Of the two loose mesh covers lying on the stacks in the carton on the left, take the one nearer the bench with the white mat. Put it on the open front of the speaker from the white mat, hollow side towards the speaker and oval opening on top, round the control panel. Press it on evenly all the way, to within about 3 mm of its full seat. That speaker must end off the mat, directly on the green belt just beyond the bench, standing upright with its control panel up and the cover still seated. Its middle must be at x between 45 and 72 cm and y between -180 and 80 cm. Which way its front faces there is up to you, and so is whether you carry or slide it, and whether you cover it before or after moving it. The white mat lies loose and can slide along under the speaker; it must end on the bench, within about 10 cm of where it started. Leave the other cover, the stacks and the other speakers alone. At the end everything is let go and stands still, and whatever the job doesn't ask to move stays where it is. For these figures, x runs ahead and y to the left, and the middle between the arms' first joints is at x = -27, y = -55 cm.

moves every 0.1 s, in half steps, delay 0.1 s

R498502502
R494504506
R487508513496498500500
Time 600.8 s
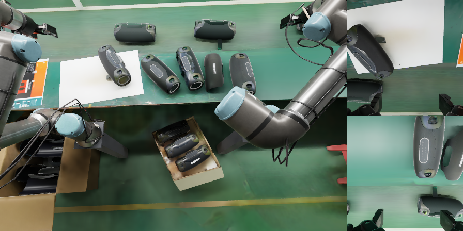C569 R633654421500589546400500499088 L352657411498589545400500496088

R477516519494498498500
R465522530492498498500
R452528538490498497500
R436534549490498495500
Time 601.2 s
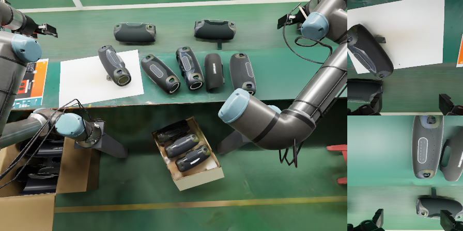C569 R631656423499590544400500498088 L352657411498589545400500496088

R419540558488498495500
R399546565490496493500
R379550570492496490500
R357554571493496488500
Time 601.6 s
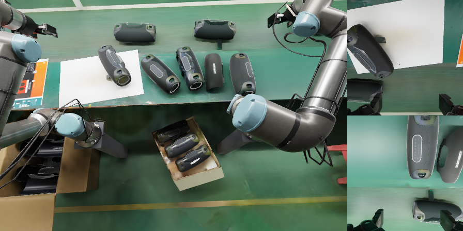C569 R622660429501592540400502497088 L352657411498589545400500496088

R333558571497496486500
R309560566501498484500
R285564557505498484500
R260566544511498485500
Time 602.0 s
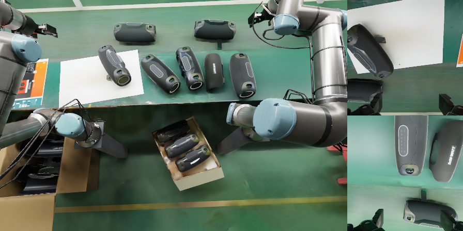C569 R603667438505592538400508495088 L352657411498589545400500496088

R239566525515496487500
R294550512516496491500
R281550493518496493500
R270550474522496495500
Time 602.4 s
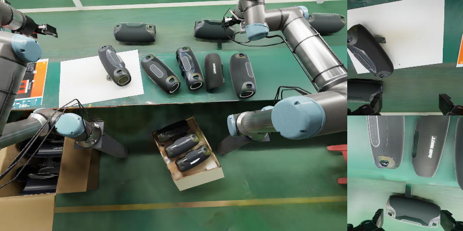C569 R578674442510590542401513494088 L352657411498589545400500496088

R243556449526496497500
R293544452522496499500
R282544431524496503500
R277544409528494507500
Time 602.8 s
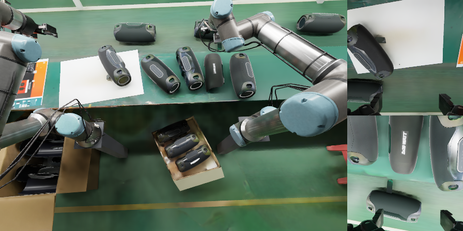C569 R548681438511586550402516494088 L352657411498589545400500496088

R262546382531492510500
R311536400524494509500
R312538379525494513500
R319538365525492515500
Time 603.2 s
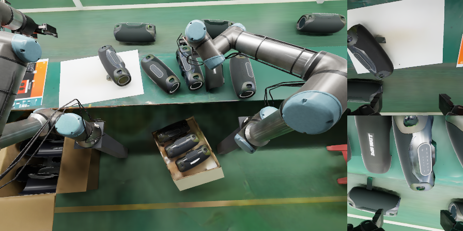C569 R522686427507580560401514493088 L352657411498589545400500496088

R318540345527492517500
R323538333527490521500
R339536330525490521500
R362532337521492521500
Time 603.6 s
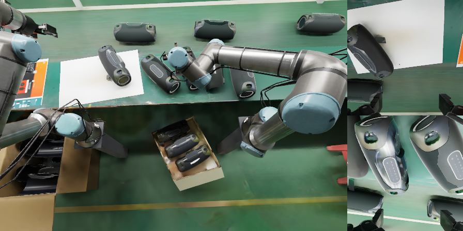C569 R500690410500573568401508491088 L352657411498589545400500496088

R388528353517492519500
R414524378513494515500
R439516411511494513500
R461510442506496508500
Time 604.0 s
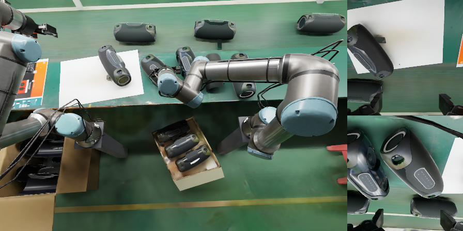C569 R486694392492567574401501488088 L352657411498589545400500496088

R478504467504498506500
R489504483
R496502492
R498502496
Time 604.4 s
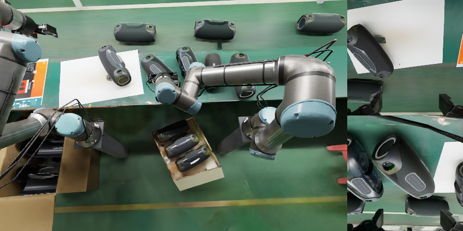C569 R482694387489565575401499487088 L352657411498589545400500496088

hold
hold
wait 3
R490504499 L508506502498502502481
R478506495 L516512503496506502481
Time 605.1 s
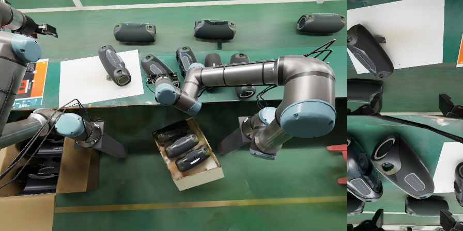C569 R482695386489565575401499487088 L352657411498589545400500496088

R468510494502500500500 L524518503494508504481
R460510492 L530522504492510506490
R456512492504498500500 L532524504492510506492
R453512490 L534526504490510507500
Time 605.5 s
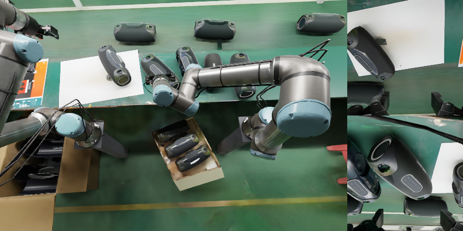C569 R479696386489565575401499487088 L354658411498590544400499499068

R453512490 L534526504490510507500
R451512490504498500500 L536526506490510507500
R462510492 L528520505492508506500
R462512494 L528520505492508506482
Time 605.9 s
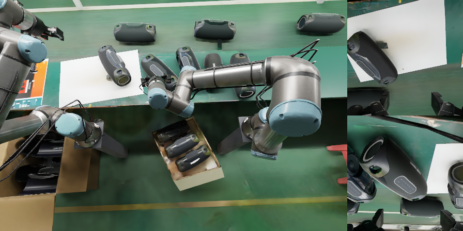C569 R474698385489564576401499486088 L358661412498591541400496503068

R462514494504500502500 L528522505492510506482
R460516494 L530524504492510506482
R458518494 L534524504492510506490
R456518494504500502500 L534526504492510506492
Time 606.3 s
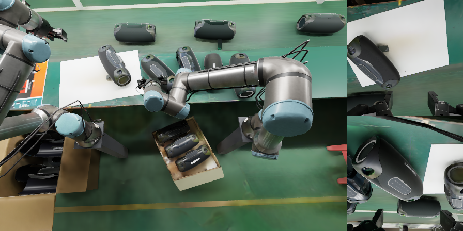C569 R469700384488563577401499486088 L362664412497592538400494507054

R456518494 L536526504492510506500
R456518494504498500500 L536526506490512507500
R456518494 L534526506490512507500
R456520494504498500500 L534526506490512507481
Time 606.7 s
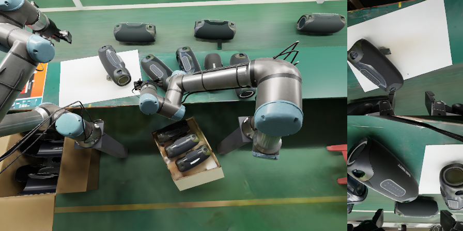C569 R464702383488562578401499485088 L366666413496594535401492512050

R458522494 L534526506490512508481
R458524496 L536524504492510508481
R458526496504500502500 L536524504492510508490
R458526496 L536524504492510506492
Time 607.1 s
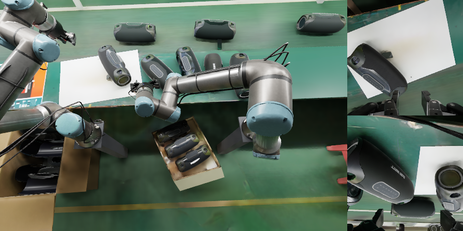C569 R459705382488561579401499485088 L370669413495595532402489517040

R458526496504500502500 L536524506492512506500
R458526496 L536526506490512507500
R458526498504498500500 L534524506490512507500
R460528498 L534524506490512507481
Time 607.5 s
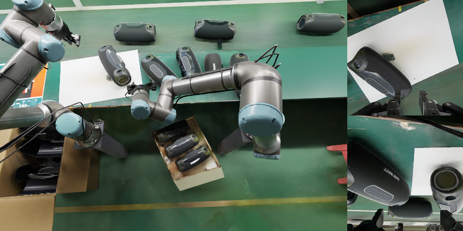C569 R455708382487559579401499485088 L374672414494595529403487521031

R460530500504498500500 L534524506492510506481
R462530500 L534524504492510506481
R462532500504498500500 L534524504492510506490
R462532500 L534524504492512506492
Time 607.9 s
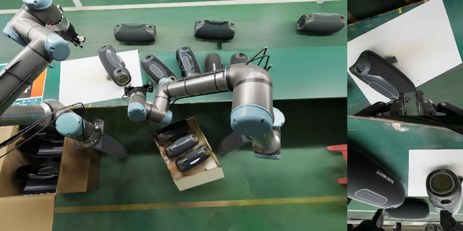C569 R449712382487558580401500484088 L379675415493596526405485527017

R462532500504500500500 L534524504490512507500
R462532500504500502500 L534524506490512507500
R462532500 L534524506490512507500
R470524500 L528520505492508504500
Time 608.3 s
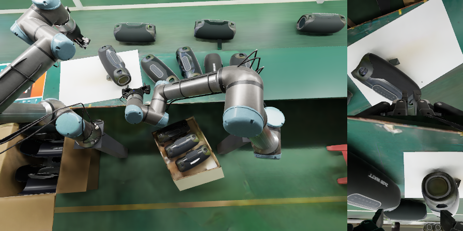C569 R445716382487557581401500484088 L382678415491597523407484532012

R472526501504498500500 L528520505492508504487
R472526501 L530520504492508504487
R470530502 L532522504492510504487
R468532502504498500500 L534524504492512504490
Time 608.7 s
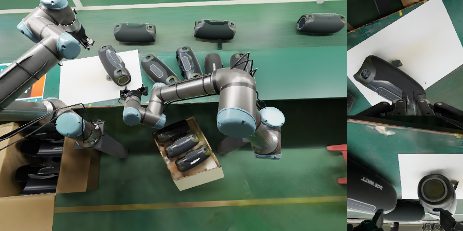C569 R441719382486556582401500484088 L386681416490598520408483536009

R466534502 L534526504492512504495
R466536504 L534526504492512504500
R466536504504500502500 L536526506490512505500
R468534504 L534524506492512504500
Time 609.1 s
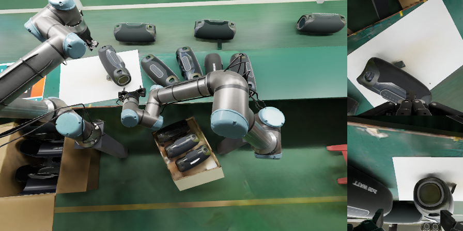C569 R438723382486555582401500483088 L389684416489598517410483540000

R470534504 L536526506490512505500
R472534505 L536528506490512505500
R472534507502498500500 L536530506490512505500
R474536507 L538530506490512505500
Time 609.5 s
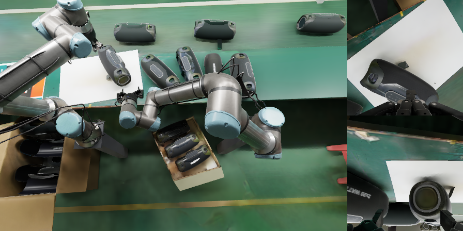C569 R434728382486554583401500483088 L394687417488598514413483546000

R474536509 L538530506490512505500
R474536509504500500500 L540530506490514505500
R474536509 L538530506490514505500
R479536511 L538530506488514505500
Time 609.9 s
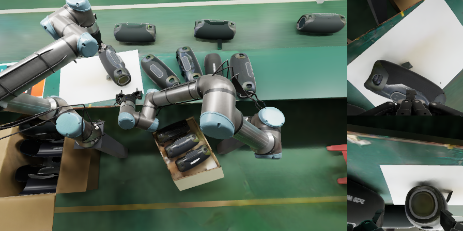C569 R431733383485553583402500482088 L398691417486599510416483551000

R481536513 L538532506488514503500
R485536513 L538532506488514503500
R487534515 L538532506488512503500
R487534517 L538532506488512503500
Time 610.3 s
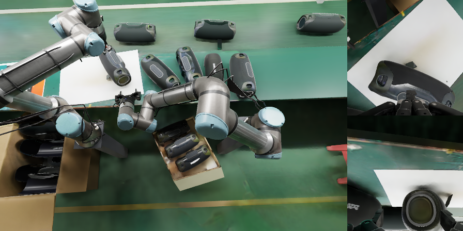C569 R429736384485552584402500483088 L402694418485599507419484556000

R487534517 L538532506488512505500
R487534517 L538532506490514505500
R489534517 L538532506490514505500
R491534516 L538532506490514503500
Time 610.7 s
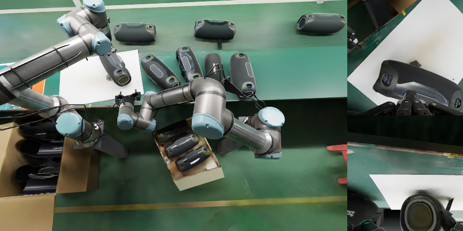C569 R428741386485552584401500483088 L407698419484599503422486561000

R493534518 L538534506488514503500
R495534518 L538534506488514503500
R495532518 L538534506488514503500
R497532518 L538534506488514503500
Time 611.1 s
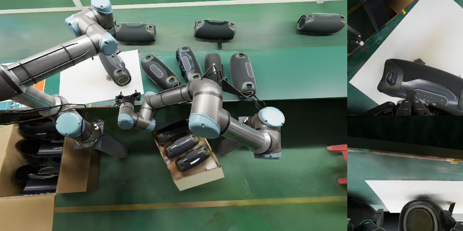C569 R427745388485552584401500483088 L412703419482598499426488566000

R497532518 L538532506488512503500
R497530518 L538532506488512503500
R497528516 L538532506490512503500
R497526514 L536534506488514503500
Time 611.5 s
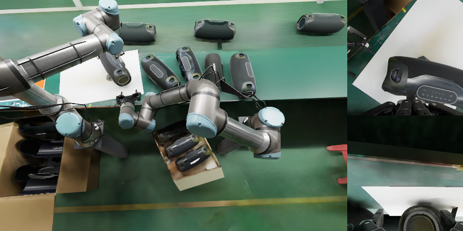C569 R426749390485552584401500483088 L416707420481598495430490571000

R497524512 L536534504488514505500
R497522512 L538534506488514505500
R497522512 L538534506488514505500
R497522512 L538534506488512503500
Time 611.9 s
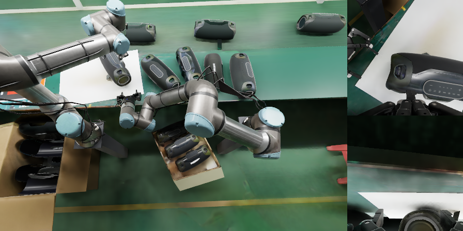C569 R426752391485552584401500483088 L420711421479597492434492575000

R497520510 L536532504490512503500
R498516508 L534532504490512503500
R498512506 L532530504490512503500
R498510504 L530528504490512503500
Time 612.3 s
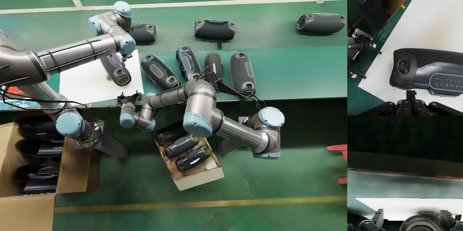C569 R426755392485552584401500483088 L425714421478597488438495578000

R498508504 L528526505490510503500
R498508504 L526524503492510502500
R498506502 L524522503492508502500
R498506502 L522518503494508502500
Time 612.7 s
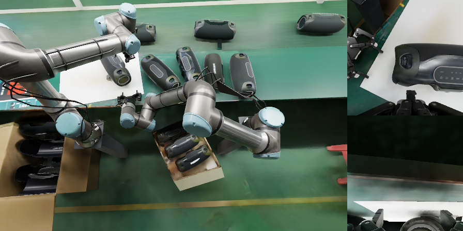C569 R426756392485552584401500483088 L428718422476596486442498581000

R498504502 L520516503494506502500
R498504502 L518516503494506502500
R498504502 L516514503494506502500
R498504502 L514514501496506500500
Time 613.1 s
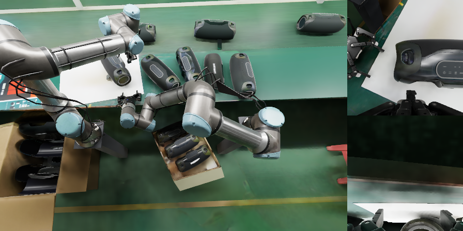C569 R426756392485552584401500483088 L430720422475595484444499583000

L512510501
R500504502 L508508502
R500506502 L506504502
R500508502 L504502502
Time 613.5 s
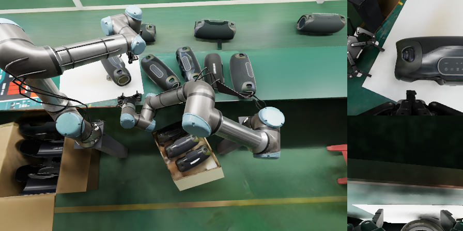C569 R426757392485552584401500483088 L431721422474595483446500584000

R500508502
R500508502
R500508502
R500508500
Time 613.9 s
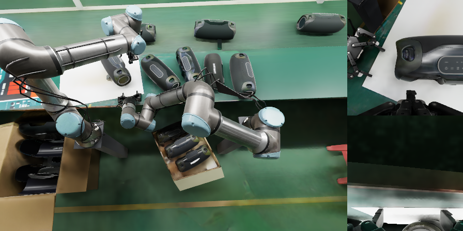C569 R426758393485552584401500483088 L432721422474595483446500584000

R500506500
R500508500
R500510500
R500512500
R500512500
R502514498
R502516498
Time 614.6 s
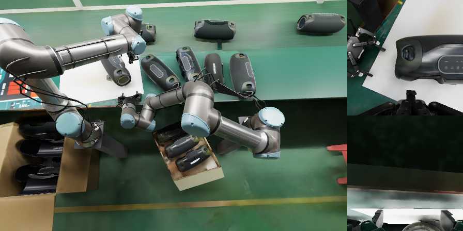C569 R426758393485551584401500483088 L432721422474595483446500584000

R502518498
R502518498
R502518498
R502518498
R502518498
R502518498
R502518498
R502518498
R502518498
R502518498
R502518498
R502518498
R502518498
R502518498
R502518498
R502518498 L500512500
R502518498 L500524498
R502518498 L500536498
R502518498 L500544500
R502518498 L500550500
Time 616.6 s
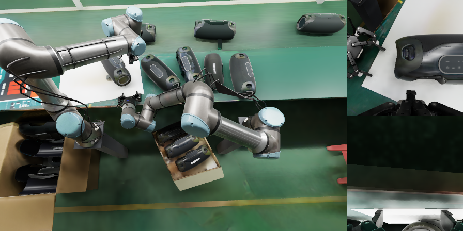C569 R426758393485551585401499483088 L432722422474595483446500584000

R502518498 L500542500
R502518498 L500544500
R502518498 L500544500
R502518498 L500548498
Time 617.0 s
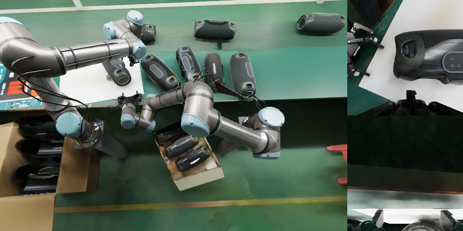C569 R426758393485551585401499483088 L432728422474595483446500584000

R502518498 L498550498
R502518498 L498552498
R502518498 L500544500
R502518498 L498544498
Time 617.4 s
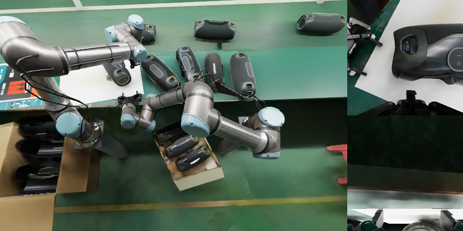C569 R426758393485551585401499483088 L432734422474595483446500584000

R502518498 L498544498
R502518498 L496546498
R502518498 L496548498
R502518498 L496540498
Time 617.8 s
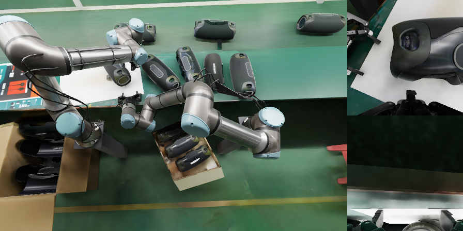C569 R426758393485551585401499483088 L431739422474595483446500584000

R502518498 L494540496
R502518498 L490540495
R502518498 L490534493
R502518498 L486528491
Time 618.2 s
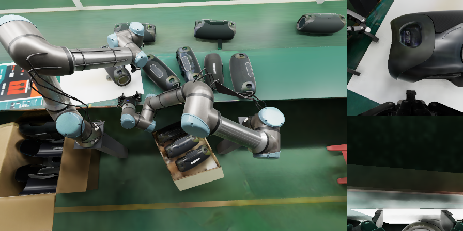C569 R426758393485551585401499483088 L431743421474595483446500584000

R502518498 L481522487
R502518498 L479514483498508502500
R502518498 L477508477500514502500
R502518498 L475502473500522500500
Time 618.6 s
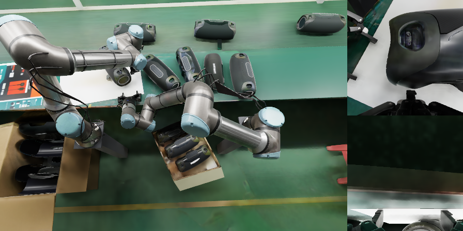C569 R426758393485551585401499483088 L429746420474595483446500584000

R502518498 L474500469500528500500
R502518498 L474500469500528500500
R502518498 L472500467500530500500
R502518498 L470500467500532500500
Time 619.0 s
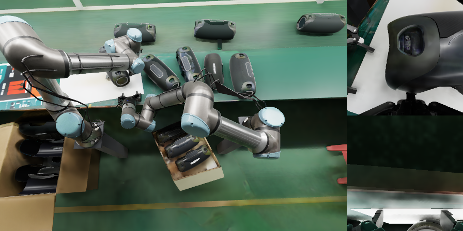C569 R426758393485551585401499483088 L426747417473595485454500589000

R502518498 L468500466500532500500
R502518498 L471500471500530500500
R502518498 L469500472500530500500
R502518498 L467500472500532500500
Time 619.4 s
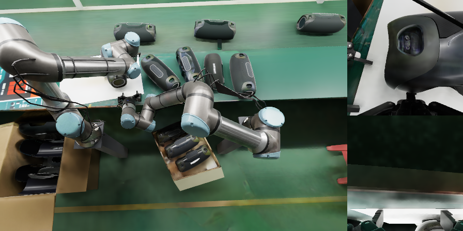C569 R426758393485551585401499483088 L423747413471595489466501594000

R502518498 L465500472500532500500
R502518498 L467500474500530500500
R502518498 L467500476500530500500
R502518498 L465500476500530500500
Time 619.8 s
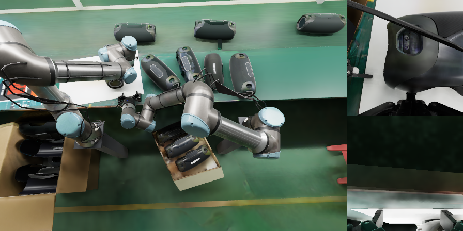C569 R426758393485551585401499483088 L418747409470595493480501598000

R502518498 L463500476500532500500
R502518498 L465500478500528500500
R502518498 L463500480502530500500
R502518498 L461500480502530500500
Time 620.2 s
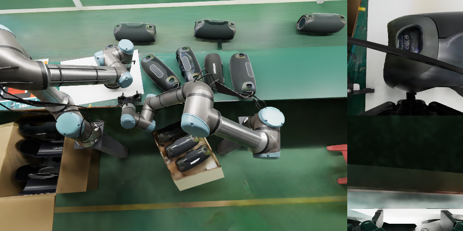C569 R426758393485551585401499483088 L414747406469595497492501600000

R502518498 L459500480502532500500
R502518498 L463500482500528500500
R502518498 L461500484500530500500
R502518498 L459500484500530500500
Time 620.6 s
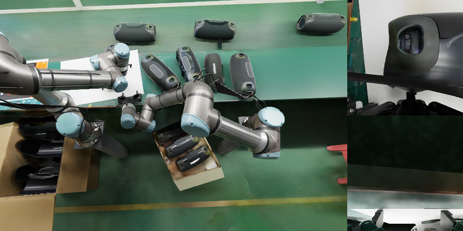C569 R426758393485551585401499483088 L410747404469595501503500600000

R502518498 L457500484500532500500
R502518498 L461500486500528500500
R502518498 L459500488500528500500
R502518498 L459500488500528500500
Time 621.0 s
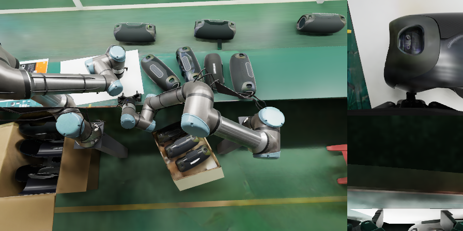C569 R426758393485551585401499483088 L405747402470595504515501599000

R502518498 L455500488500530502500
R502518498 L459500490500528502500
R502518498 L458500492502528500500
R502518498 L458500494502530500500
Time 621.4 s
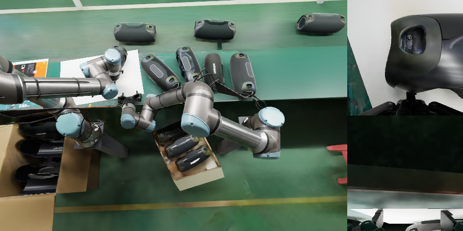C569 R426758393485551585401499483088 L400747400470595508528501596000

R502518498 L456500494500530500500
R502518498 L458500496500528500500
R502518498 L456500496500528500500
R502518498 L456500498500528500500
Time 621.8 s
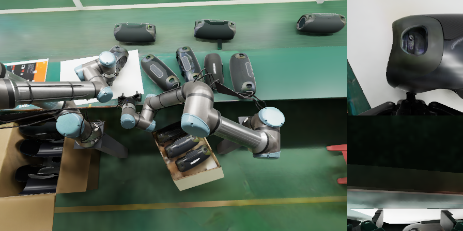C569 R426758393485551585401499483088 L395747399472595512540500592000

R502518498 L454500498500530500500
R502518498 L458500500500528500500
R502518498 L458500502500528500500
R502518498 L456500502502528500500
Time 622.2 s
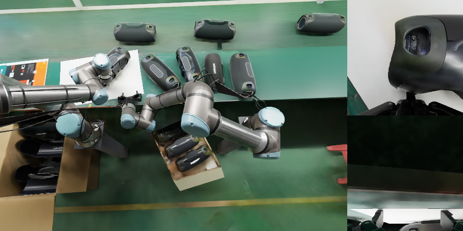C569 R426758393485551585401499483088 L390747399473595515550501586000

R502518498 L454500504502530500500
R502518498 L458500504502526500500
R502518498 L456500506500528500500
R502518498 L456500508500528500500
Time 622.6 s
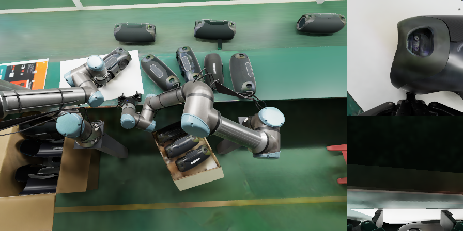C569 R426758393485551585401499483088 L385747399475595518560500580000

R502518498 L454500508500530500500
R502518498 L458500508500526500500
R502518498 L458500510500528500500
R502518498 L459498514500528500500
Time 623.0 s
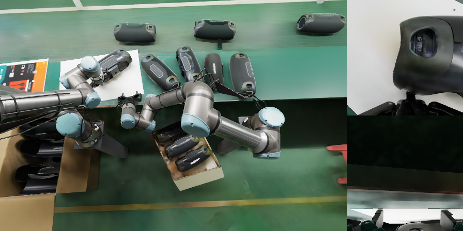C569 R426758393485551585401499483088 L379747400478595521569500572000

R502518498 L457498516500530500500
R502518498 L461498516502528500500
R502518498 L461500518502528500500
R502518498 L461500518502528500500
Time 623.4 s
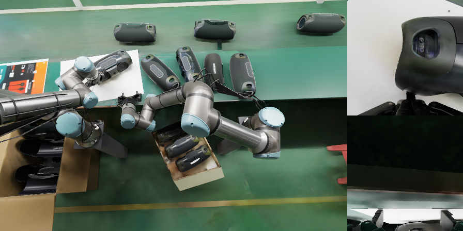C569 R426758393485551585401499483088 L375747401480595523576500565000

R502518498 L459500520500530500500
R502518498 L463500520500528500500
R502518498 L463500522500528502500
R502518498 L463500524500530500500
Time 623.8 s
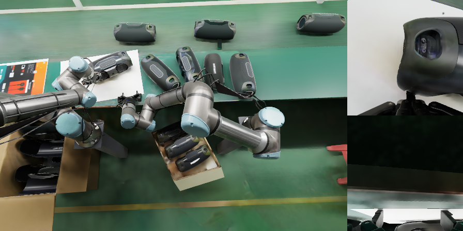C569 R426758393485551585401499483088 L370747404483595525583500555000

R502518498 L463500526500530500500
R502518498 L467500524500528500500
R502518498 L467500526500528500500
R502518498 L467500530500530500500
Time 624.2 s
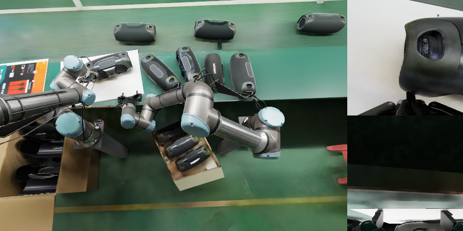C569 R426758393485551585401499483088 L366747406487595527590500544000

R502518498 L466498532500530500500
R502518498 L469498530502528500500
R502518498 L470498532502528500500
R502518498 L470498534502530500500
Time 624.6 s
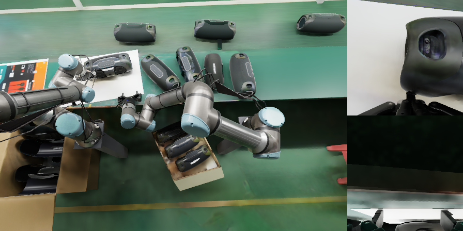C569 R426758393485551585401499483088 L362747410490595529595500532000

R502518498 L470498536502530500500
R502518498 L474498533500528500500
R502518498 L474498535500528500500
R502518498 L474500537500530500500
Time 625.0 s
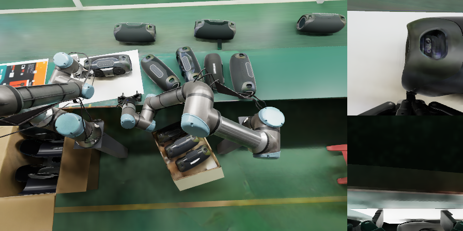C569 R426758393485551585401499483088 L358747413493595530598500521000

R502518498 L474500541500530500500
R502518498 L478500537502528500500
R502518498 L478498539502528500500
R502518498 L478498541502530500500
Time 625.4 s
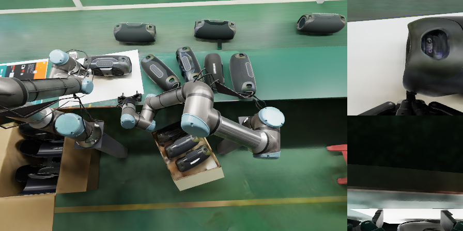C569 R426758393485551585401499483088 L355747417497595530600500509000

R502518498 L478498543500530500500
R502518498 L482498541500528500500
R502518498 L482498541500528500500
R502518498 L484500543500530500500
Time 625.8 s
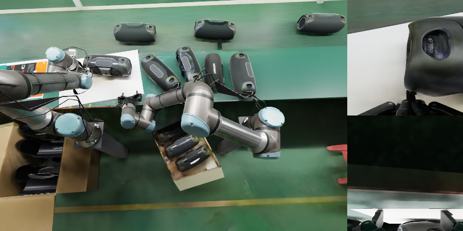C569 R426758393485551585401499483088 L353747422501595530600500497000

R502518498 L484500545502530500500
R502518498 L486500541502528500500
R502518498 L486500543502528500500
R502518498 L486498545500528500500
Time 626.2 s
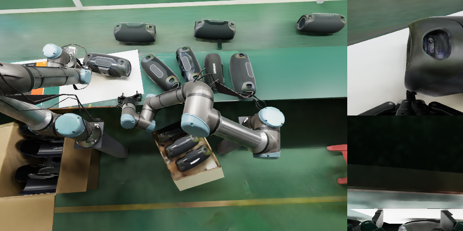C569 R425758393485551585401499483088 L351747427505595530599500485000

R502518498 L486498549500530500500
R502518498 L490500543500528500500
R502518498 L490500545500528500500
R502518498 L492500544500530500500
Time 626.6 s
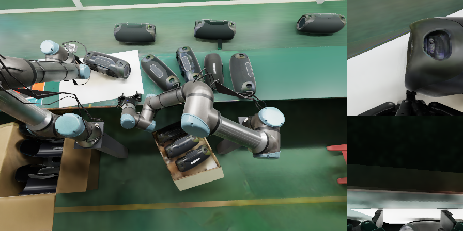C569 R425758393485551585401499483088 L349747432508595530596500473000

R502518498 L492500546500530500500
R502518498 L494500542500528500500
R502518498 L496500544500528500500
R502518498 L498500546500530500500
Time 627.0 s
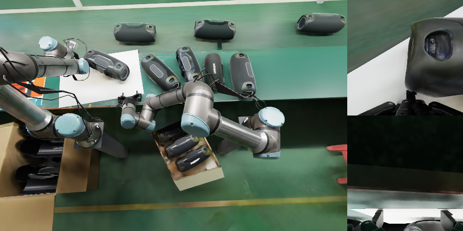C569 R425758393485551585401499483088 L349747437512595528592500461000

R502518498 L498500548500530500500
R502518498 L498500544500528500500
R502518498 L500500544500528500500
R502518498 L502500546500530500500
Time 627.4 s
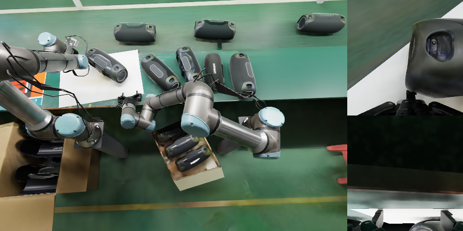C569 R425758393485551585401499483088 L349747441515595527588500452000

R502518498 L504500548500530500500
R502518498 L504500542500528500500
R502518498 L506500544500528500500
R502518498 L508500544502528500500
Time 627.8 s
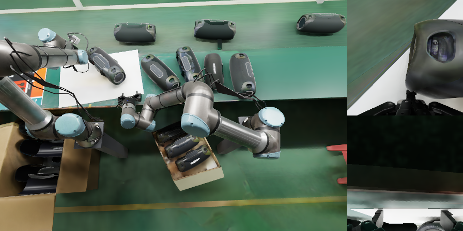C569 R425758393485551585401499483088 L349747447518595524580500440000

R502518498 L508500546502530500500
R502518498 L508500542500528500500
R502518498 L510500540500526500500
R502518498 L510500538500524500500
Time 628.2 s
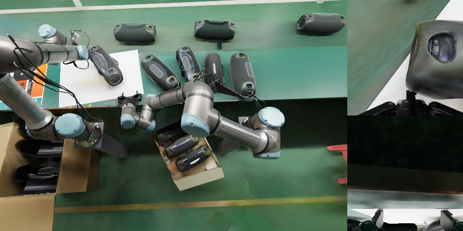C569 R425758393485551585401499483088 L350747452521595522573500431000

R502518498 L510500536500524500500
R502518498 L510502534500522500500
R502518498 L510502532500520500500
R502518498 L507502528500518500500
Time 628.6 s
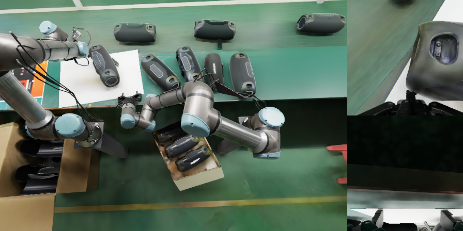C569 R425758393485551585401499483088 L351746456523595520566500425000

R502518498 L507500524500516500500
R502518498 L509500522500514500500
R502518498 L509500520500514500500
R502518498 L509500518500512500500
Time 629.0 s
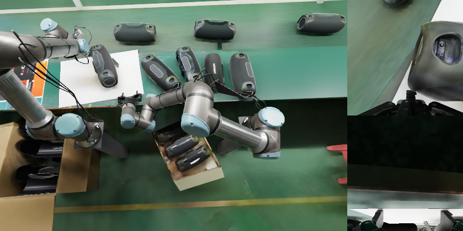C569 R425758393485551585401499483088 L352747459524595518561500421000

R502518498 L509500518500512500500
R502518498 L509502516500510500500
R502518498 L509502514500510500500
R502518498 L507502514500508500500
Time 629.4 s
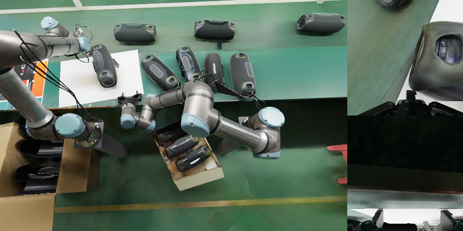C569 R425758393485551585401499483088 L353746461525595517556500417000

R502518498 L507502512500508500500
R502518498 L507500510500508500500
R502518498 L507500510500506500500
R502518498 L507500510500506498500
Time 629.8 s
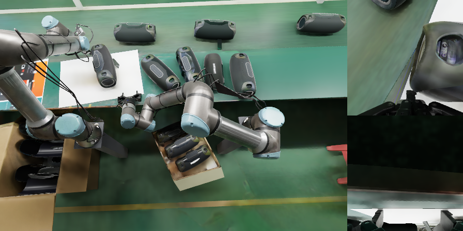C569 R425758393485551585401499483088 L354747462526595516554500416000

R502518498 L507502510500506498500
R502518498 L507502510500506498500
R502518498 L504502508500506500500
R502518498 L504502508500506500500
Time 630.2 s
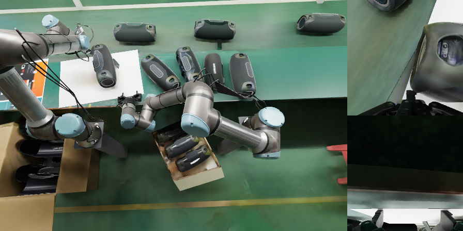C569 R425758393485551585401499483088 L355746463526595516552500414000

R502518498 L504502508500506500500
R502518498 L504502508500506500500
R502518498 L507502510500506500500
R502518498 L504500508
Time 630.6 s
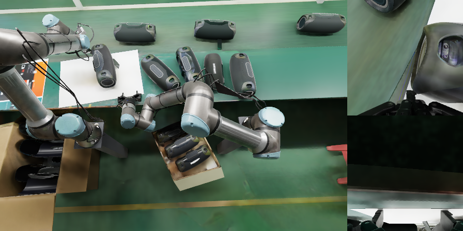C569 R425758393485551585401499483088 L355747464527595515550500413000

R502518498 L504500506
R502518498 L504500504
R502518498
R502518498
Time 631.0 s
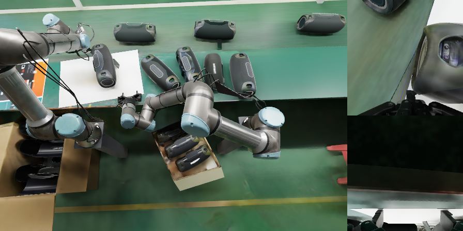C569 R425758393485551585401499483088 L355746464527595515548500412000

R502518498
R502518498
R502518498
R502518498
R502518498
R502518498
R502518498
R502518498
R502518498 L492492494
R502518498 L486482491
R502518498 L479474487
R502518498 L475468487
R502518498 L478462491
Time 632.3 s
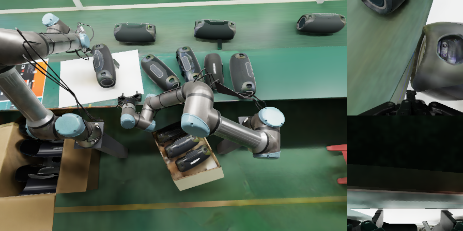C569 R425758393485551585401499483088 L355746464527595514548499412000

R502518498 L482456493
R502518498 L484452495
R502518498 L486448495
R502518498 L488446497
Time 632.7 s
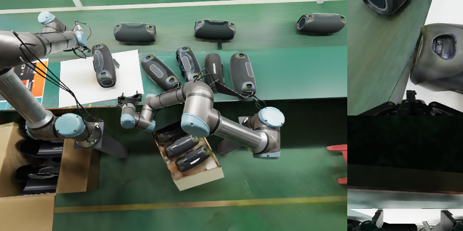C569 R425758393485551585401499483088 L353741463527595514548499412000

R502518498 L488450497
R502518498 L490450497
R502518498 L492448496
R502518498 L494448496
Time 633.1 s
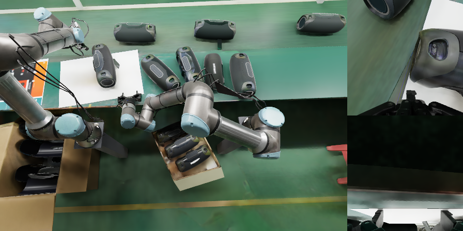C569 R425758393485551585401499483088 L352736462527595514548499412000

R502518498 L494446496
R502518498 L496446496
R502518498 L496444496502498500500
R502518498 L496450496
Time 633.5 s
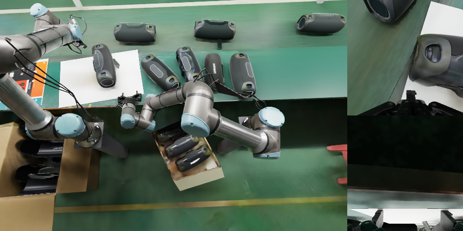C569 R425758393485551585401499483088 L351730462527595514548499412000

R502518498 L498452492502494500514
R502518498 L501452488502492502505
R502518498 L503452484500490502505
R502518498 L507452480500488502505
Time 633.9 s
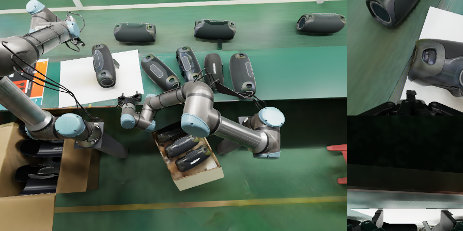C569 R425758393485551585401499483088 L351725461527595515549500413000

R502518498 L507456478500488502500
R502518498 L511464473500486502512
R502518498 L514470469500482502515
R502518498 L518476465500480502516
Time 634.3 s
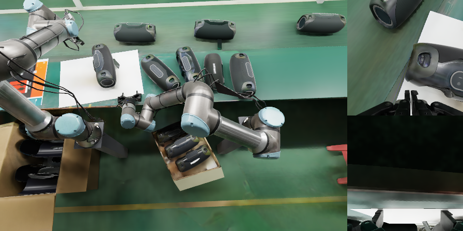C569 R425758393485551585401499483088 L353719458526595516554500416005

R502518498 L520480461500478502516
R502518498 L518482463502480502506
R502518498 L520486463502478502515
R502518498 L520488461502478502515
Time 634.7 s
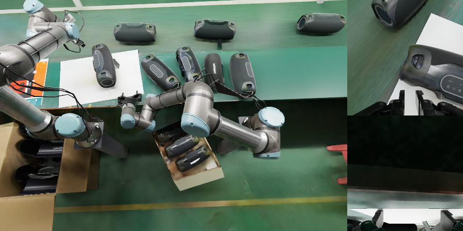C569 R425758393485551585401499483088 L355717455524595518560500420020

R502518498 L522490461500476502515
R502518498 L522492459500476502515
R502518498 L524494459500476502506
R502518498 L520494463500480502500
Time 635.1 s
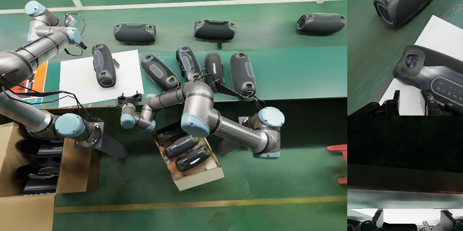C569 R425758393485551585401499483088 L358716450522596520567500425035

R502518498 L520496463502480502516
R502518498 L520496463502478502516
R502518498 L520496461502478502515
R502518498 L522496461500476502515
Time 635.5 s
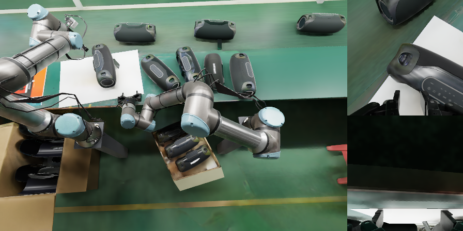C569 R425758393485551585401499483088 L361716445519596522574501432040

R502518498 L522494459500476502505
R502518498 L518496465500478502500
R502518498 L520496465502478502515
R502518498 L520496463502478502515
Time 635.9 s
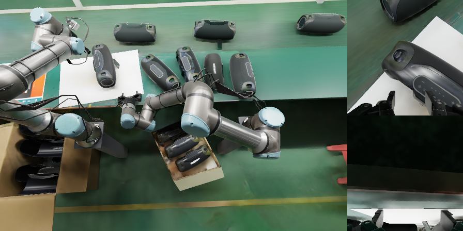C569 R425758393485551585401499483088 L364716441516596523580501440051

R502518498 L522498461502478502515
R502518498 L522498459502478502515
R502518498 L522498459502476502506
R502518498 L518498465502480500500
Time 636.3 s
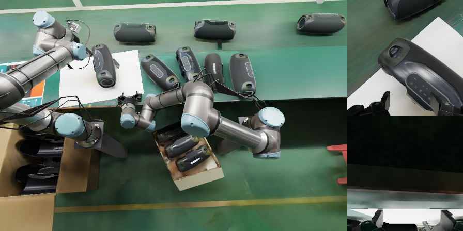C569 R425758393485551585401499483088 L367715436513596525585502447066

R502518498 L518498465502478500512
R502518498 L520500463502478500512
R502518498 L522500461502478500512
R502518498 L522502461502476502512
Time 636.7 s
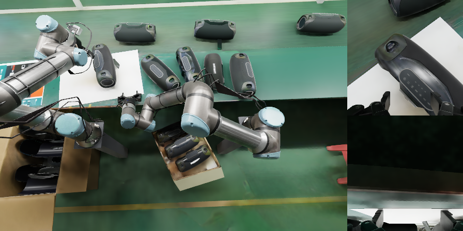C569 R425758393485551585401499483088 L370715432511596526589502455070

R502518498 L522502459502476502500
R502518498 L518502465502480502500
R502518498 L518502463502480500500
R502518498 L520504463504480500500
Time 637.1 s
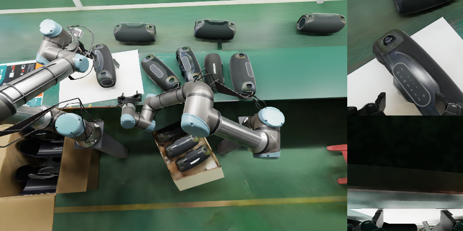C569 R425758393485551585401499483088 L373716427508596528593503463078

R502518498 L522504461504478500500
R502518498 L522506459504476500500
R502518498 L522506459504476500500
R502518498 L518506465504478500500
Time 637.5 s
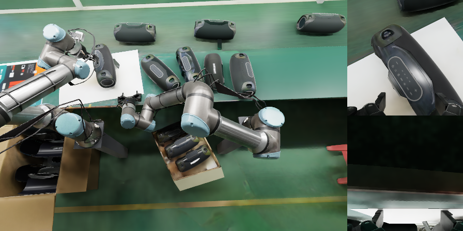C569 R425758393485551585401499483088 L375716423506595530596503471078

R502518498 L518506465504480500500
R502518498 L520506463504480500500
R502518498 L520508461504478500500
R502518498 L522508461504478500500
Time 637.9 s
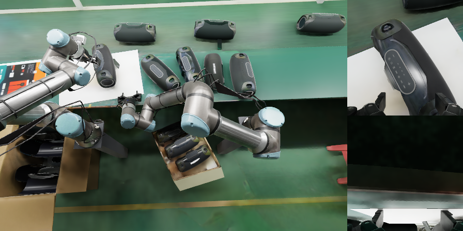C569 R425758393485551585401499483088 L378717418503595531598503480078

R502518498 L522510461504476500500
R502518498 L520508465504480500500
R502518498 L520510465504478500500
R502518498 L520510463504478498500
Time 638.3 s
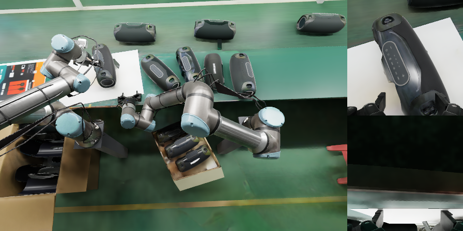C569 R425758393485551585401499483088 L381718414501594533599503488078

R502518498 L520510461506478498500
R502518498 L520510461506478498500
R502518498 L520512461506478500500
R502518498 L518510465506480500500
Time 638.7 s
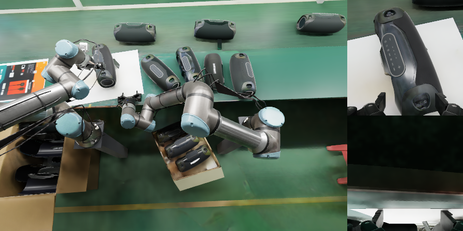C569 R425758393485551585401499483088 L384719409498594534600503497078

R502518498 L520510465504480500500
R502518498 L520510465504478500500
R502518498 L520510463504478500500
R502518498 L520510463506478500500
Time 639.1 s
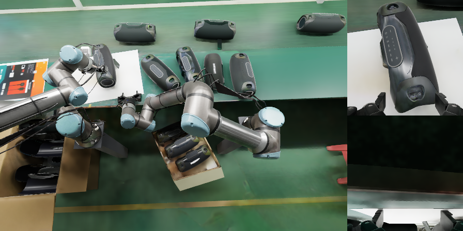C569 R425758393485551585401499483088 L387721405495593536600503506078

R502518498 L518510465506480498500
R502518498 L516510469506482498500
R502518498 L515508473504484498500
R502518498 L513508477504486500500
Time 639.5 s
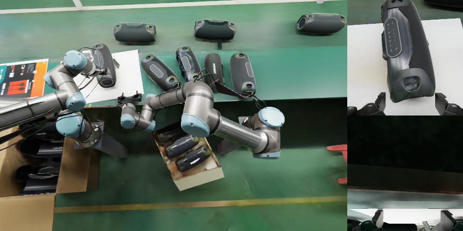C569 R425758393485551585401499483088 L389722400493593537599502514078

R502518498 L511506479504486500500
R502518498 L511506479504488500500
R502518498 L509506482502488500500
R502518498 L509506484502490500500
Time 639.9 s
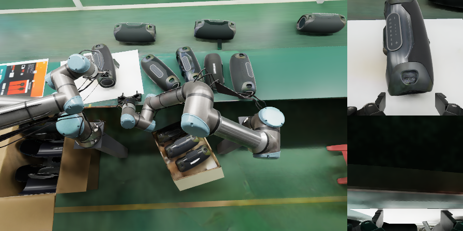C569 R425758393485551585401499483088 L391723398491592538598502520078

R502518498 L507504486502490500500
R502518498 L505504486502490500500
R502518498 L505504488502492500500
R502518498 L505504488502492500500
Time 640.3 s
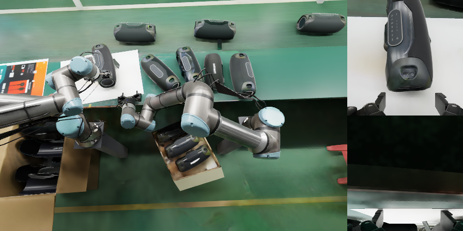C569 R425758393485551585401499483088 L392723396490592538597501523078

R502518498 L503504490502494500500
R502518498 L504502492502494500500
R502518498 L502502492502494500500
R502518498 L502502494
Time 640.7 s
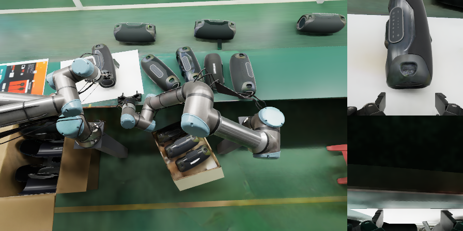C569 R425758393485551585401499483088 L393724394488592538596501526078

R502518498 L502502494
R502518498 L502502494502496498500
R502518498 L502502494
R502518498 L502502494502496498500
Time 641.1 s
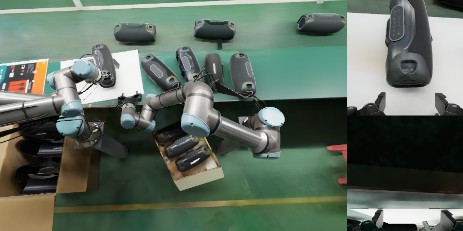C569 R425758393485551585401499483088 L394724393488592538596501528078

R502518498 L502502494502494500500
R502518498 L502502494
R502518498 L502502494
R502518498 L502502496502496500500
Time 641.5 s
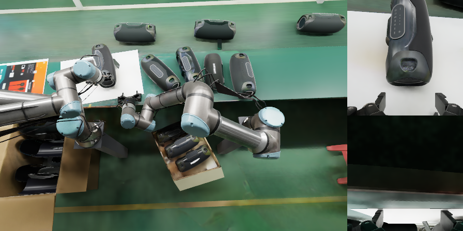C569 R425758393485551585401499483088 L394724392488592538596501529078

R502518498 L502500496
R502518498
R502518498
R502518498
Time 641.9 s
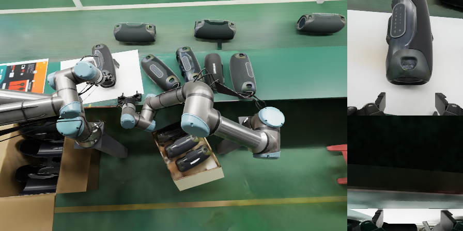C569 R425758393485551585401499483088 L395724392487592538595501530078

R502518498
R502518498
R502518498
R502518498
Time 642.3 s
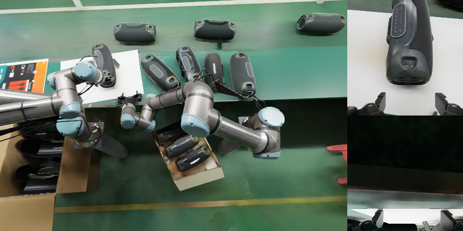C569 R425758393485551585401499483088 L395724392487591539595500531078

R502518498
R502518498
R502518498
R502518498
R502518498
R502518498
R502518498 L500512502
R502518498 L500524502
R502518498 L498536504
R504518498 L498544504
R504518498 L498548504
R502518498 L498548504
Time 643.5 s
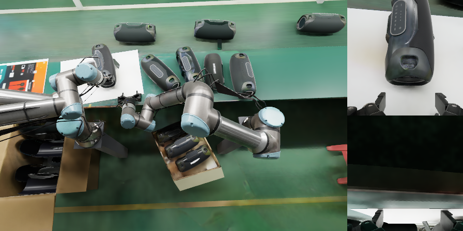C569 R425758393485551585401499483088 L394727392487591539595500531078

R502518498 L498550504
R502518498 L496550502
R502518498 L496550502
R504518498 L496550502
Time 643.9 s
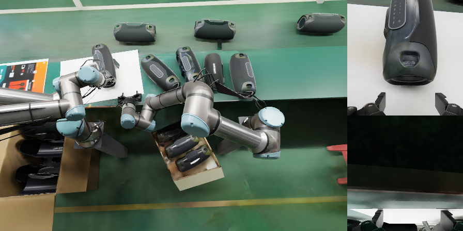C569 R425758393485551585401499483088 L394734393487591539595500531078

R502518498 L496550504
R502518498 L496550504
R502518498 L496550504
R502518498 L496550504
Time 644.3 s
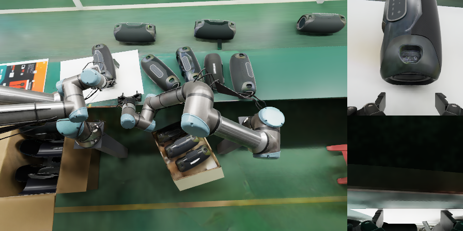C569 R425758393485551585401499483088 L394740393487591539595500531078

R502518498 L496550504
R502518498 L496550506
R502518498 L496546506502502500500
R502518498 L496546506
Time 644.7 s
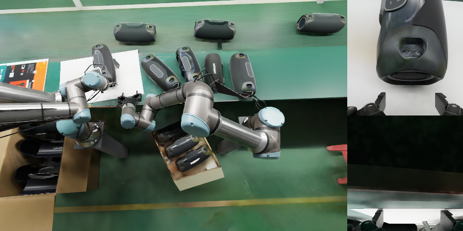C569 R425758393485551585401499483088 L393745394487591539595500531078

R504518498 L496546508
R504518498 L497546510504502502500
R502518498 L495544512
R502518498 L493542514506500502500
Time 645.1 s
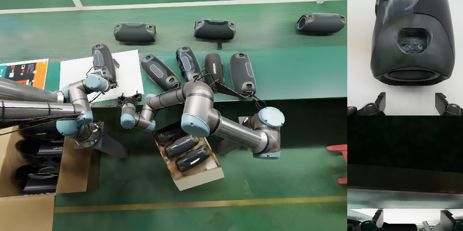C569 R425758393485551585401499483088 L393751395488591540595500530078

R502518498 L493534518506500502500
R502518498 L491528522508500504500
R504518498 L491518526508500504500
R502518498 L489512529508500504500
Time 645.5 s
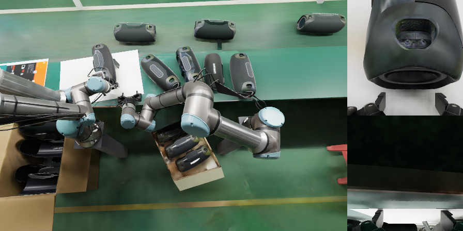C569 R425758393485551585401499483088 L392755397487590542595500530078

R502518498 L490506531506500502500
R502518498 L490504531
R502518498 L490502531504500502500
R504518498 L490500533506500502500
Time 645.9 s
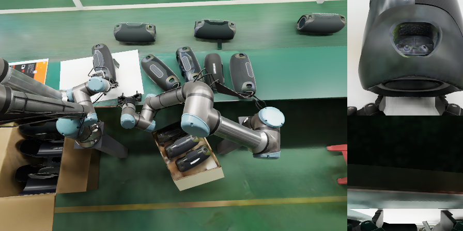C569 R425758393485551585401499483088 L391757400486589544595500530078

R504518498 L492498532508500502500
R504518498 L492496530510500503500
R504518498 L494494530510500503500
R504518498 L493492528510500503500
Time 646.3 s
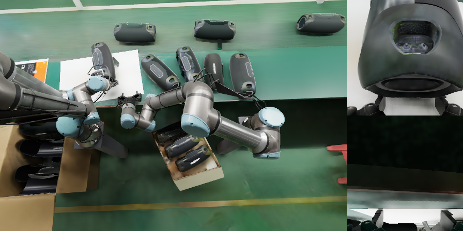C569 R425758393485551585401499483088 L390757403485588546595500530078

R504518498 L493488526508500502500
R504518498 L495484526508500502500
R504518498 L493482526
R504518498 L493480528
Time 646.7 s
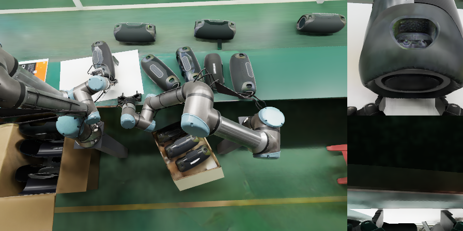C569 R425758393485551585401499483088 L389756407484586549595501530078

R504518498 L492482534
R504518496 L490484541
R504518498 L490488539
R504518498 L490492541
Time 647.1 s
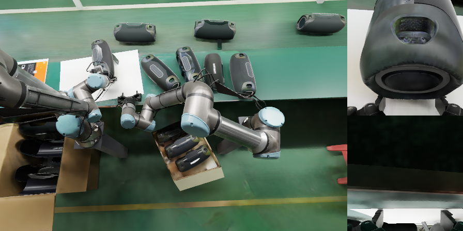C569 R425758393485551585401499483088 L388754410484585550595501530078

R504518498 L488494543
R504518498 L488496545
R504518498 L488496545
R504518498 L488498547
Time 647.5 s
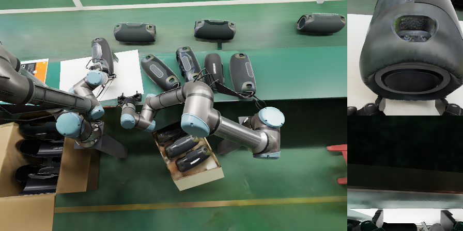C569 R425758393485551585401499483088 L386753414484585550595501530078

R504520498 L488498547
R504520498 L486498549
R504520498 L486498549
R504520498 L486498549
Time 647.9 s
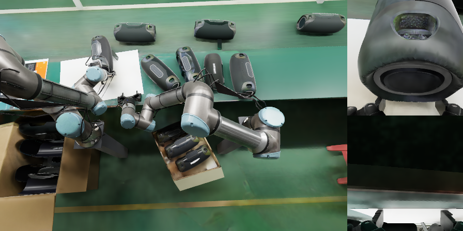C569 R425758393485551585401499483088 L385753420484585550596501530078

R504520498 L486498549
R504520498 L487498551
R504520498 L486498549
R504518498 L487500551
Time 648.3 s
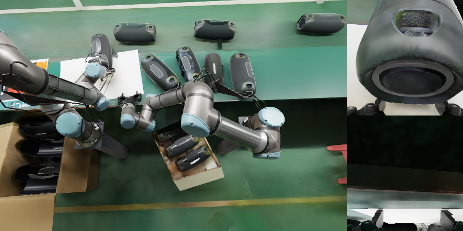C569 R425758393485551585401499483088 L383753426484585550595500530078

R504518498 L487500551
R504518498 L487500551
R504518498 L486500549
R504518498 L486498549
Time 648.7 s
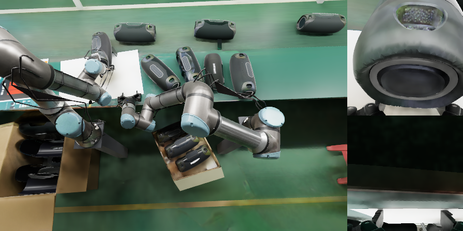C569 R425758393485551585401499483088 L381753432484585551595500530078

R504518498 L486498549
R504518498 L486498549
R504518498 L486498549
R504518498 L487498551
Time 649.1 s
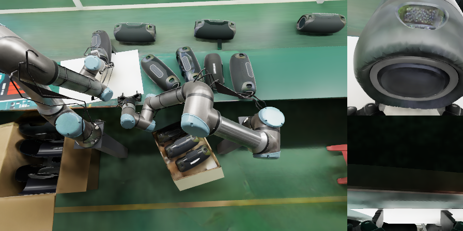C569 R425758393485551585401499483088 L379753437484585550595501530078

R504518498 L487498551
R504518498 L487500551
R504518498 L487500551
R504518498 L487500551
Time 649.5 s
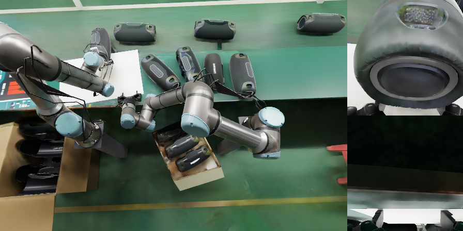C569 R425758393485551585401499483088 L378753442484585550595501530078

R504518498 L487498551
R504518498 L487498551
R504518498 L486498549
R504518498 L486498549
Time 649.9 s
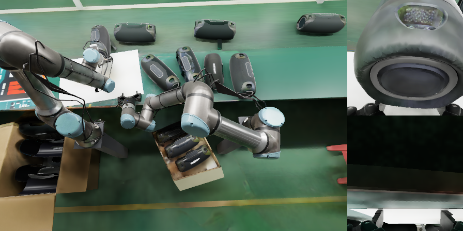C569 R425758393485551585401499483088 L376753449484585551595500530078

R504518498 L486498549
R504518498 L486500549
R504518498 L486500549
R504518498 L484500549
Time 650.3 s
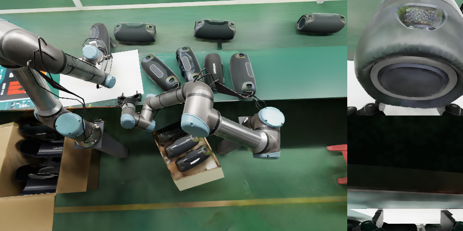C569 R425758393485551585401499483088 L374753454484585551595500530078

R504518498 L485500551
R504518498 L485498551
R504518498 L487498551
R504518498 L486498549
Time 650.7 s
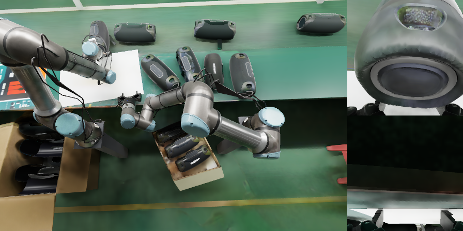C569 R425758393485551585401499483088 L372753459484585551595500530078

R504518498 L486500549
R504518498 L486500549
R504518498 L486500549
R504518498 L486500549
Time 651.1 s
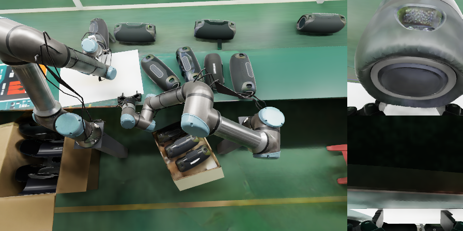C569 R425758393485551585401499483088 L370753465484585551595500530078

R504518498 L487498551
R504518498 L485498551
R504518498 L485498551
R504518498 L484500549
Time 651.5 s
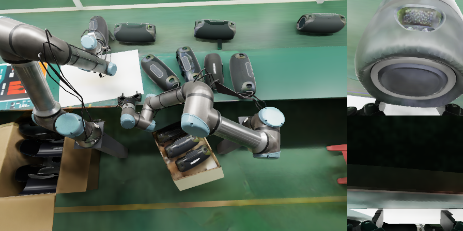C569 R425758393485551585401499483088 L369753470484585551595500530078

R504518498 L486502549
R504518498 L486502549
R504518498 L486504549
R504518498 L486506549
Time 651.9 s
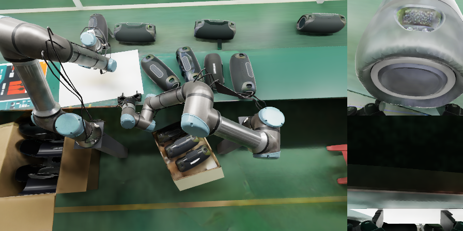C569 R425758393485551585401499483088 L367753476484585551595500530078

R504518498 L486508549
R504518498 L486510549
R504518498 L486512547
R504518498 L490510537
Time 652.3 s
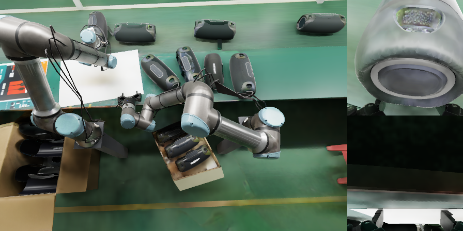C569 R425758393485551585401499483088 L365754482484585551595500530078

R504518498 L490508535
R504518498 L492506532
R504518498 L492506532
R504518498 L492504530
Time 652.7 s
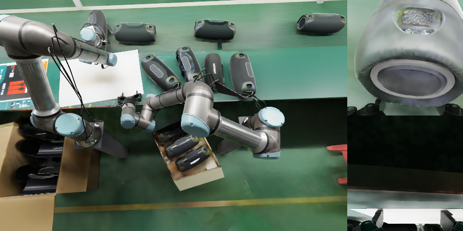C569 R425758393485551585401499483088 L364756486484585551595500530078

R504518498 L493504528
R504518498 L493504524
R504518498 L495502522
R504518498 L495502520
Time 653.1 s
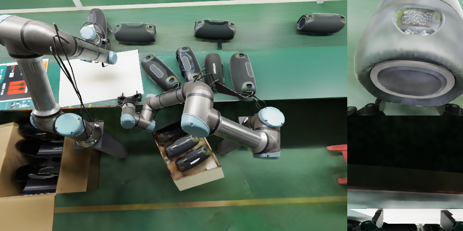C569 R425758393485551585401499483088 L363756489484585551595500530078

R504518498 L495500520
R504518498 L495500520
R504518498 L495500518
R504518498 L497500516
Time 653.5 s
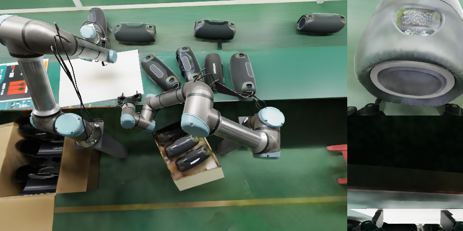C569 R425758393485551585401499483088 L362756492484585551595500530078

R504518498 L499502512
R504518498 L500504508
R504518498 L500506504
R504518498 L502506502
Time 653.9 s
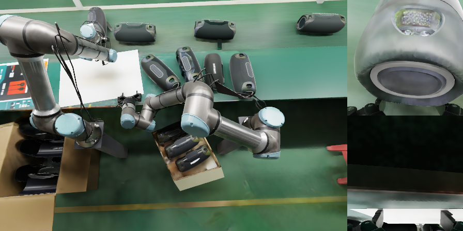C569 R425758393485551585401499483088 L362757493484585550595500530078

R504518498 L502506500
R504518498 L502504500
R504518498 L502506500
R504518498 L502506498
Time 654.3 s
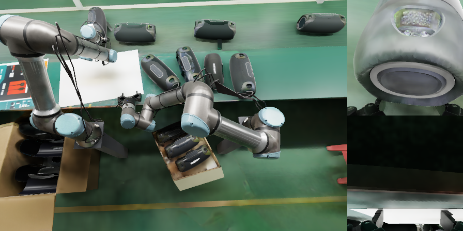C569 R425758393485551585401499483088 L362757493484585551595500530078

R504518498 L502508496
R504518498 L502508496
R504518498 L504508496
R504518498 L504508496
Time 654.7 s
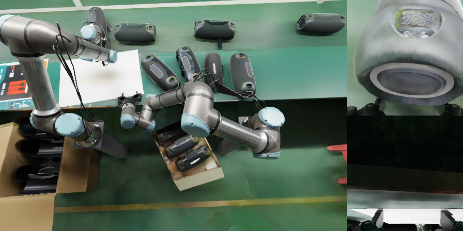C569 R425758393485551585401499483088 L362758493484585551595500530078

R504518498 L504506496
R504518498 L504506496
R504518498 L502504496
R504518498 L502504498
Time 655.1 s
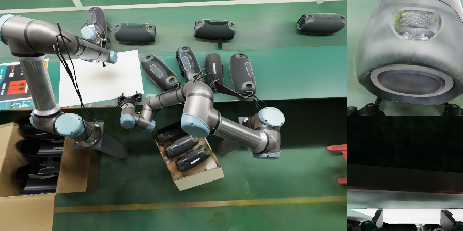C569 R425758393485551585401499483088 L362759492484585551595500530078

R504518498
R504518498
R504518498
R504518498
R504518498
R504518498
R504518498
R504518498
R504518498
R504518498
R504518498
R506508492 L502500498
R505496488 L502500494
R507484484 L503500490
R507474480 L503500488
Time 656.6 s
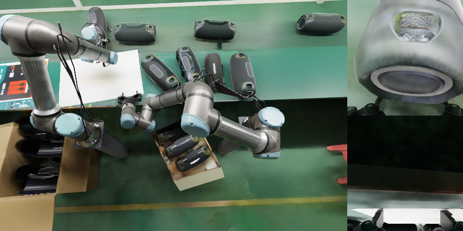C569 R425758393485551585401499483087 L363759492484585551595500530078

R505468480 L503498488
R503458480 L503496488
R503452482 L503494488
R503452480 L503494488
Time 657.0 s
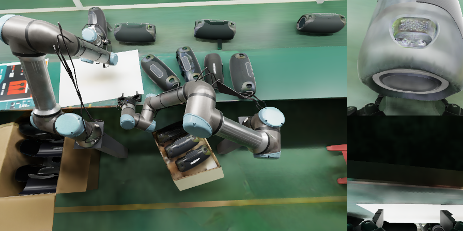C569 R426756390485552584401500483087 L363760490484585550595500530078

R503450480 L503494488
R503450480 L503496488
R505450478 L503494486
R505452476 L503492486
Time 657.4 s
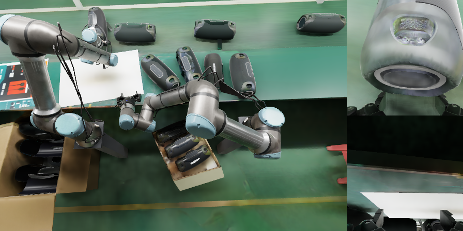C569 R426751389485552584401500483087 L363760489484585551595500530078

R505452476 L503490484
R505452476 L503488484
R505452474 L505486484
R505458480 L503488488
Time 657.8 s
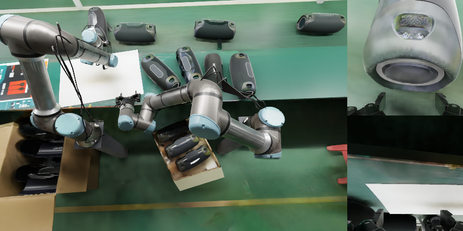C569 R427745386485552584401500483087 L364759487484585551595500530078

R505460478 L503484486498498500500
R505458478 L501480484498496498500
R505458476 L501476482498494498500
R505456474 L501472480498494498500
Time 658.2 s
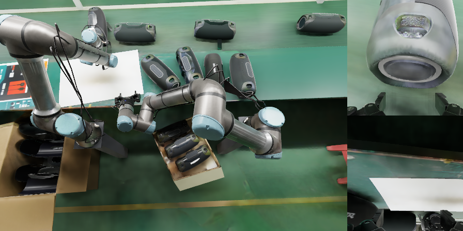C569 R427741383485552584401500483087 L364758485484585550595500530078

R507454472 L501470480498494498500
R505458474 L501472482498494498500
R507458474 L499466482496492498482
R505458474 L497462480494490498482
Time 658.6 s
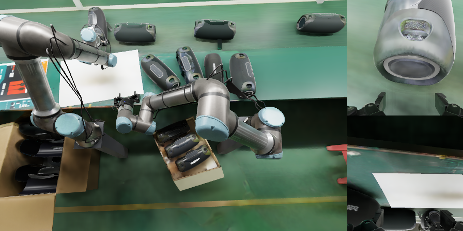C569 R428737380485552584401500483088 L365755483483585549595500533078

R507458474 L497458480494488498482
R507458474 L495456478494486496490
R507458474 L495454480494486496493
R507458474 L495452480494486496500
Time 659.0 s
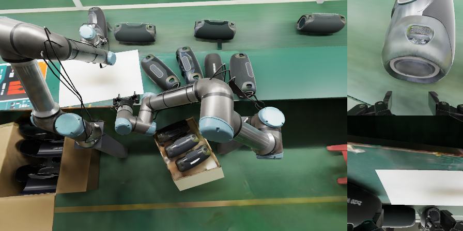C569 R428732377485552584401500483088 L364750481482587546593500537060

R505464476 L495458482494488496500
R503472482 L495456482494488496487
R503480488 L495456482494486496486
R502488494 L495454482494486496486
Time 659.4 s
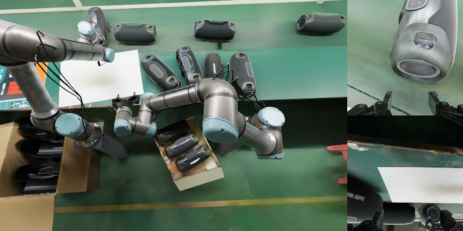C569 R429728374485552584401500483088 L364746479481588543591500542060

R502492496 L497452480494486496490
R502494498 L497452480494486496495
R502494498 L495454480494486498500
R502494498 L495456482494486498500
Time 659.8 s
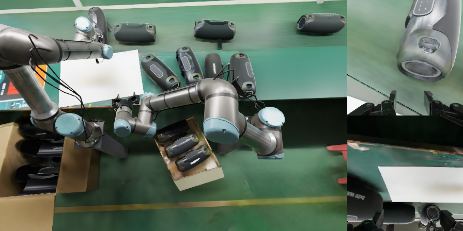C569 R429727374485552584401500483088 L363740476479590539588499548047

R500496500 L495466486496490498500
L497468488496490498487
L497470488496492498487
L497472488496492498487
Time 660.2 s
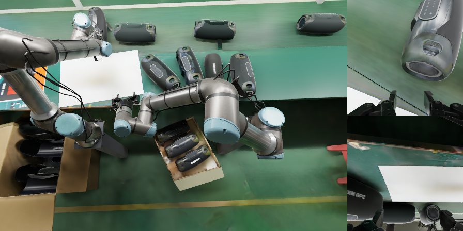C569 R429727374485552584401500483088 L363736474478591536586500552047

L497472490496492498490
L497474490498492498495
L497474490498492498500
L497476490498494498500
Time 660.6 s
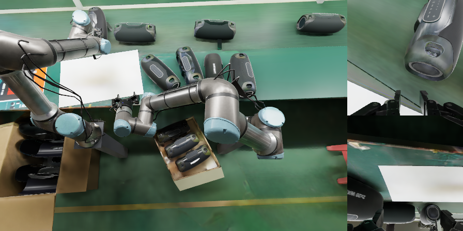C569 R429727374485552584401500483088 L362733473477591534584500555033

L498478492498494498500
L498480492498494498500
L500482494
L500484494
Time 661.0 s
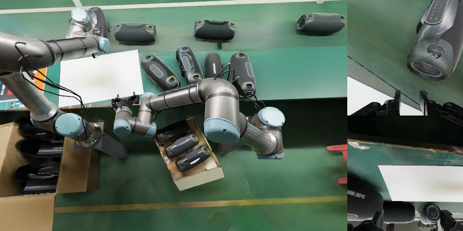C569 R429726374485552584401500483088 L362731472477592533582500557033

L500484494498496498500
L500486494
L500486496
L498488496
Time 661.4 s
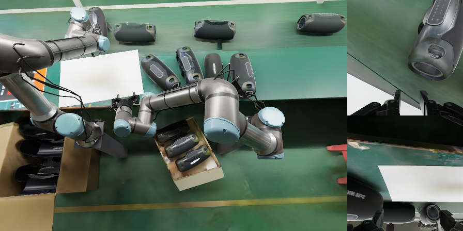C569 R429727374485552584401500483088 L362730471477592532581500558033

L498488496498496498500
L498488496
L498488496
L498488496
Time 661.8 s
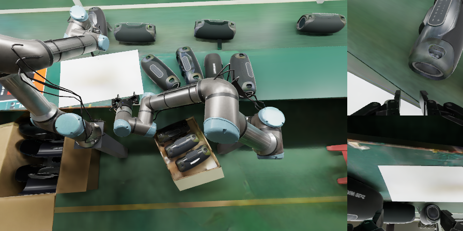C569 R429727374485552584401500483088 L362729471477592531581500559033

L498488496
L498488496498496500500
L498488496
L498488496
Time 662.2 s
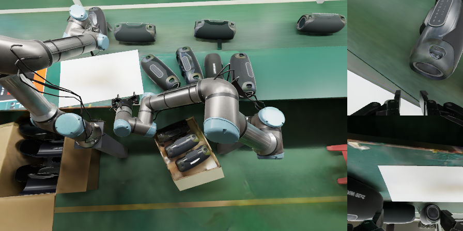C569 R429727374485552584401500483088 L362728471477593530580500560033

L498490496
L500492498
L500494498
L500494498
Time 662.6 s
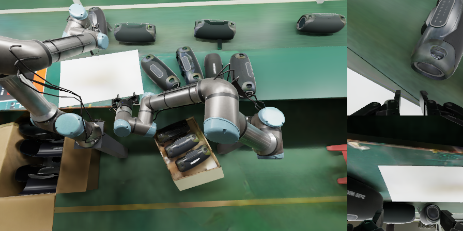C569 R429727374485552584401500483088 L362727470477593529580501561033

L500494498
L500496500
hold
hold
hold
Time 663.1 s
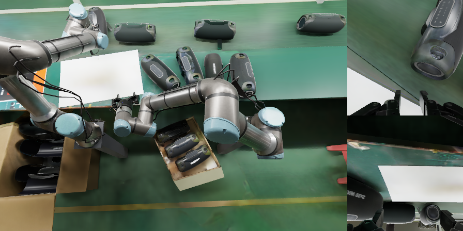C569 R429727374485552584401500483088 L362727470476593529579501561033

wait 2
L496502498500498498500
L482502497500492498500
L464506492502484494500
L437508485502472492500
L411512477503460490500
L384516468503446488500
L360520457505434486500
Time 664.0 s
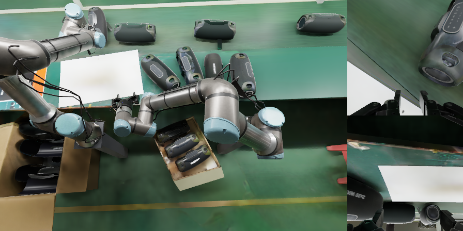C569 R429727374485552584401500483088 L355727469476593528573498569033

L337524444507422484500
L318526429507412482500
L303530414509400480500
L290530397511392477500
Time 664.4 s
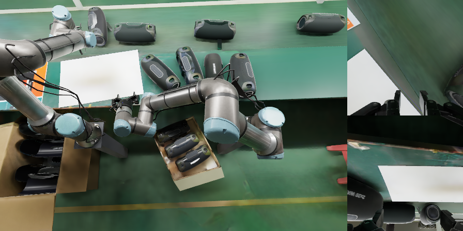C569 R429727374485552584401500483088 L340729464475594523553493585033

L284532379513382477500
L279534359513376477500
L330526387511402483500
L331528372511398483500
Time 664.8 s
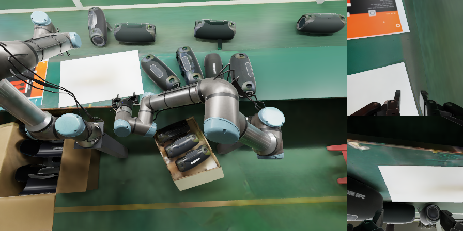C569 R429727374485552584401500483088 L311733450475596515502485599033

L330528356511392483500
L319532329513376481500
L357526359511400485500
L358528337511392485500
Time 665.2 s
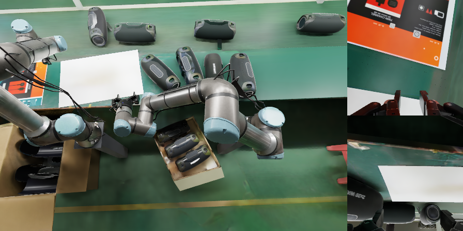C569 R429727374485552584401500483088 L290736434476597509458482589033

L361530321513384485500
L355532291513370485500
L387526330511394487500
L392526313511388487500
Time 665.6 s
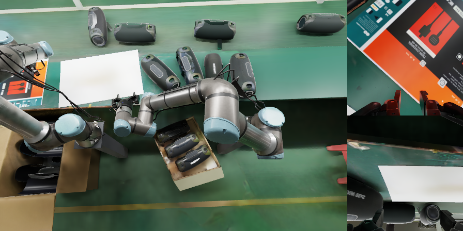C569 R429727374485552584401500483088 L273740413479598503421481558033

L400526301513382487500
L404530277513368487500
L411532256513358487500
L436524307510388492500
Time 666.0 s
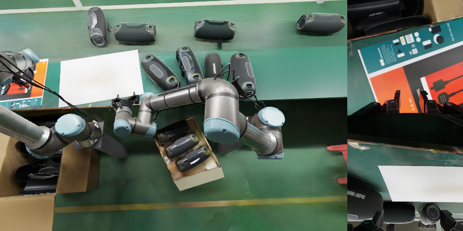C569 R429727374485552584401500483088 L260743390484599499402484513033

L448524304510388492500
L460524302510386492500
L469526287512378491500
L479526279511372489500
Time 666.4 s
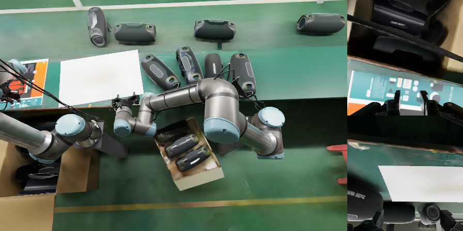C569 R429727374485552584401500483088 L252746365489599497408488464033

L491526280512372491500
L501524290510376492500
L512522301510382492500
L519520319508390492500
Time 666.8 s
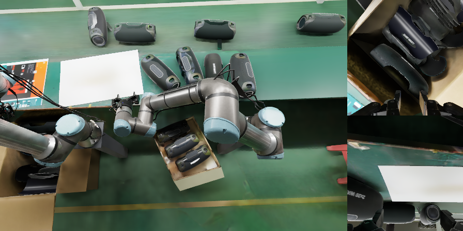C569 R429727374485552584401500483088 L250748339494600497438494422033

L524518337508400494500
L527518356506412494500
L528516376506422494500
L527512397504436496500
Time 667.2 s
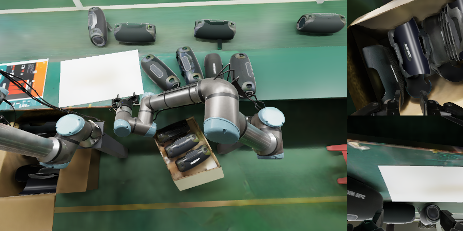C569 R429727374485552584401500483088 L252750321498600498472498404033

L524510419504448496500
L519508443502464498500
L512506463502476498500
L509504480502486498500
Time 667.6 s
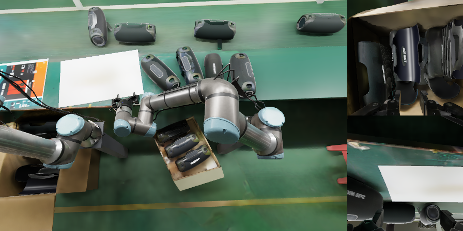C569 R429727374485552584401500483088 L255752309500600500499500400033

L505502490500494500500
L504502496
L504502498
hold
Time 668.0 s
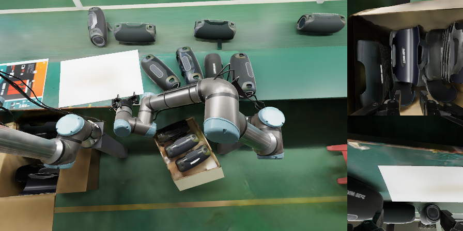C569 R429727374485552584401500483088 L256752307500600500503500400033

hold
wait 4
L498510498
L498522494
L496534492502500500500
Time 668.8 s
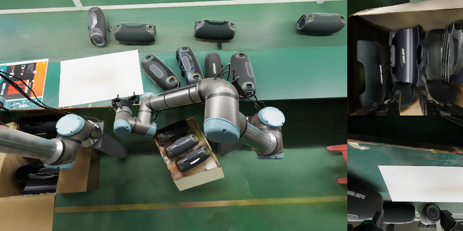C569 R429727374485552584401500483088 L256752307500600500503500400033

L497544488
L497548488502502498500
L497550488
L499552488
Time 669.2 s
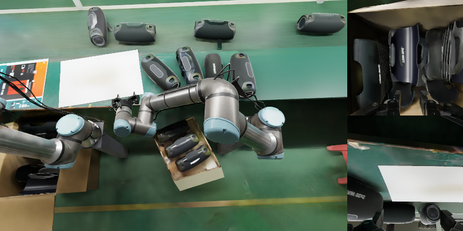C569 R429727374485552584401500483088 L255756306499600500503500400033

L499544490502502500500
L499544490
L499544490
L499546488504502500500
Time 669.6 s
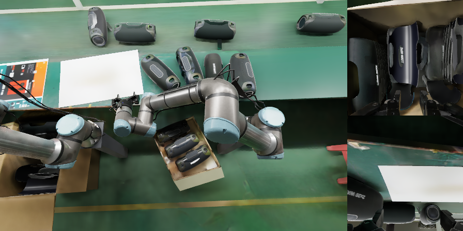C569 R429727374485552584401500483088 L255762304500600501502501400033

L499548488
L499550488
L497550488
L497552488
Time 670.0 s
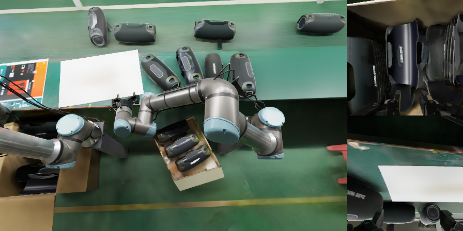C569 R429727374485552584401500483088 L255767303499600502501502400033

L499542488
L499542488
L499544488502502498500
L499546488
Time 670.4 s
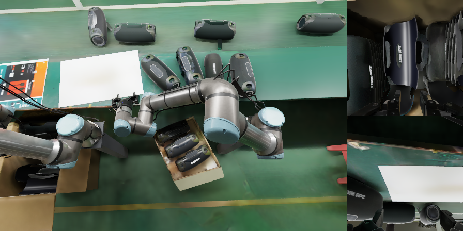C569 R429727374485552584401500483088 L254772302499600502501502400033

L499550488
L497550488
L495550488502502500500
L495550488
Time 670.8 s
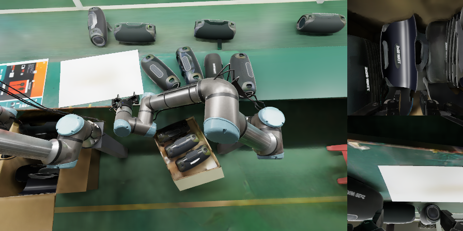C569 R429727374485552584401500483088 L254778300500600503500503400033

L497542490
L497542490
L497542490502502500500
L497546490
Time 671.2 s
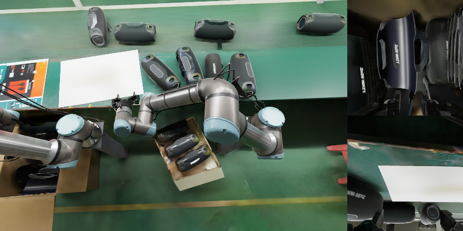C569 R429727374485552584401500483088 L254783299500600504500504400033

L497548488
L497550488504502500500
L497550488
L497550488
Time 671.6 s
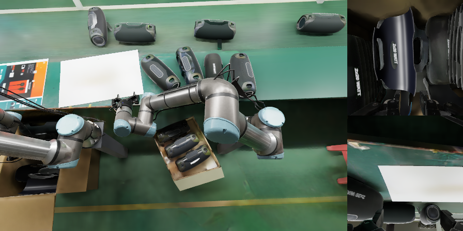C569 R429727374485552584401500483088 L253788298500600504499504400033

L497542490
L497542490
L497544490
L497546490502502500500
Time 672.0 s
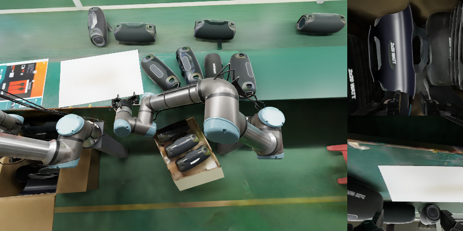C569 R429727374485552584401500483088 L253793297500600505498505400033

L497548490
L497550490
L497552488
L497546490
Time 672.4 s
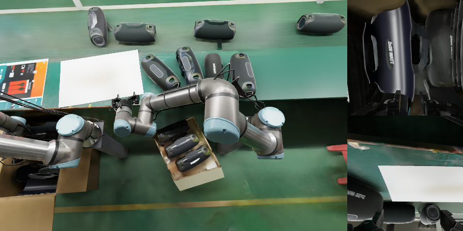C569 R429727374485552584401500483088 L253799296500600506497506400033

L497546490
L498544492502502500500
L500544492
L500542494
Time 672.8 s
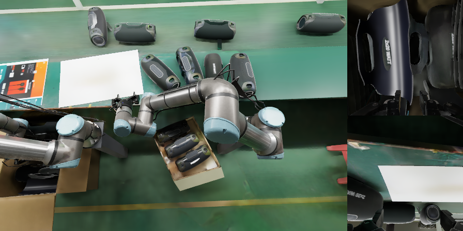C569 R429727374485552584401500483088 L252804294500600506497506400033

L500540494
L500538494
L500534496
L500530496
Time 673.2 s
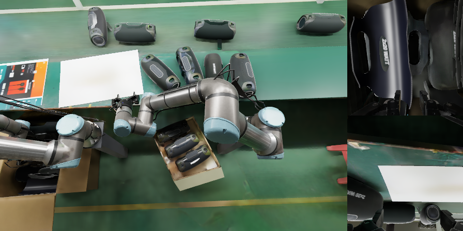C569 R429727374485552584401500483088 L252809294500600507496507400033

L500526496
L500524498
L500524498
L500522498
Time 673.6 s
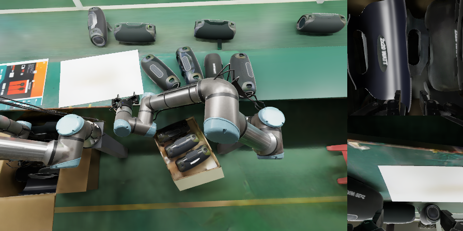C569 R429727374485552584401500483088 L252812293500600507496507400033

L502520498
L502518498
L502518498
L500516498
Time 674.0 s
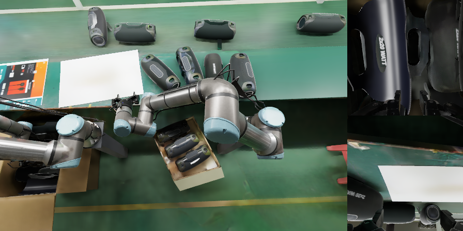C569 R429727374485552584401500483088 L252814293500600507496507400033

L500514500
L500514500
L502512500
L502512500
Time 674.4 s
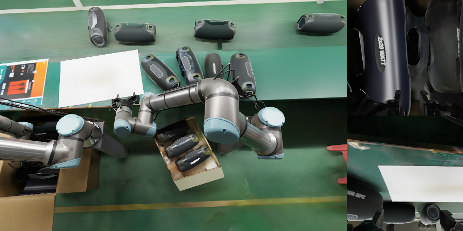C569 R429727374485552584401500483088 L252815293500600507496507400033

L502512500
L500512500
L500512500
L500512500
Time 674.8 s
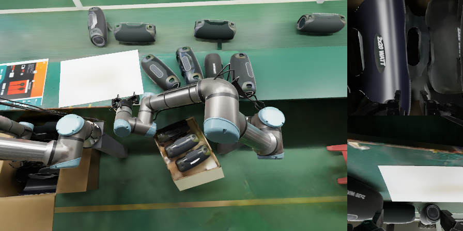C569 R429727374485552584401500483088 L252816293500600507496507400033

L500512498
L502512498
L502512498
L502510498
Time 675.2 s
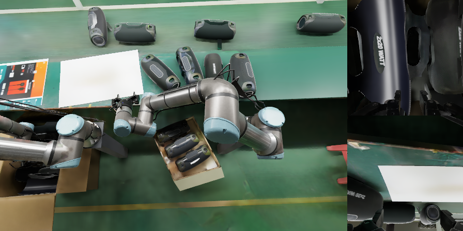C569 R429727374485552584401500483088 L252817293500600507496507400033

L502508500
L502506500
L500504500
hold
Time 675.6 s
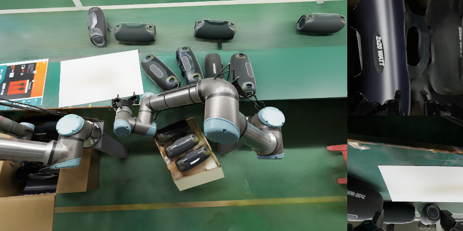C569 R429727374485552584401500483088 L252818293500600507496507400033

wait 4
L500506500
L500512502498500500500
L500516502
L498518502494500500500
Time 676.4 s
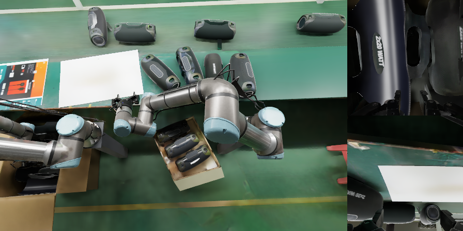C569 R429727374485552584401500483088 L252819293500600507496507400033

L498516502
L498516502
L498514502
L498514502
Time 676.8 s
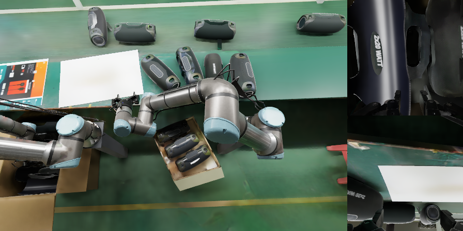C569 R429727374485552584401500483088 L252821293500600505497505400033

L498512502
L498512502
L498510500
L498510500
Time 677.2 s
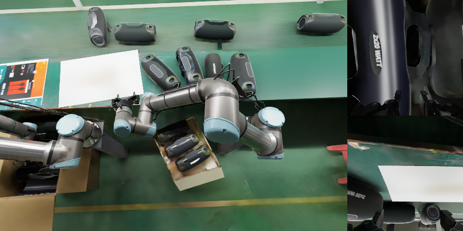C569 R429727374485552584401500483088 L252823293500600504497504400033

L498508500
L498508500
L498508500
L498508500
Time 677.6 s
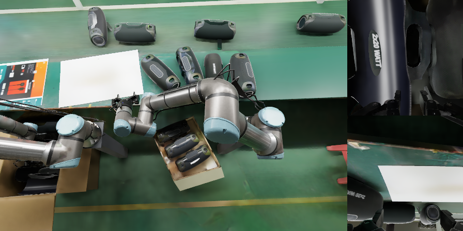C569 R429727374485552584401500483088 L252824293500600504497504400033

L498508500
L498508500
L500508500
L500508500
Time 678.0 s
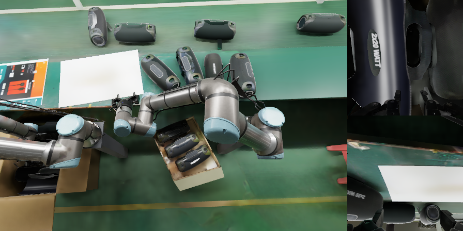C569 R429727374485552584401500483088 L252825293500600504497504400033

L500508502
L498506502
L498504502
hold
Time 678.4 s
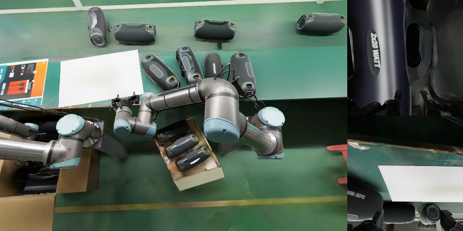C569 R429727374485552584401500483088 L252826294500600504497504400033

L498502500500500500466
L498500500500500500466
L498500500500500500466
hold
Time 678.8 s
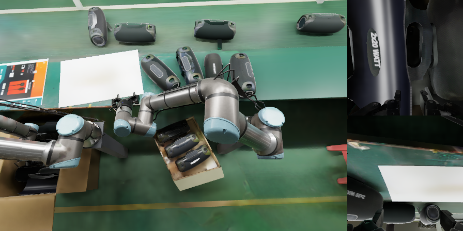C569 R429727374485552584401500483088 L252826294500600504497504400033

L500500500500500500478
L502500500500500500493
hold
hold
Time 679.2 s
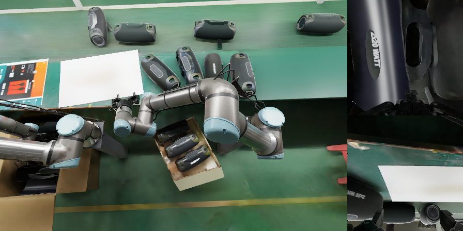C569 R429727374485552584401500483088 L252826294500600504497504400003

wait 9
L496488498
L494478494
L490468493
L488456491
L488452493
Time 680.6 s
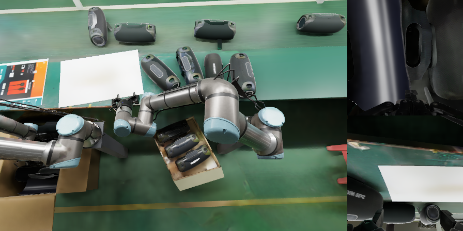C569 R429727374485552584401500483088 L252825293500600504497504400003

L490450493
L490448493
L490450495
L492450494
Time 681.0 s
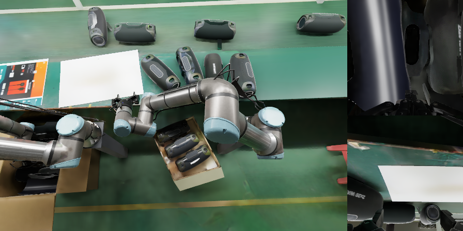C569 R429727374485552584401500483088 L251819292500600504497504400003

L492450496
L494448496
L494448496
L494446496
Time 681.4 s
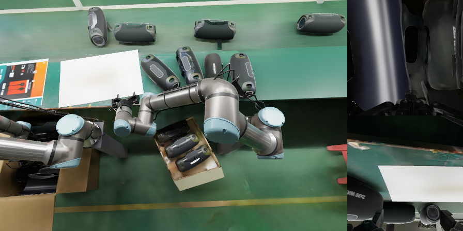C569 R429727374485552584401500483088 L250813292500600504497504400003

L494446496
L494448496
L494448496
L496448498
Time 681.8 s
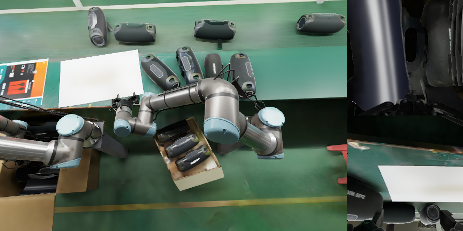C569 R429727374485552584401500483088 L249808292500600504497504400003

L496448498
L496448498
L496446498
L496446498
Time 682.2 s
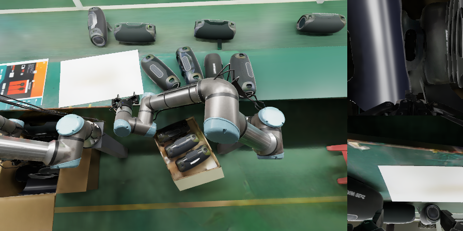C569 R429727374485552584401500483088 L249802292500600504497504400003

L496446498
L496452498
L496452498
L496452498500498500497
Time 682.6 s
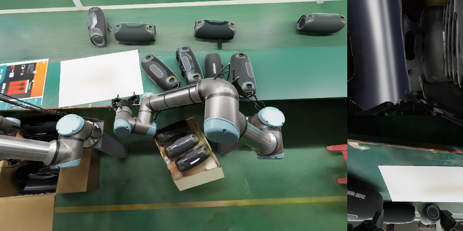C569 R429727374485552584401500483088 L249796291500600504497504400003

L496450500
L496450500500496500497
L494448500
L494448502500494502497
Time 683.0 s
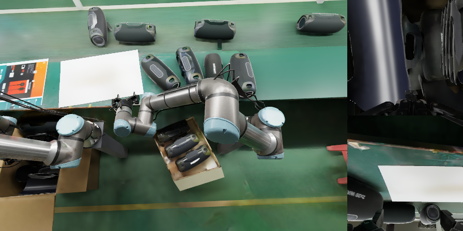C569 R429727374485552584401500483088 L248791291501600504497504400003

L494446502
L496454502
L496454504500494500497
L496454504500494500497
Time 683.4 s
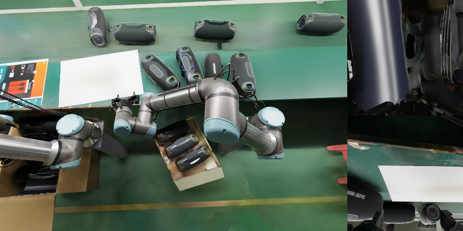C569 R429727374485552584401500483088 L248785292500600504499504400003

L496452506500492500497
L494448506500492500497
L494446506500492502497
L494446506500492502497
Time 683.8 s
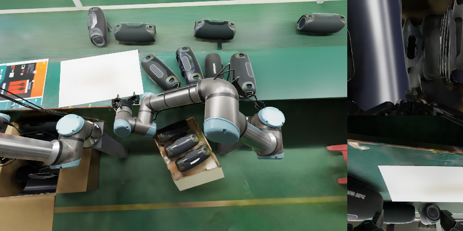C569 R429727374485552584401500483088 L248780292500600504502504400003

L494446506500492502497
L496454506500492502497
L496454506500490500497
L494452508500490500497
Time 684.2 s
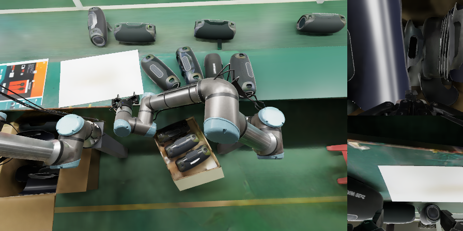C569 R429727374485552584401500483088 L248774293500600504506504400003

L495450510500488500497
L495448510500488500497
L495448510500488502497
L495448510500488502497
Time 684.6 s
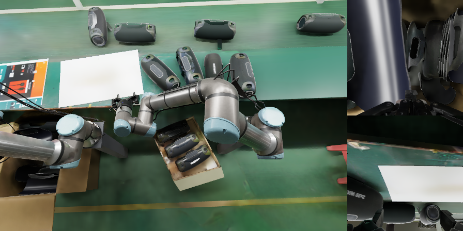C569 R429727374485552584401500483088 L248769294500600504510504401003

L495448510500488502497
L497454510500488502497
L497454510500488502497
L497452512500486500497
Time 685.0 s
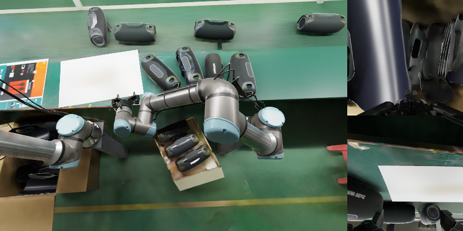C569 R429727374485552584401500483088 L247764295500600504515504401003

L495450512500486500497
L495448512500486500497
L495448514500486500497
L495448514500484502497
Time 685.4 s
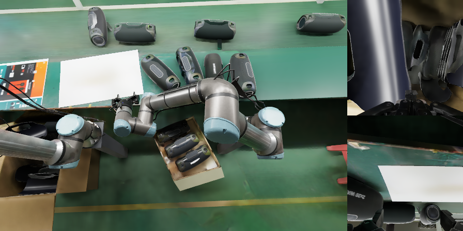C569 R429727374485552584401500483088 L247759297500600504520504402003

L497448514500484502497
L497454512500486502497
L497454512500486502497
L497452512500486500497
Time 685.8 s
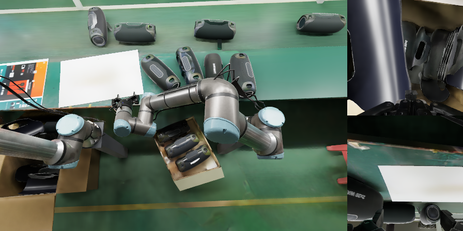C569 R429727374485552584401500483088 L247753298499600504526504404003

L497450512498486500497
L497448512498484500497
L495448512500484502497
L495448514500484502497
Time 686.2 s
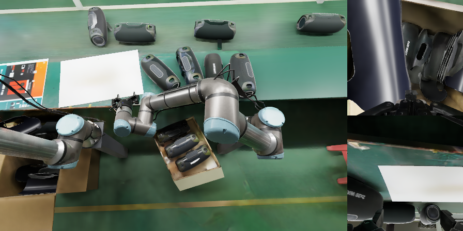C569 R429727374485552584401500483088 L247747300499600504533504406003

L495448514500484502497
L497454512500486502497
L497454512500486500497
L497452512500486500497
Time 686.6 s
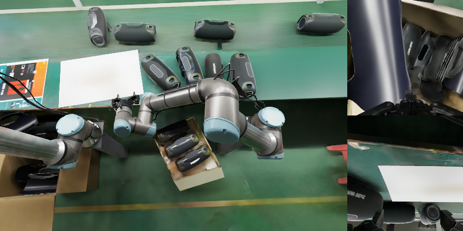C569 R429727374485552584401500483088 L247742301499600504539504408003

L497450512500486500497
L497448514500486502497
L497448514500484502497
L497448514500484502497
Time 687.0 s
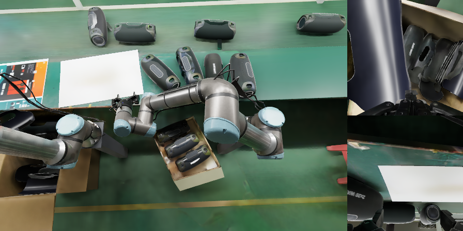C569 R429727374485552584401500483088 L246736303499600504544504410003

L497448514500484502497
L497452512500486500497
L496464508500490500497
L496476504500494500497
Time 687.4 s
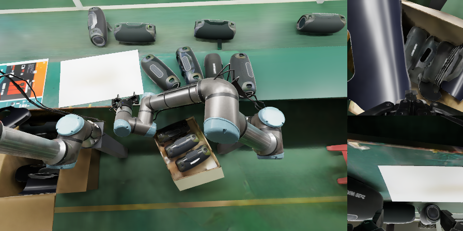C569 R429727374485552584401500483088 L246731305498600504550504413003

L498484502
L498490502
L498492500
L498494500
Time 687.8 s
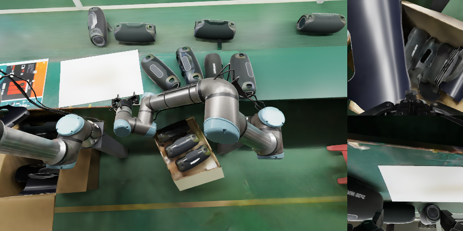C569 R429727374485552584401500483088 L246729305499600504551504414003

L498496500
hold
hold
hold
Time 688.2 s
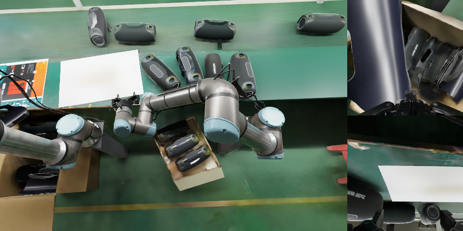C569 R429727374485552584401500483088 L246728305498600504551504414003

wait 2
L498500502
L495500510500498500497
L489498525500496500497
L482498541500492500497
L475498561500488500497
L470498582500486498497
L465496602500482498497
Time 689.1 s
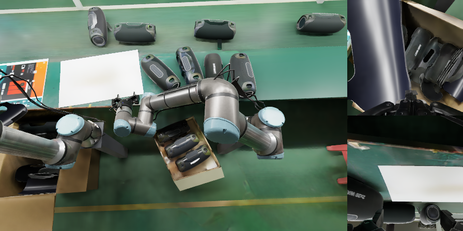C569 R429727374485552584401500483088 L244728310497600504554505416003

L462496622500478496497
L461496640500476496497
L460496660500472496497
L465496678500470496497
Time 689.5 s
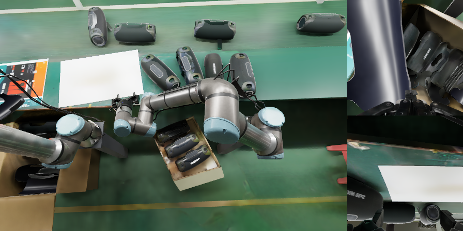C569 R429727374485552584401500483088 L239727323498600504561504421003

L470496696498468496497
L479496713498466496497
L488496729498464496497
L500498742498462496497
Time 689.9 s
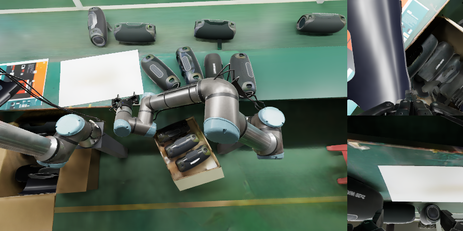C569 R429727374485552584401500483088 L235726346499600503571503429003

L515498754498462498497
L529500763498460498497
L528500703500470498497
L543502708500468498497
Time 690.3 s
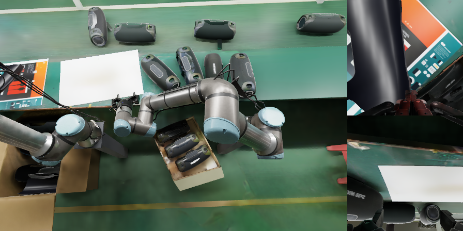C569 R429727374485552584401500483088 L236725376499600502581502441003

L557502713498466498497
L576504736498464498497
L566504689498470498497
L580504700498468498497
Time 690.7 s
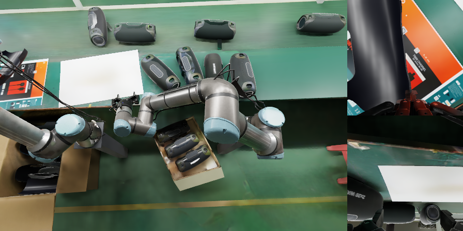C569 R429727374485552584401500483088 L240725398499600502587502451003

L597506705498468498497
L620506724498464498497
L601506679498472498497
L618508684498470498497
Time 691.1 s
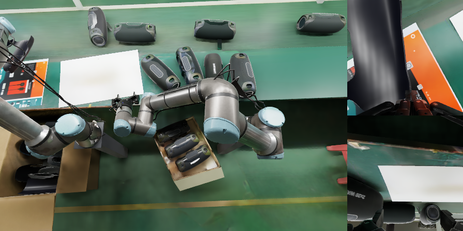C569 R429727374485552584401500483088 L252725427500600502594501465003

L632508686498468498497
L654510696498466500497
L628510654498472500497
L640510653498472500497
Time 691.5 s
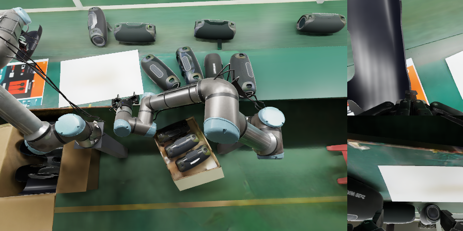C569 R429727374485552584401500483088 L265725446500600501597500476003

L652510650498470500497
L670512656498468500497
L684512657498468500497
L690514649498468500497
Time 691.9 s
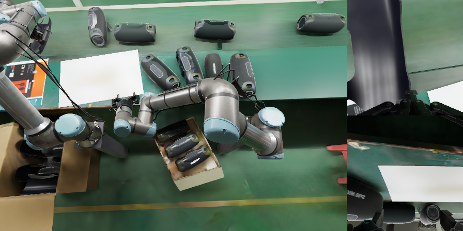C569 R429727374485552584401500483088 L285726468499600501599501490003

L689514635498470500497
L682514619498472500497
L671514603498474500497
L657512586498476500497
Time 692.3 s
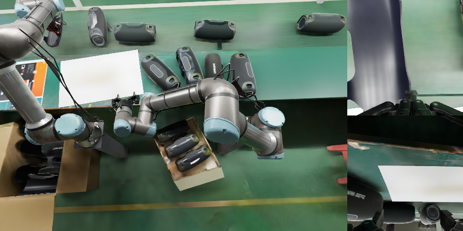C569 R429727374485552584401500483088 L307727485499600500600501503003

L638512571498480500497
L617510556500482500497
L594510543500486500497
L568508531500490500497
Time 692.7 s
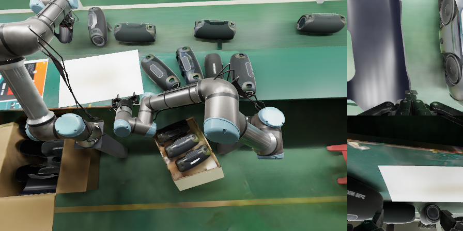C569 R429727374485552584401500483088 L324728494499600500599501512003

L543508518
L525506511
L512506503
L506506502
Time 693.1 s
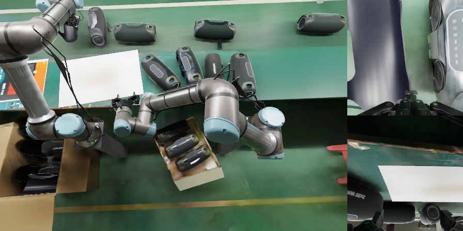C569 R429727374485552584401500483088 L330728497499600500599501515003

L502506500
L500506500
L500504500
hold
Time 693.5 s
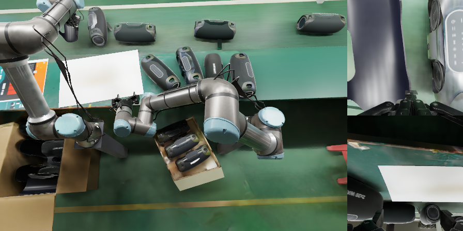C569 R429727374485552584401500483088 L331728498499600500599501515003

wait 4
L502512500500502502497
L506522502498504504497
L508534502498504506497
L510538501498504506497
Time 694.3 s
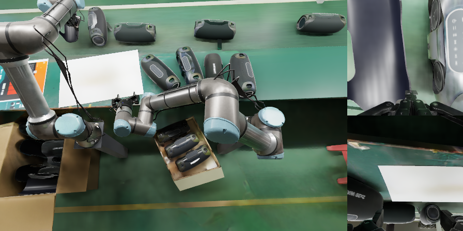C569 R429727374485552584401500483088 L331729498499600500599501515003

L510540501498504506497
L510540501498504506497
L510540503498504504497
L510538503498504504497
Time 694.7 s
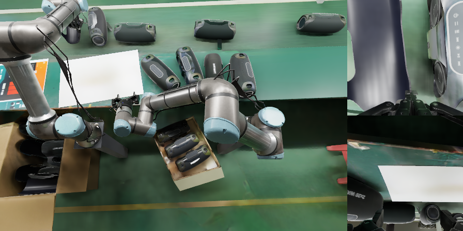C569 R429727374485552584401500483088 L333734498496600499599504513003

L508534502
L508532502500504504497
L506530502
L506528502
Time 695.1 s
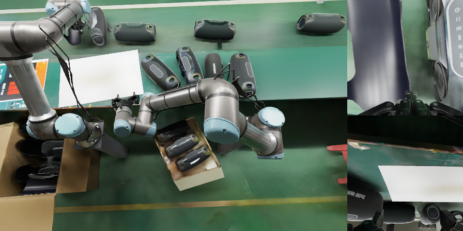C569 R429727374485552584401500483088 L334738498494600499599506511003

L506526500500504502497
L506524500
L504522500498504502497
L504518500
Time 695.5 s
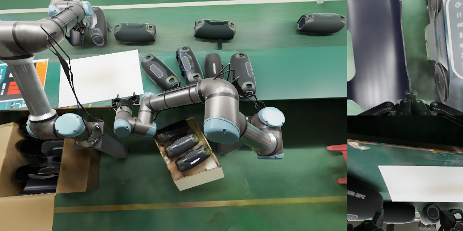C569 R429727374485552584401500483088 L334741499493600499599507510003

L502516500
L502514500
L502512500
L502512500
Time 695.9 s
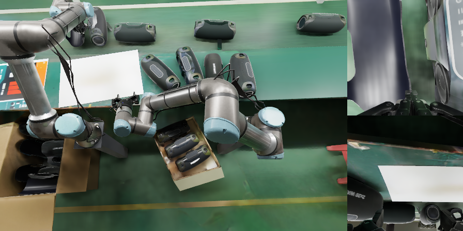C569 R429727374485552584401500483088 L335743499493600498599507509003

L502512500
L502512500
L502512500500500502497
L502512500
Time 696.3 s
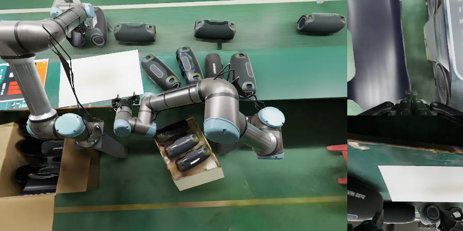C569 R429727374485552584401500483088 L335744499493600498599507509003

L500510500
L500508498
L500508498
L500508498
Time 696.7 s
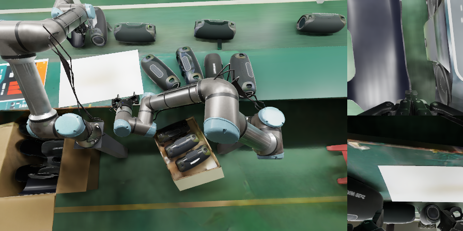C569 R429727374485552584401500483088 L335745499492600498599508509003

L500510498
L500510500
L500510500
L500510500
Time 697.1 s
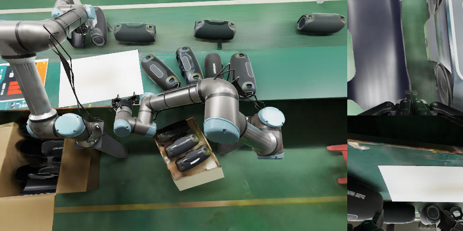C569 R429727374485552584401500483088 L335746499492600498599508509003

L500508500
L500506498
L500504498
L500504498500500500523
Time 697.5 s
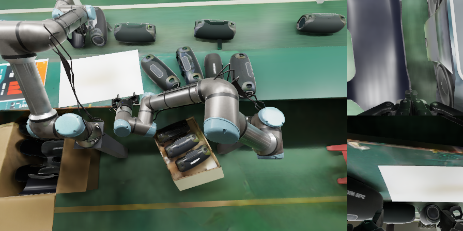C569 R429727374485552584401500483088 L335747499492600498599508509003

L500502498500500500523
L500502500500500500523
L500500500500500500523
L500500500500500500514
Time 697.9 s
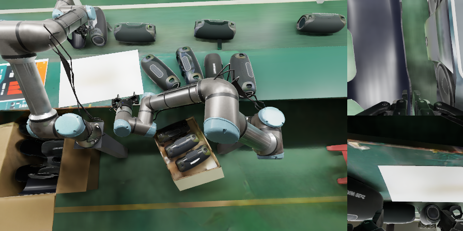C569 R429727374485552584401500483088 L335747499492600498599508509019

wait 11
L500488500
L500476500
L498464500500502500500
L498452502
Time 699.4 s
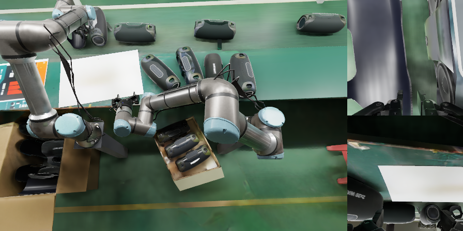C569 R429727374485552584401500483088 L335747498492600498599508509026

L498452502
L492452504502506498500
L486452505502510496500
L482452505504512494500
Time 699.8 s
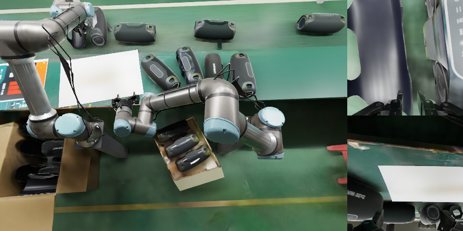C569 R429727374485552584401500483088 L335742498492600498599508508026

L478450505504514494500
L474454505504518492509
L468456506504520492509
L464460506503522490509
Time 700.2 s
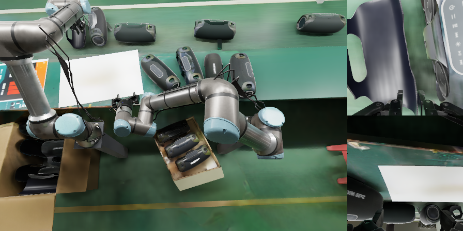C569 R429727374485552584401500483088 L332738499494600499600506502026

L462462506503524490509
L468466506503522490500
L466468506503522490505
L464470506503524490505
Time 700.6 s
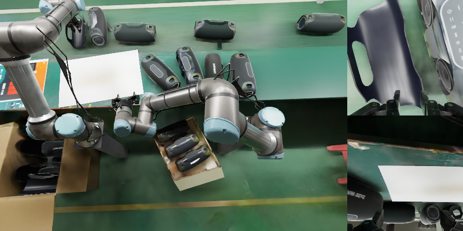C569 R429727374485552584401500483088 L328734500499600500600501493035

L462470508503526490505
L460472508503526490505
L466478506503522490500
L464482506503524490505
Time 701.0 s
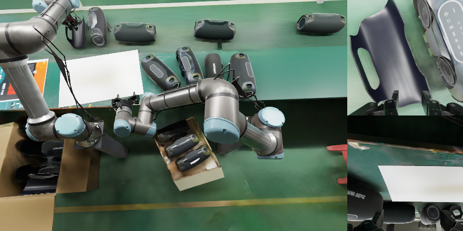C569 R429727374485552584401500483088 L324730500503600502598497482040

L462484506505524490505
L460484508505528490505
L460486508505528490505
L458488508507530488500
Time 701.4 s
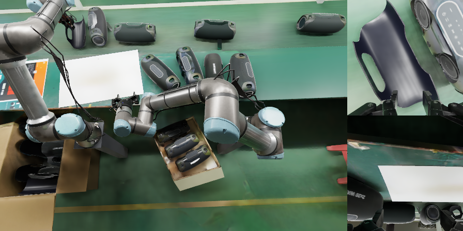C569 R429727374485552584401500483088 L320728501507600503596494474043

L456492510507530488500
L454496510507532488500
L460498510507528490500
L460502510507530490500
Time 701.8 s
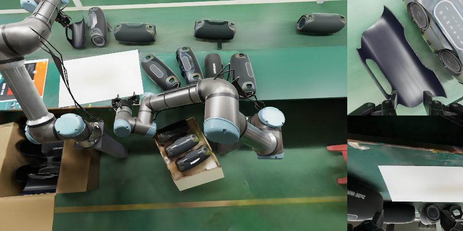C569 R429727374485552584401500483088 L314727502513599504591490460045

L460504510509530488500
L456508510509532488500
L462508510509528490500
L460510510509528490500
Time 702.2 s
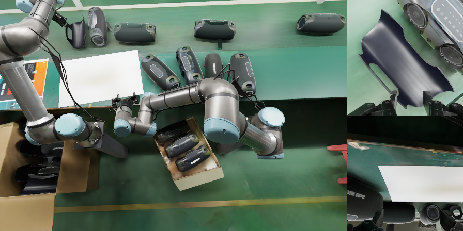C569 R429727374485552584401500483088 L310728503518598506585487449045

L460512510509528490500
L459512512511530487500
L462512510509528490500
L463514512511530489500
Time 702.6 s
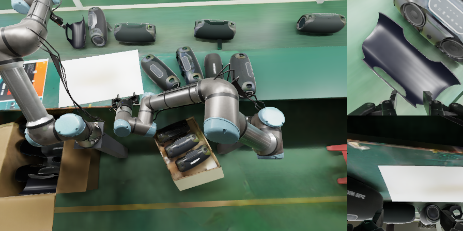C569 R429727374485552584401500483088 L306729504522597507579486440045

L463516512511530487500
L463520512511532487500
L466516510509528490500
L470522510511528489500
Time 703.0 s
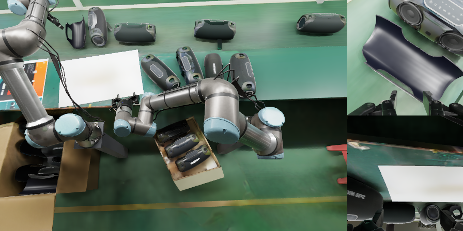C569 R429727374485552584401500483088 L301731506529595508569485429045

L471526512511528489500
L473530511513530489500
L477526511511526489500
L481530511513526489500
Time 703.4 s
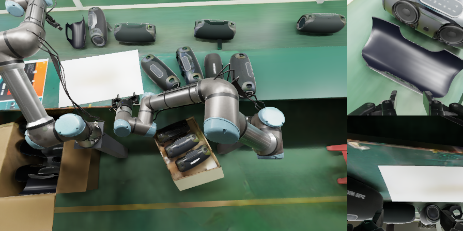C569 R429727374485552584401500483088 L298734507533594509560486421045

L483534511513526489500
L485538511513528489500
L487538511514526491500
L489540511514526491500
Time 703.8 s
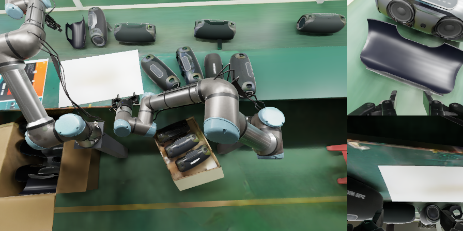C569 R429727374485552584401500483088 L295738508539591510549488414045

L493540510514524491500
L495540510512522491500
L497538510512520491500
L496536508510518493500
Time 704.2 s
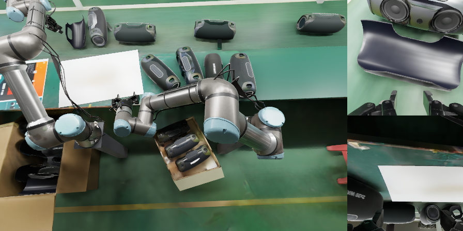C569 R429727374485552584401500483088 L294743510543589510540491409045

L498532508510516493500
L498530506508514496500
L500526506508514496500
L500524506508512496500
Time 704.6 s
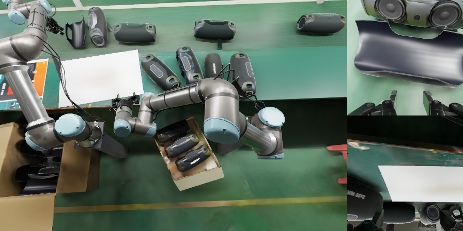C569 R429727374485552584401500483088 L294747510547588511533494406045

L500522506506510496500
L500520504506508496500
L500518504506508496500
L500516504504506498500
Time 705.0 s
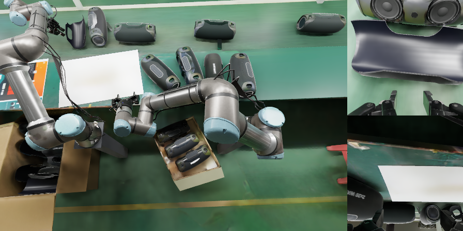C569 R429727374485552584401500483088 L294750511548587511529496404045

L500514504504506498500
L500512504504506498500
L500512504504506498500
L500510502504504498500
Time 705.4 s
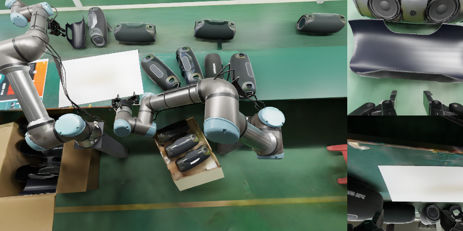C569 R429727374485552584401500483088 L294751511550586511526497404045

L500510502
L500508502502504498500
L498508502
L500510502502504498500
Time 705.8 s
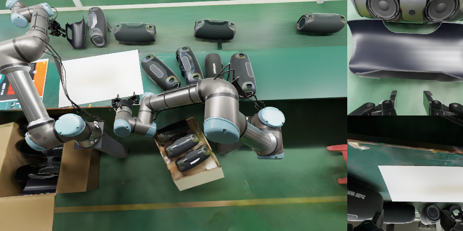C569 R429727374485552584401500483088 L294752512550586511525498403045

L498508502
L500508502504504498500
L500508502
L500508502
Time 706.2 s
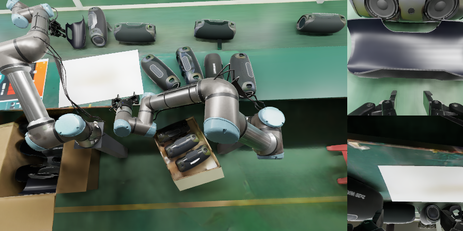C569 R429727374485552584401500483088 L294754512551585511523498403045

L500508502504504500500
L500508502
L500506500
L500506500
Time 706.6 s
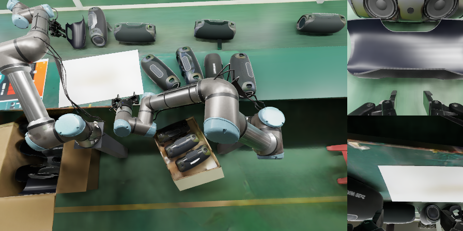C569 R429727374485552584401500483088 L295754512552585511522500402045

hold
hold
hold
hold
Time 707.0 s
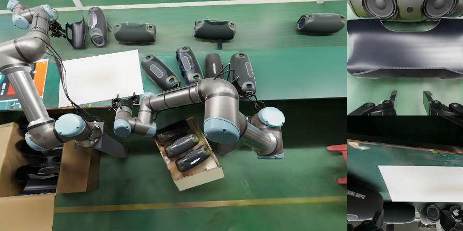C569 R429727374485552584401500483088 L295755512552585511521500402045

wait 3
L508506502
L516514503
L520518505
L528520507
L532518508
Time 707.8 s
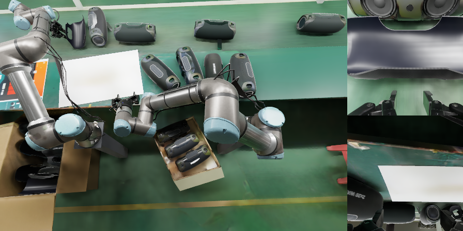C569 R429727374485552584401500483088 L296757512552585511521500402045

L536510508
L539502510
L537486510
L533470510
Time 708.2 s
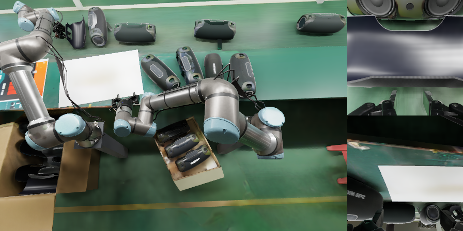C569 R429727374485552584401500483088 L300759513552585511521500402045

L524468507
L524464507
L524460507
L520464507
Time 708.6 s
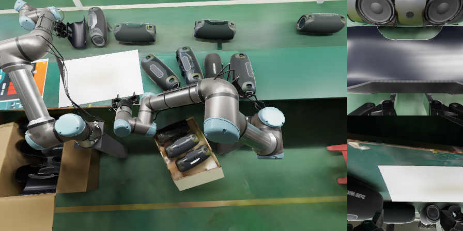C569 R429727374485552584401500483088 L303757514552585511521500402045

L524462507
L526460507
L522466507
L526464507
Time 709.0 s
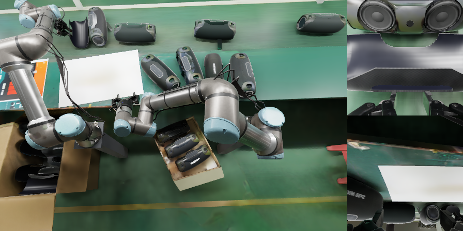C569 R429727374485552584401500483088 L306753514552585511521500402045

L528462507
L524466507
L526464507
L528464507
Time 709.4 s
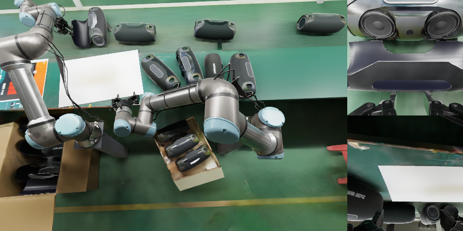C569 R429727374485552584401500483088 L308751515552585511521500402045

L524468507
L528468507
L532468508
L528472507
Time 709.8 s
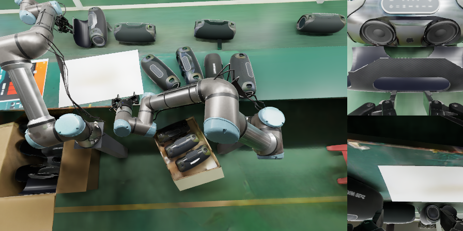C569 R429727374485552584401500483088 L311748516552585511521500402045

L532470508
L534468508
L528472509
L522478507
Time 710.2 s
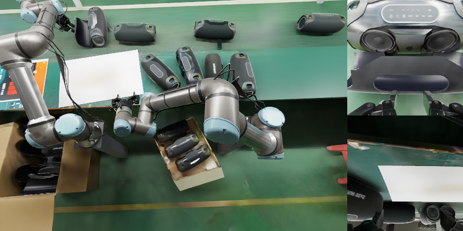C569 R429727374485552584401500483088 L315745516552585511521500402045

L514482505
L508486504
L504488502
L502490502
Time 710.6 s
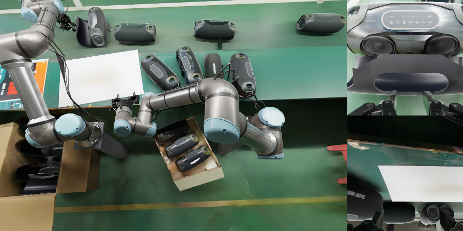C569 R429727374485552584401500483088 L317744517552585511521500402045

L502490502
L502494500
L500496500
hold
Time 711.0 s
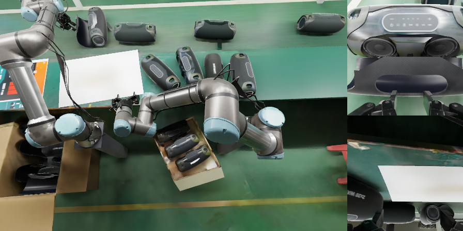C569 R429727374485552584401500483088 L317743517552585511521500402045

hold
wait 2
L488506497
L478510495
L478522495
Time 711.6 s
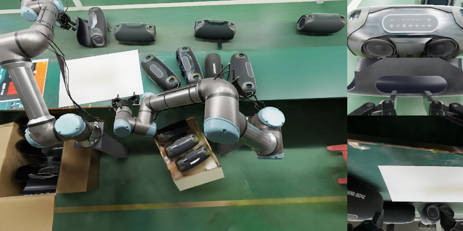C569 R429727374485552584401500483088 L317742517552585511521500402045

L482534497
L488544497
L496550500
L500554500
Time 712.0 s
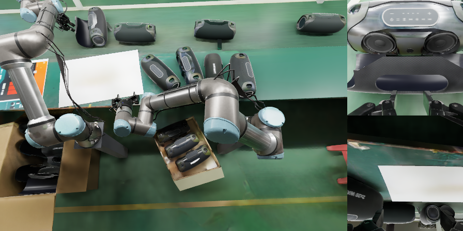C569 R429727374485552584401500483088 L315744517552585512521501402045

L504556500
L508556500
L512554499
L516554501
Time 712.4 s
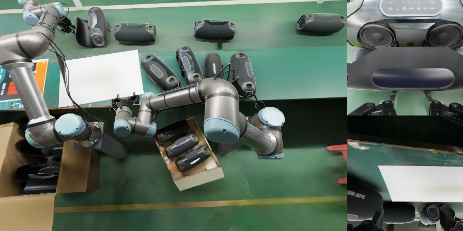C569 R429727374485552584401500483088 L315750517552585512521501402045

L516548501
L520540503
L522532503
L528520505
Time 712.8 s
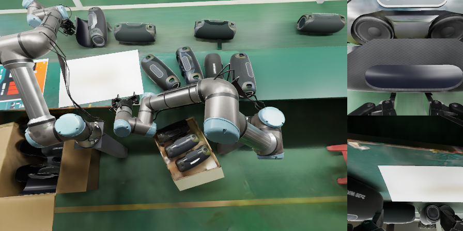C569 R429727374485552584401500483088 L317755517552585512521501402045

L530510504
L534500506
L536488506
L538478508
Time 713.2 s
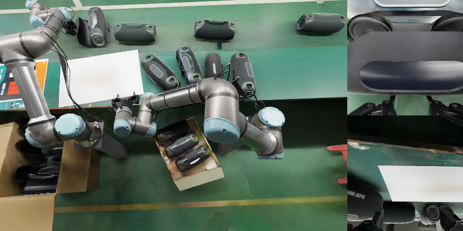C569 R429727374485552584401500483088 L320756518552585511521500402045

L540472508
L540474508
L540476508
L532482506
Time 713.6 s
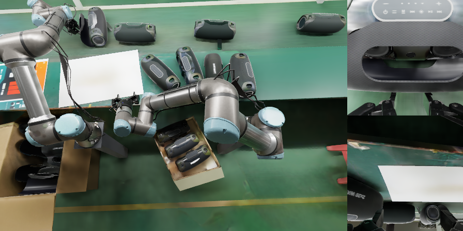C569 R429727374485552584401500483088 L325753518552585511521500402045

L534482508
L534480508
L534478508
L536476508
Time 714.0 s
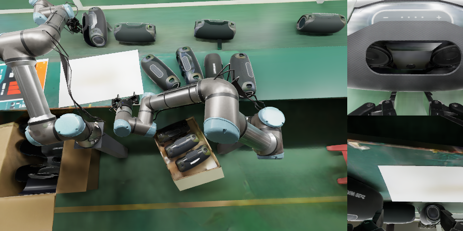C569 R429727374485552584401500483088 L328751519552585511521500402045

L530478506
L526480505
L522484505
L518488503
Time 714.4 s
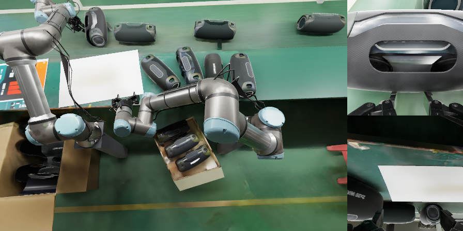C569 R429727374485552584401500483088 L332749520552585511521500402045

L516490503
L514494503
L514496503
L512496501
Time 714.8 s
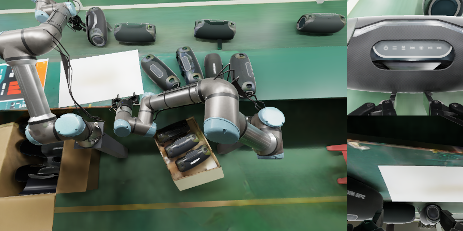C569 R429727374485552584401500483088 L334747521552585511521500402045

L512498501
L512498501
L512500501
L510498501
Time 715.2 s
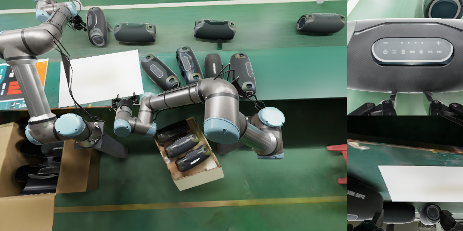C569 R429727374485552584401500483088 L335747521552585511521500402045

L510498501
L510498501
L510500501
L508500502
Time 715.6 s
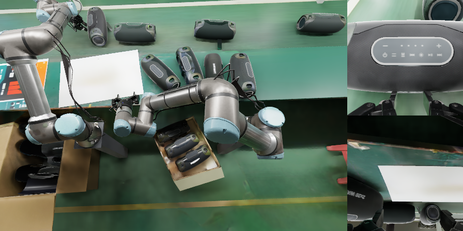C569 R429727374485552584401500483088 L336747521552585511521500402045

L510500503
L510500503
L510500503
L510500501
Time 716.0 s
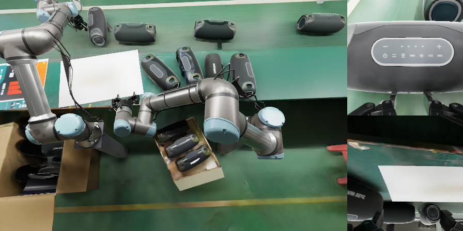C569 R429727374485552584401500483088 L337747521552585511521500402045

L510500501
L508500502
L508502502
L508502502
L508502502
L508502502
L508502502
L508502502
L508502502
L508502502
L506502502
L506502502
L502502500
L496502498
L484498497
L474494493
L474494493
L472488493
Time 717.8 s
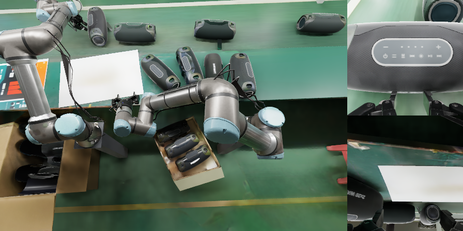C569 R429727374485552584401500483088 L336746521552585511521500402045

L474480493
L474470495
L474464495
L478464497
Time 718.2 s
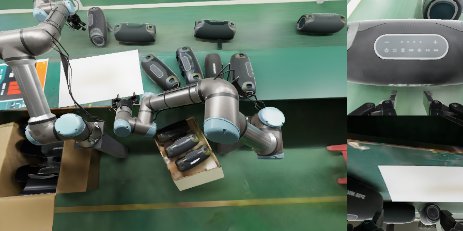C569 R429727374485552584401500483088 L333745520552585511521500402045

L480462497
L482460497
L482456497
L482454497
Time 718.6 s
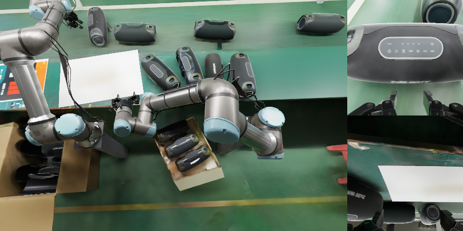C569 R429727374485552584401500483088 L330740520552585511521500402045

L482452497
L482450497
L486460497
L486460497
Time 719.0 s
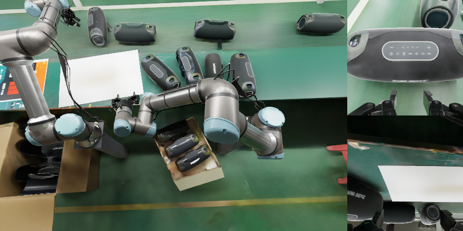C569 R429727374485552584401500483088 L328735519552585511521500402045

L486460497
L484456497
L484454497
L482452497
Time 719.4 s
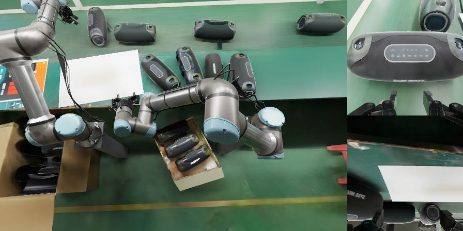C569 R429727374485552584401500483088 L327730519552585511521500402045

L482450497
L486460499
L486460499
L486460499
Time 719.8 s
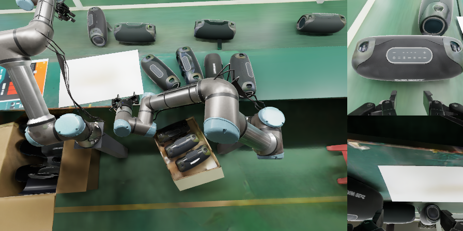C569 R429727374485552584401500483088 L325725518552585511521500402045

L484456497
L484454497
L484452497
L484450497
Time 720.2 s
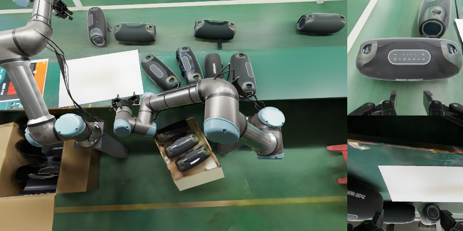C569 R429727374485552584401500483088 L323721518552585511521500402045

L486460497
L490470499
L494482498
L496490500
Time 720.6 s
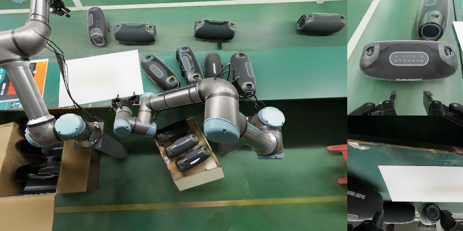C569 R429727374485552584401500483088 L322715518552585511521500402045

L498494500
L498496500
hold
hold
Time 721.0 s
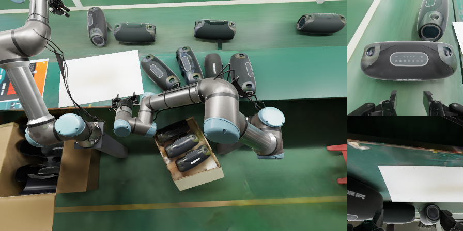C569 R429727374485552584401500483088 L321714518552585511521500402045

hold
hold
hold
hold
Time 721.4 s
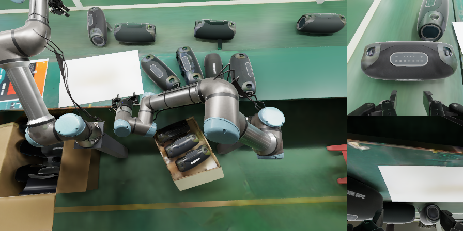C569 R429727374485552584401500483088 L321714518552585511521500402045

hold
hold
hold
hold
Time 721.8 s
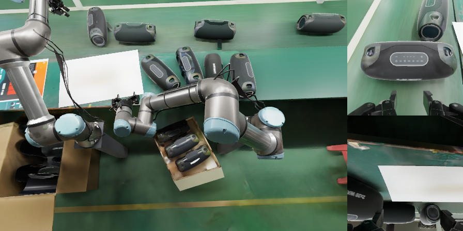C569 R429727374485552584401500483088 L321714518552585511521500402045

hold
hold
hold
hold
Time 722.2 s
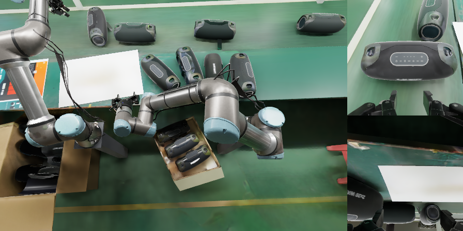C569 R429727374485552584401500483088 L321714518552585511521500402045

done
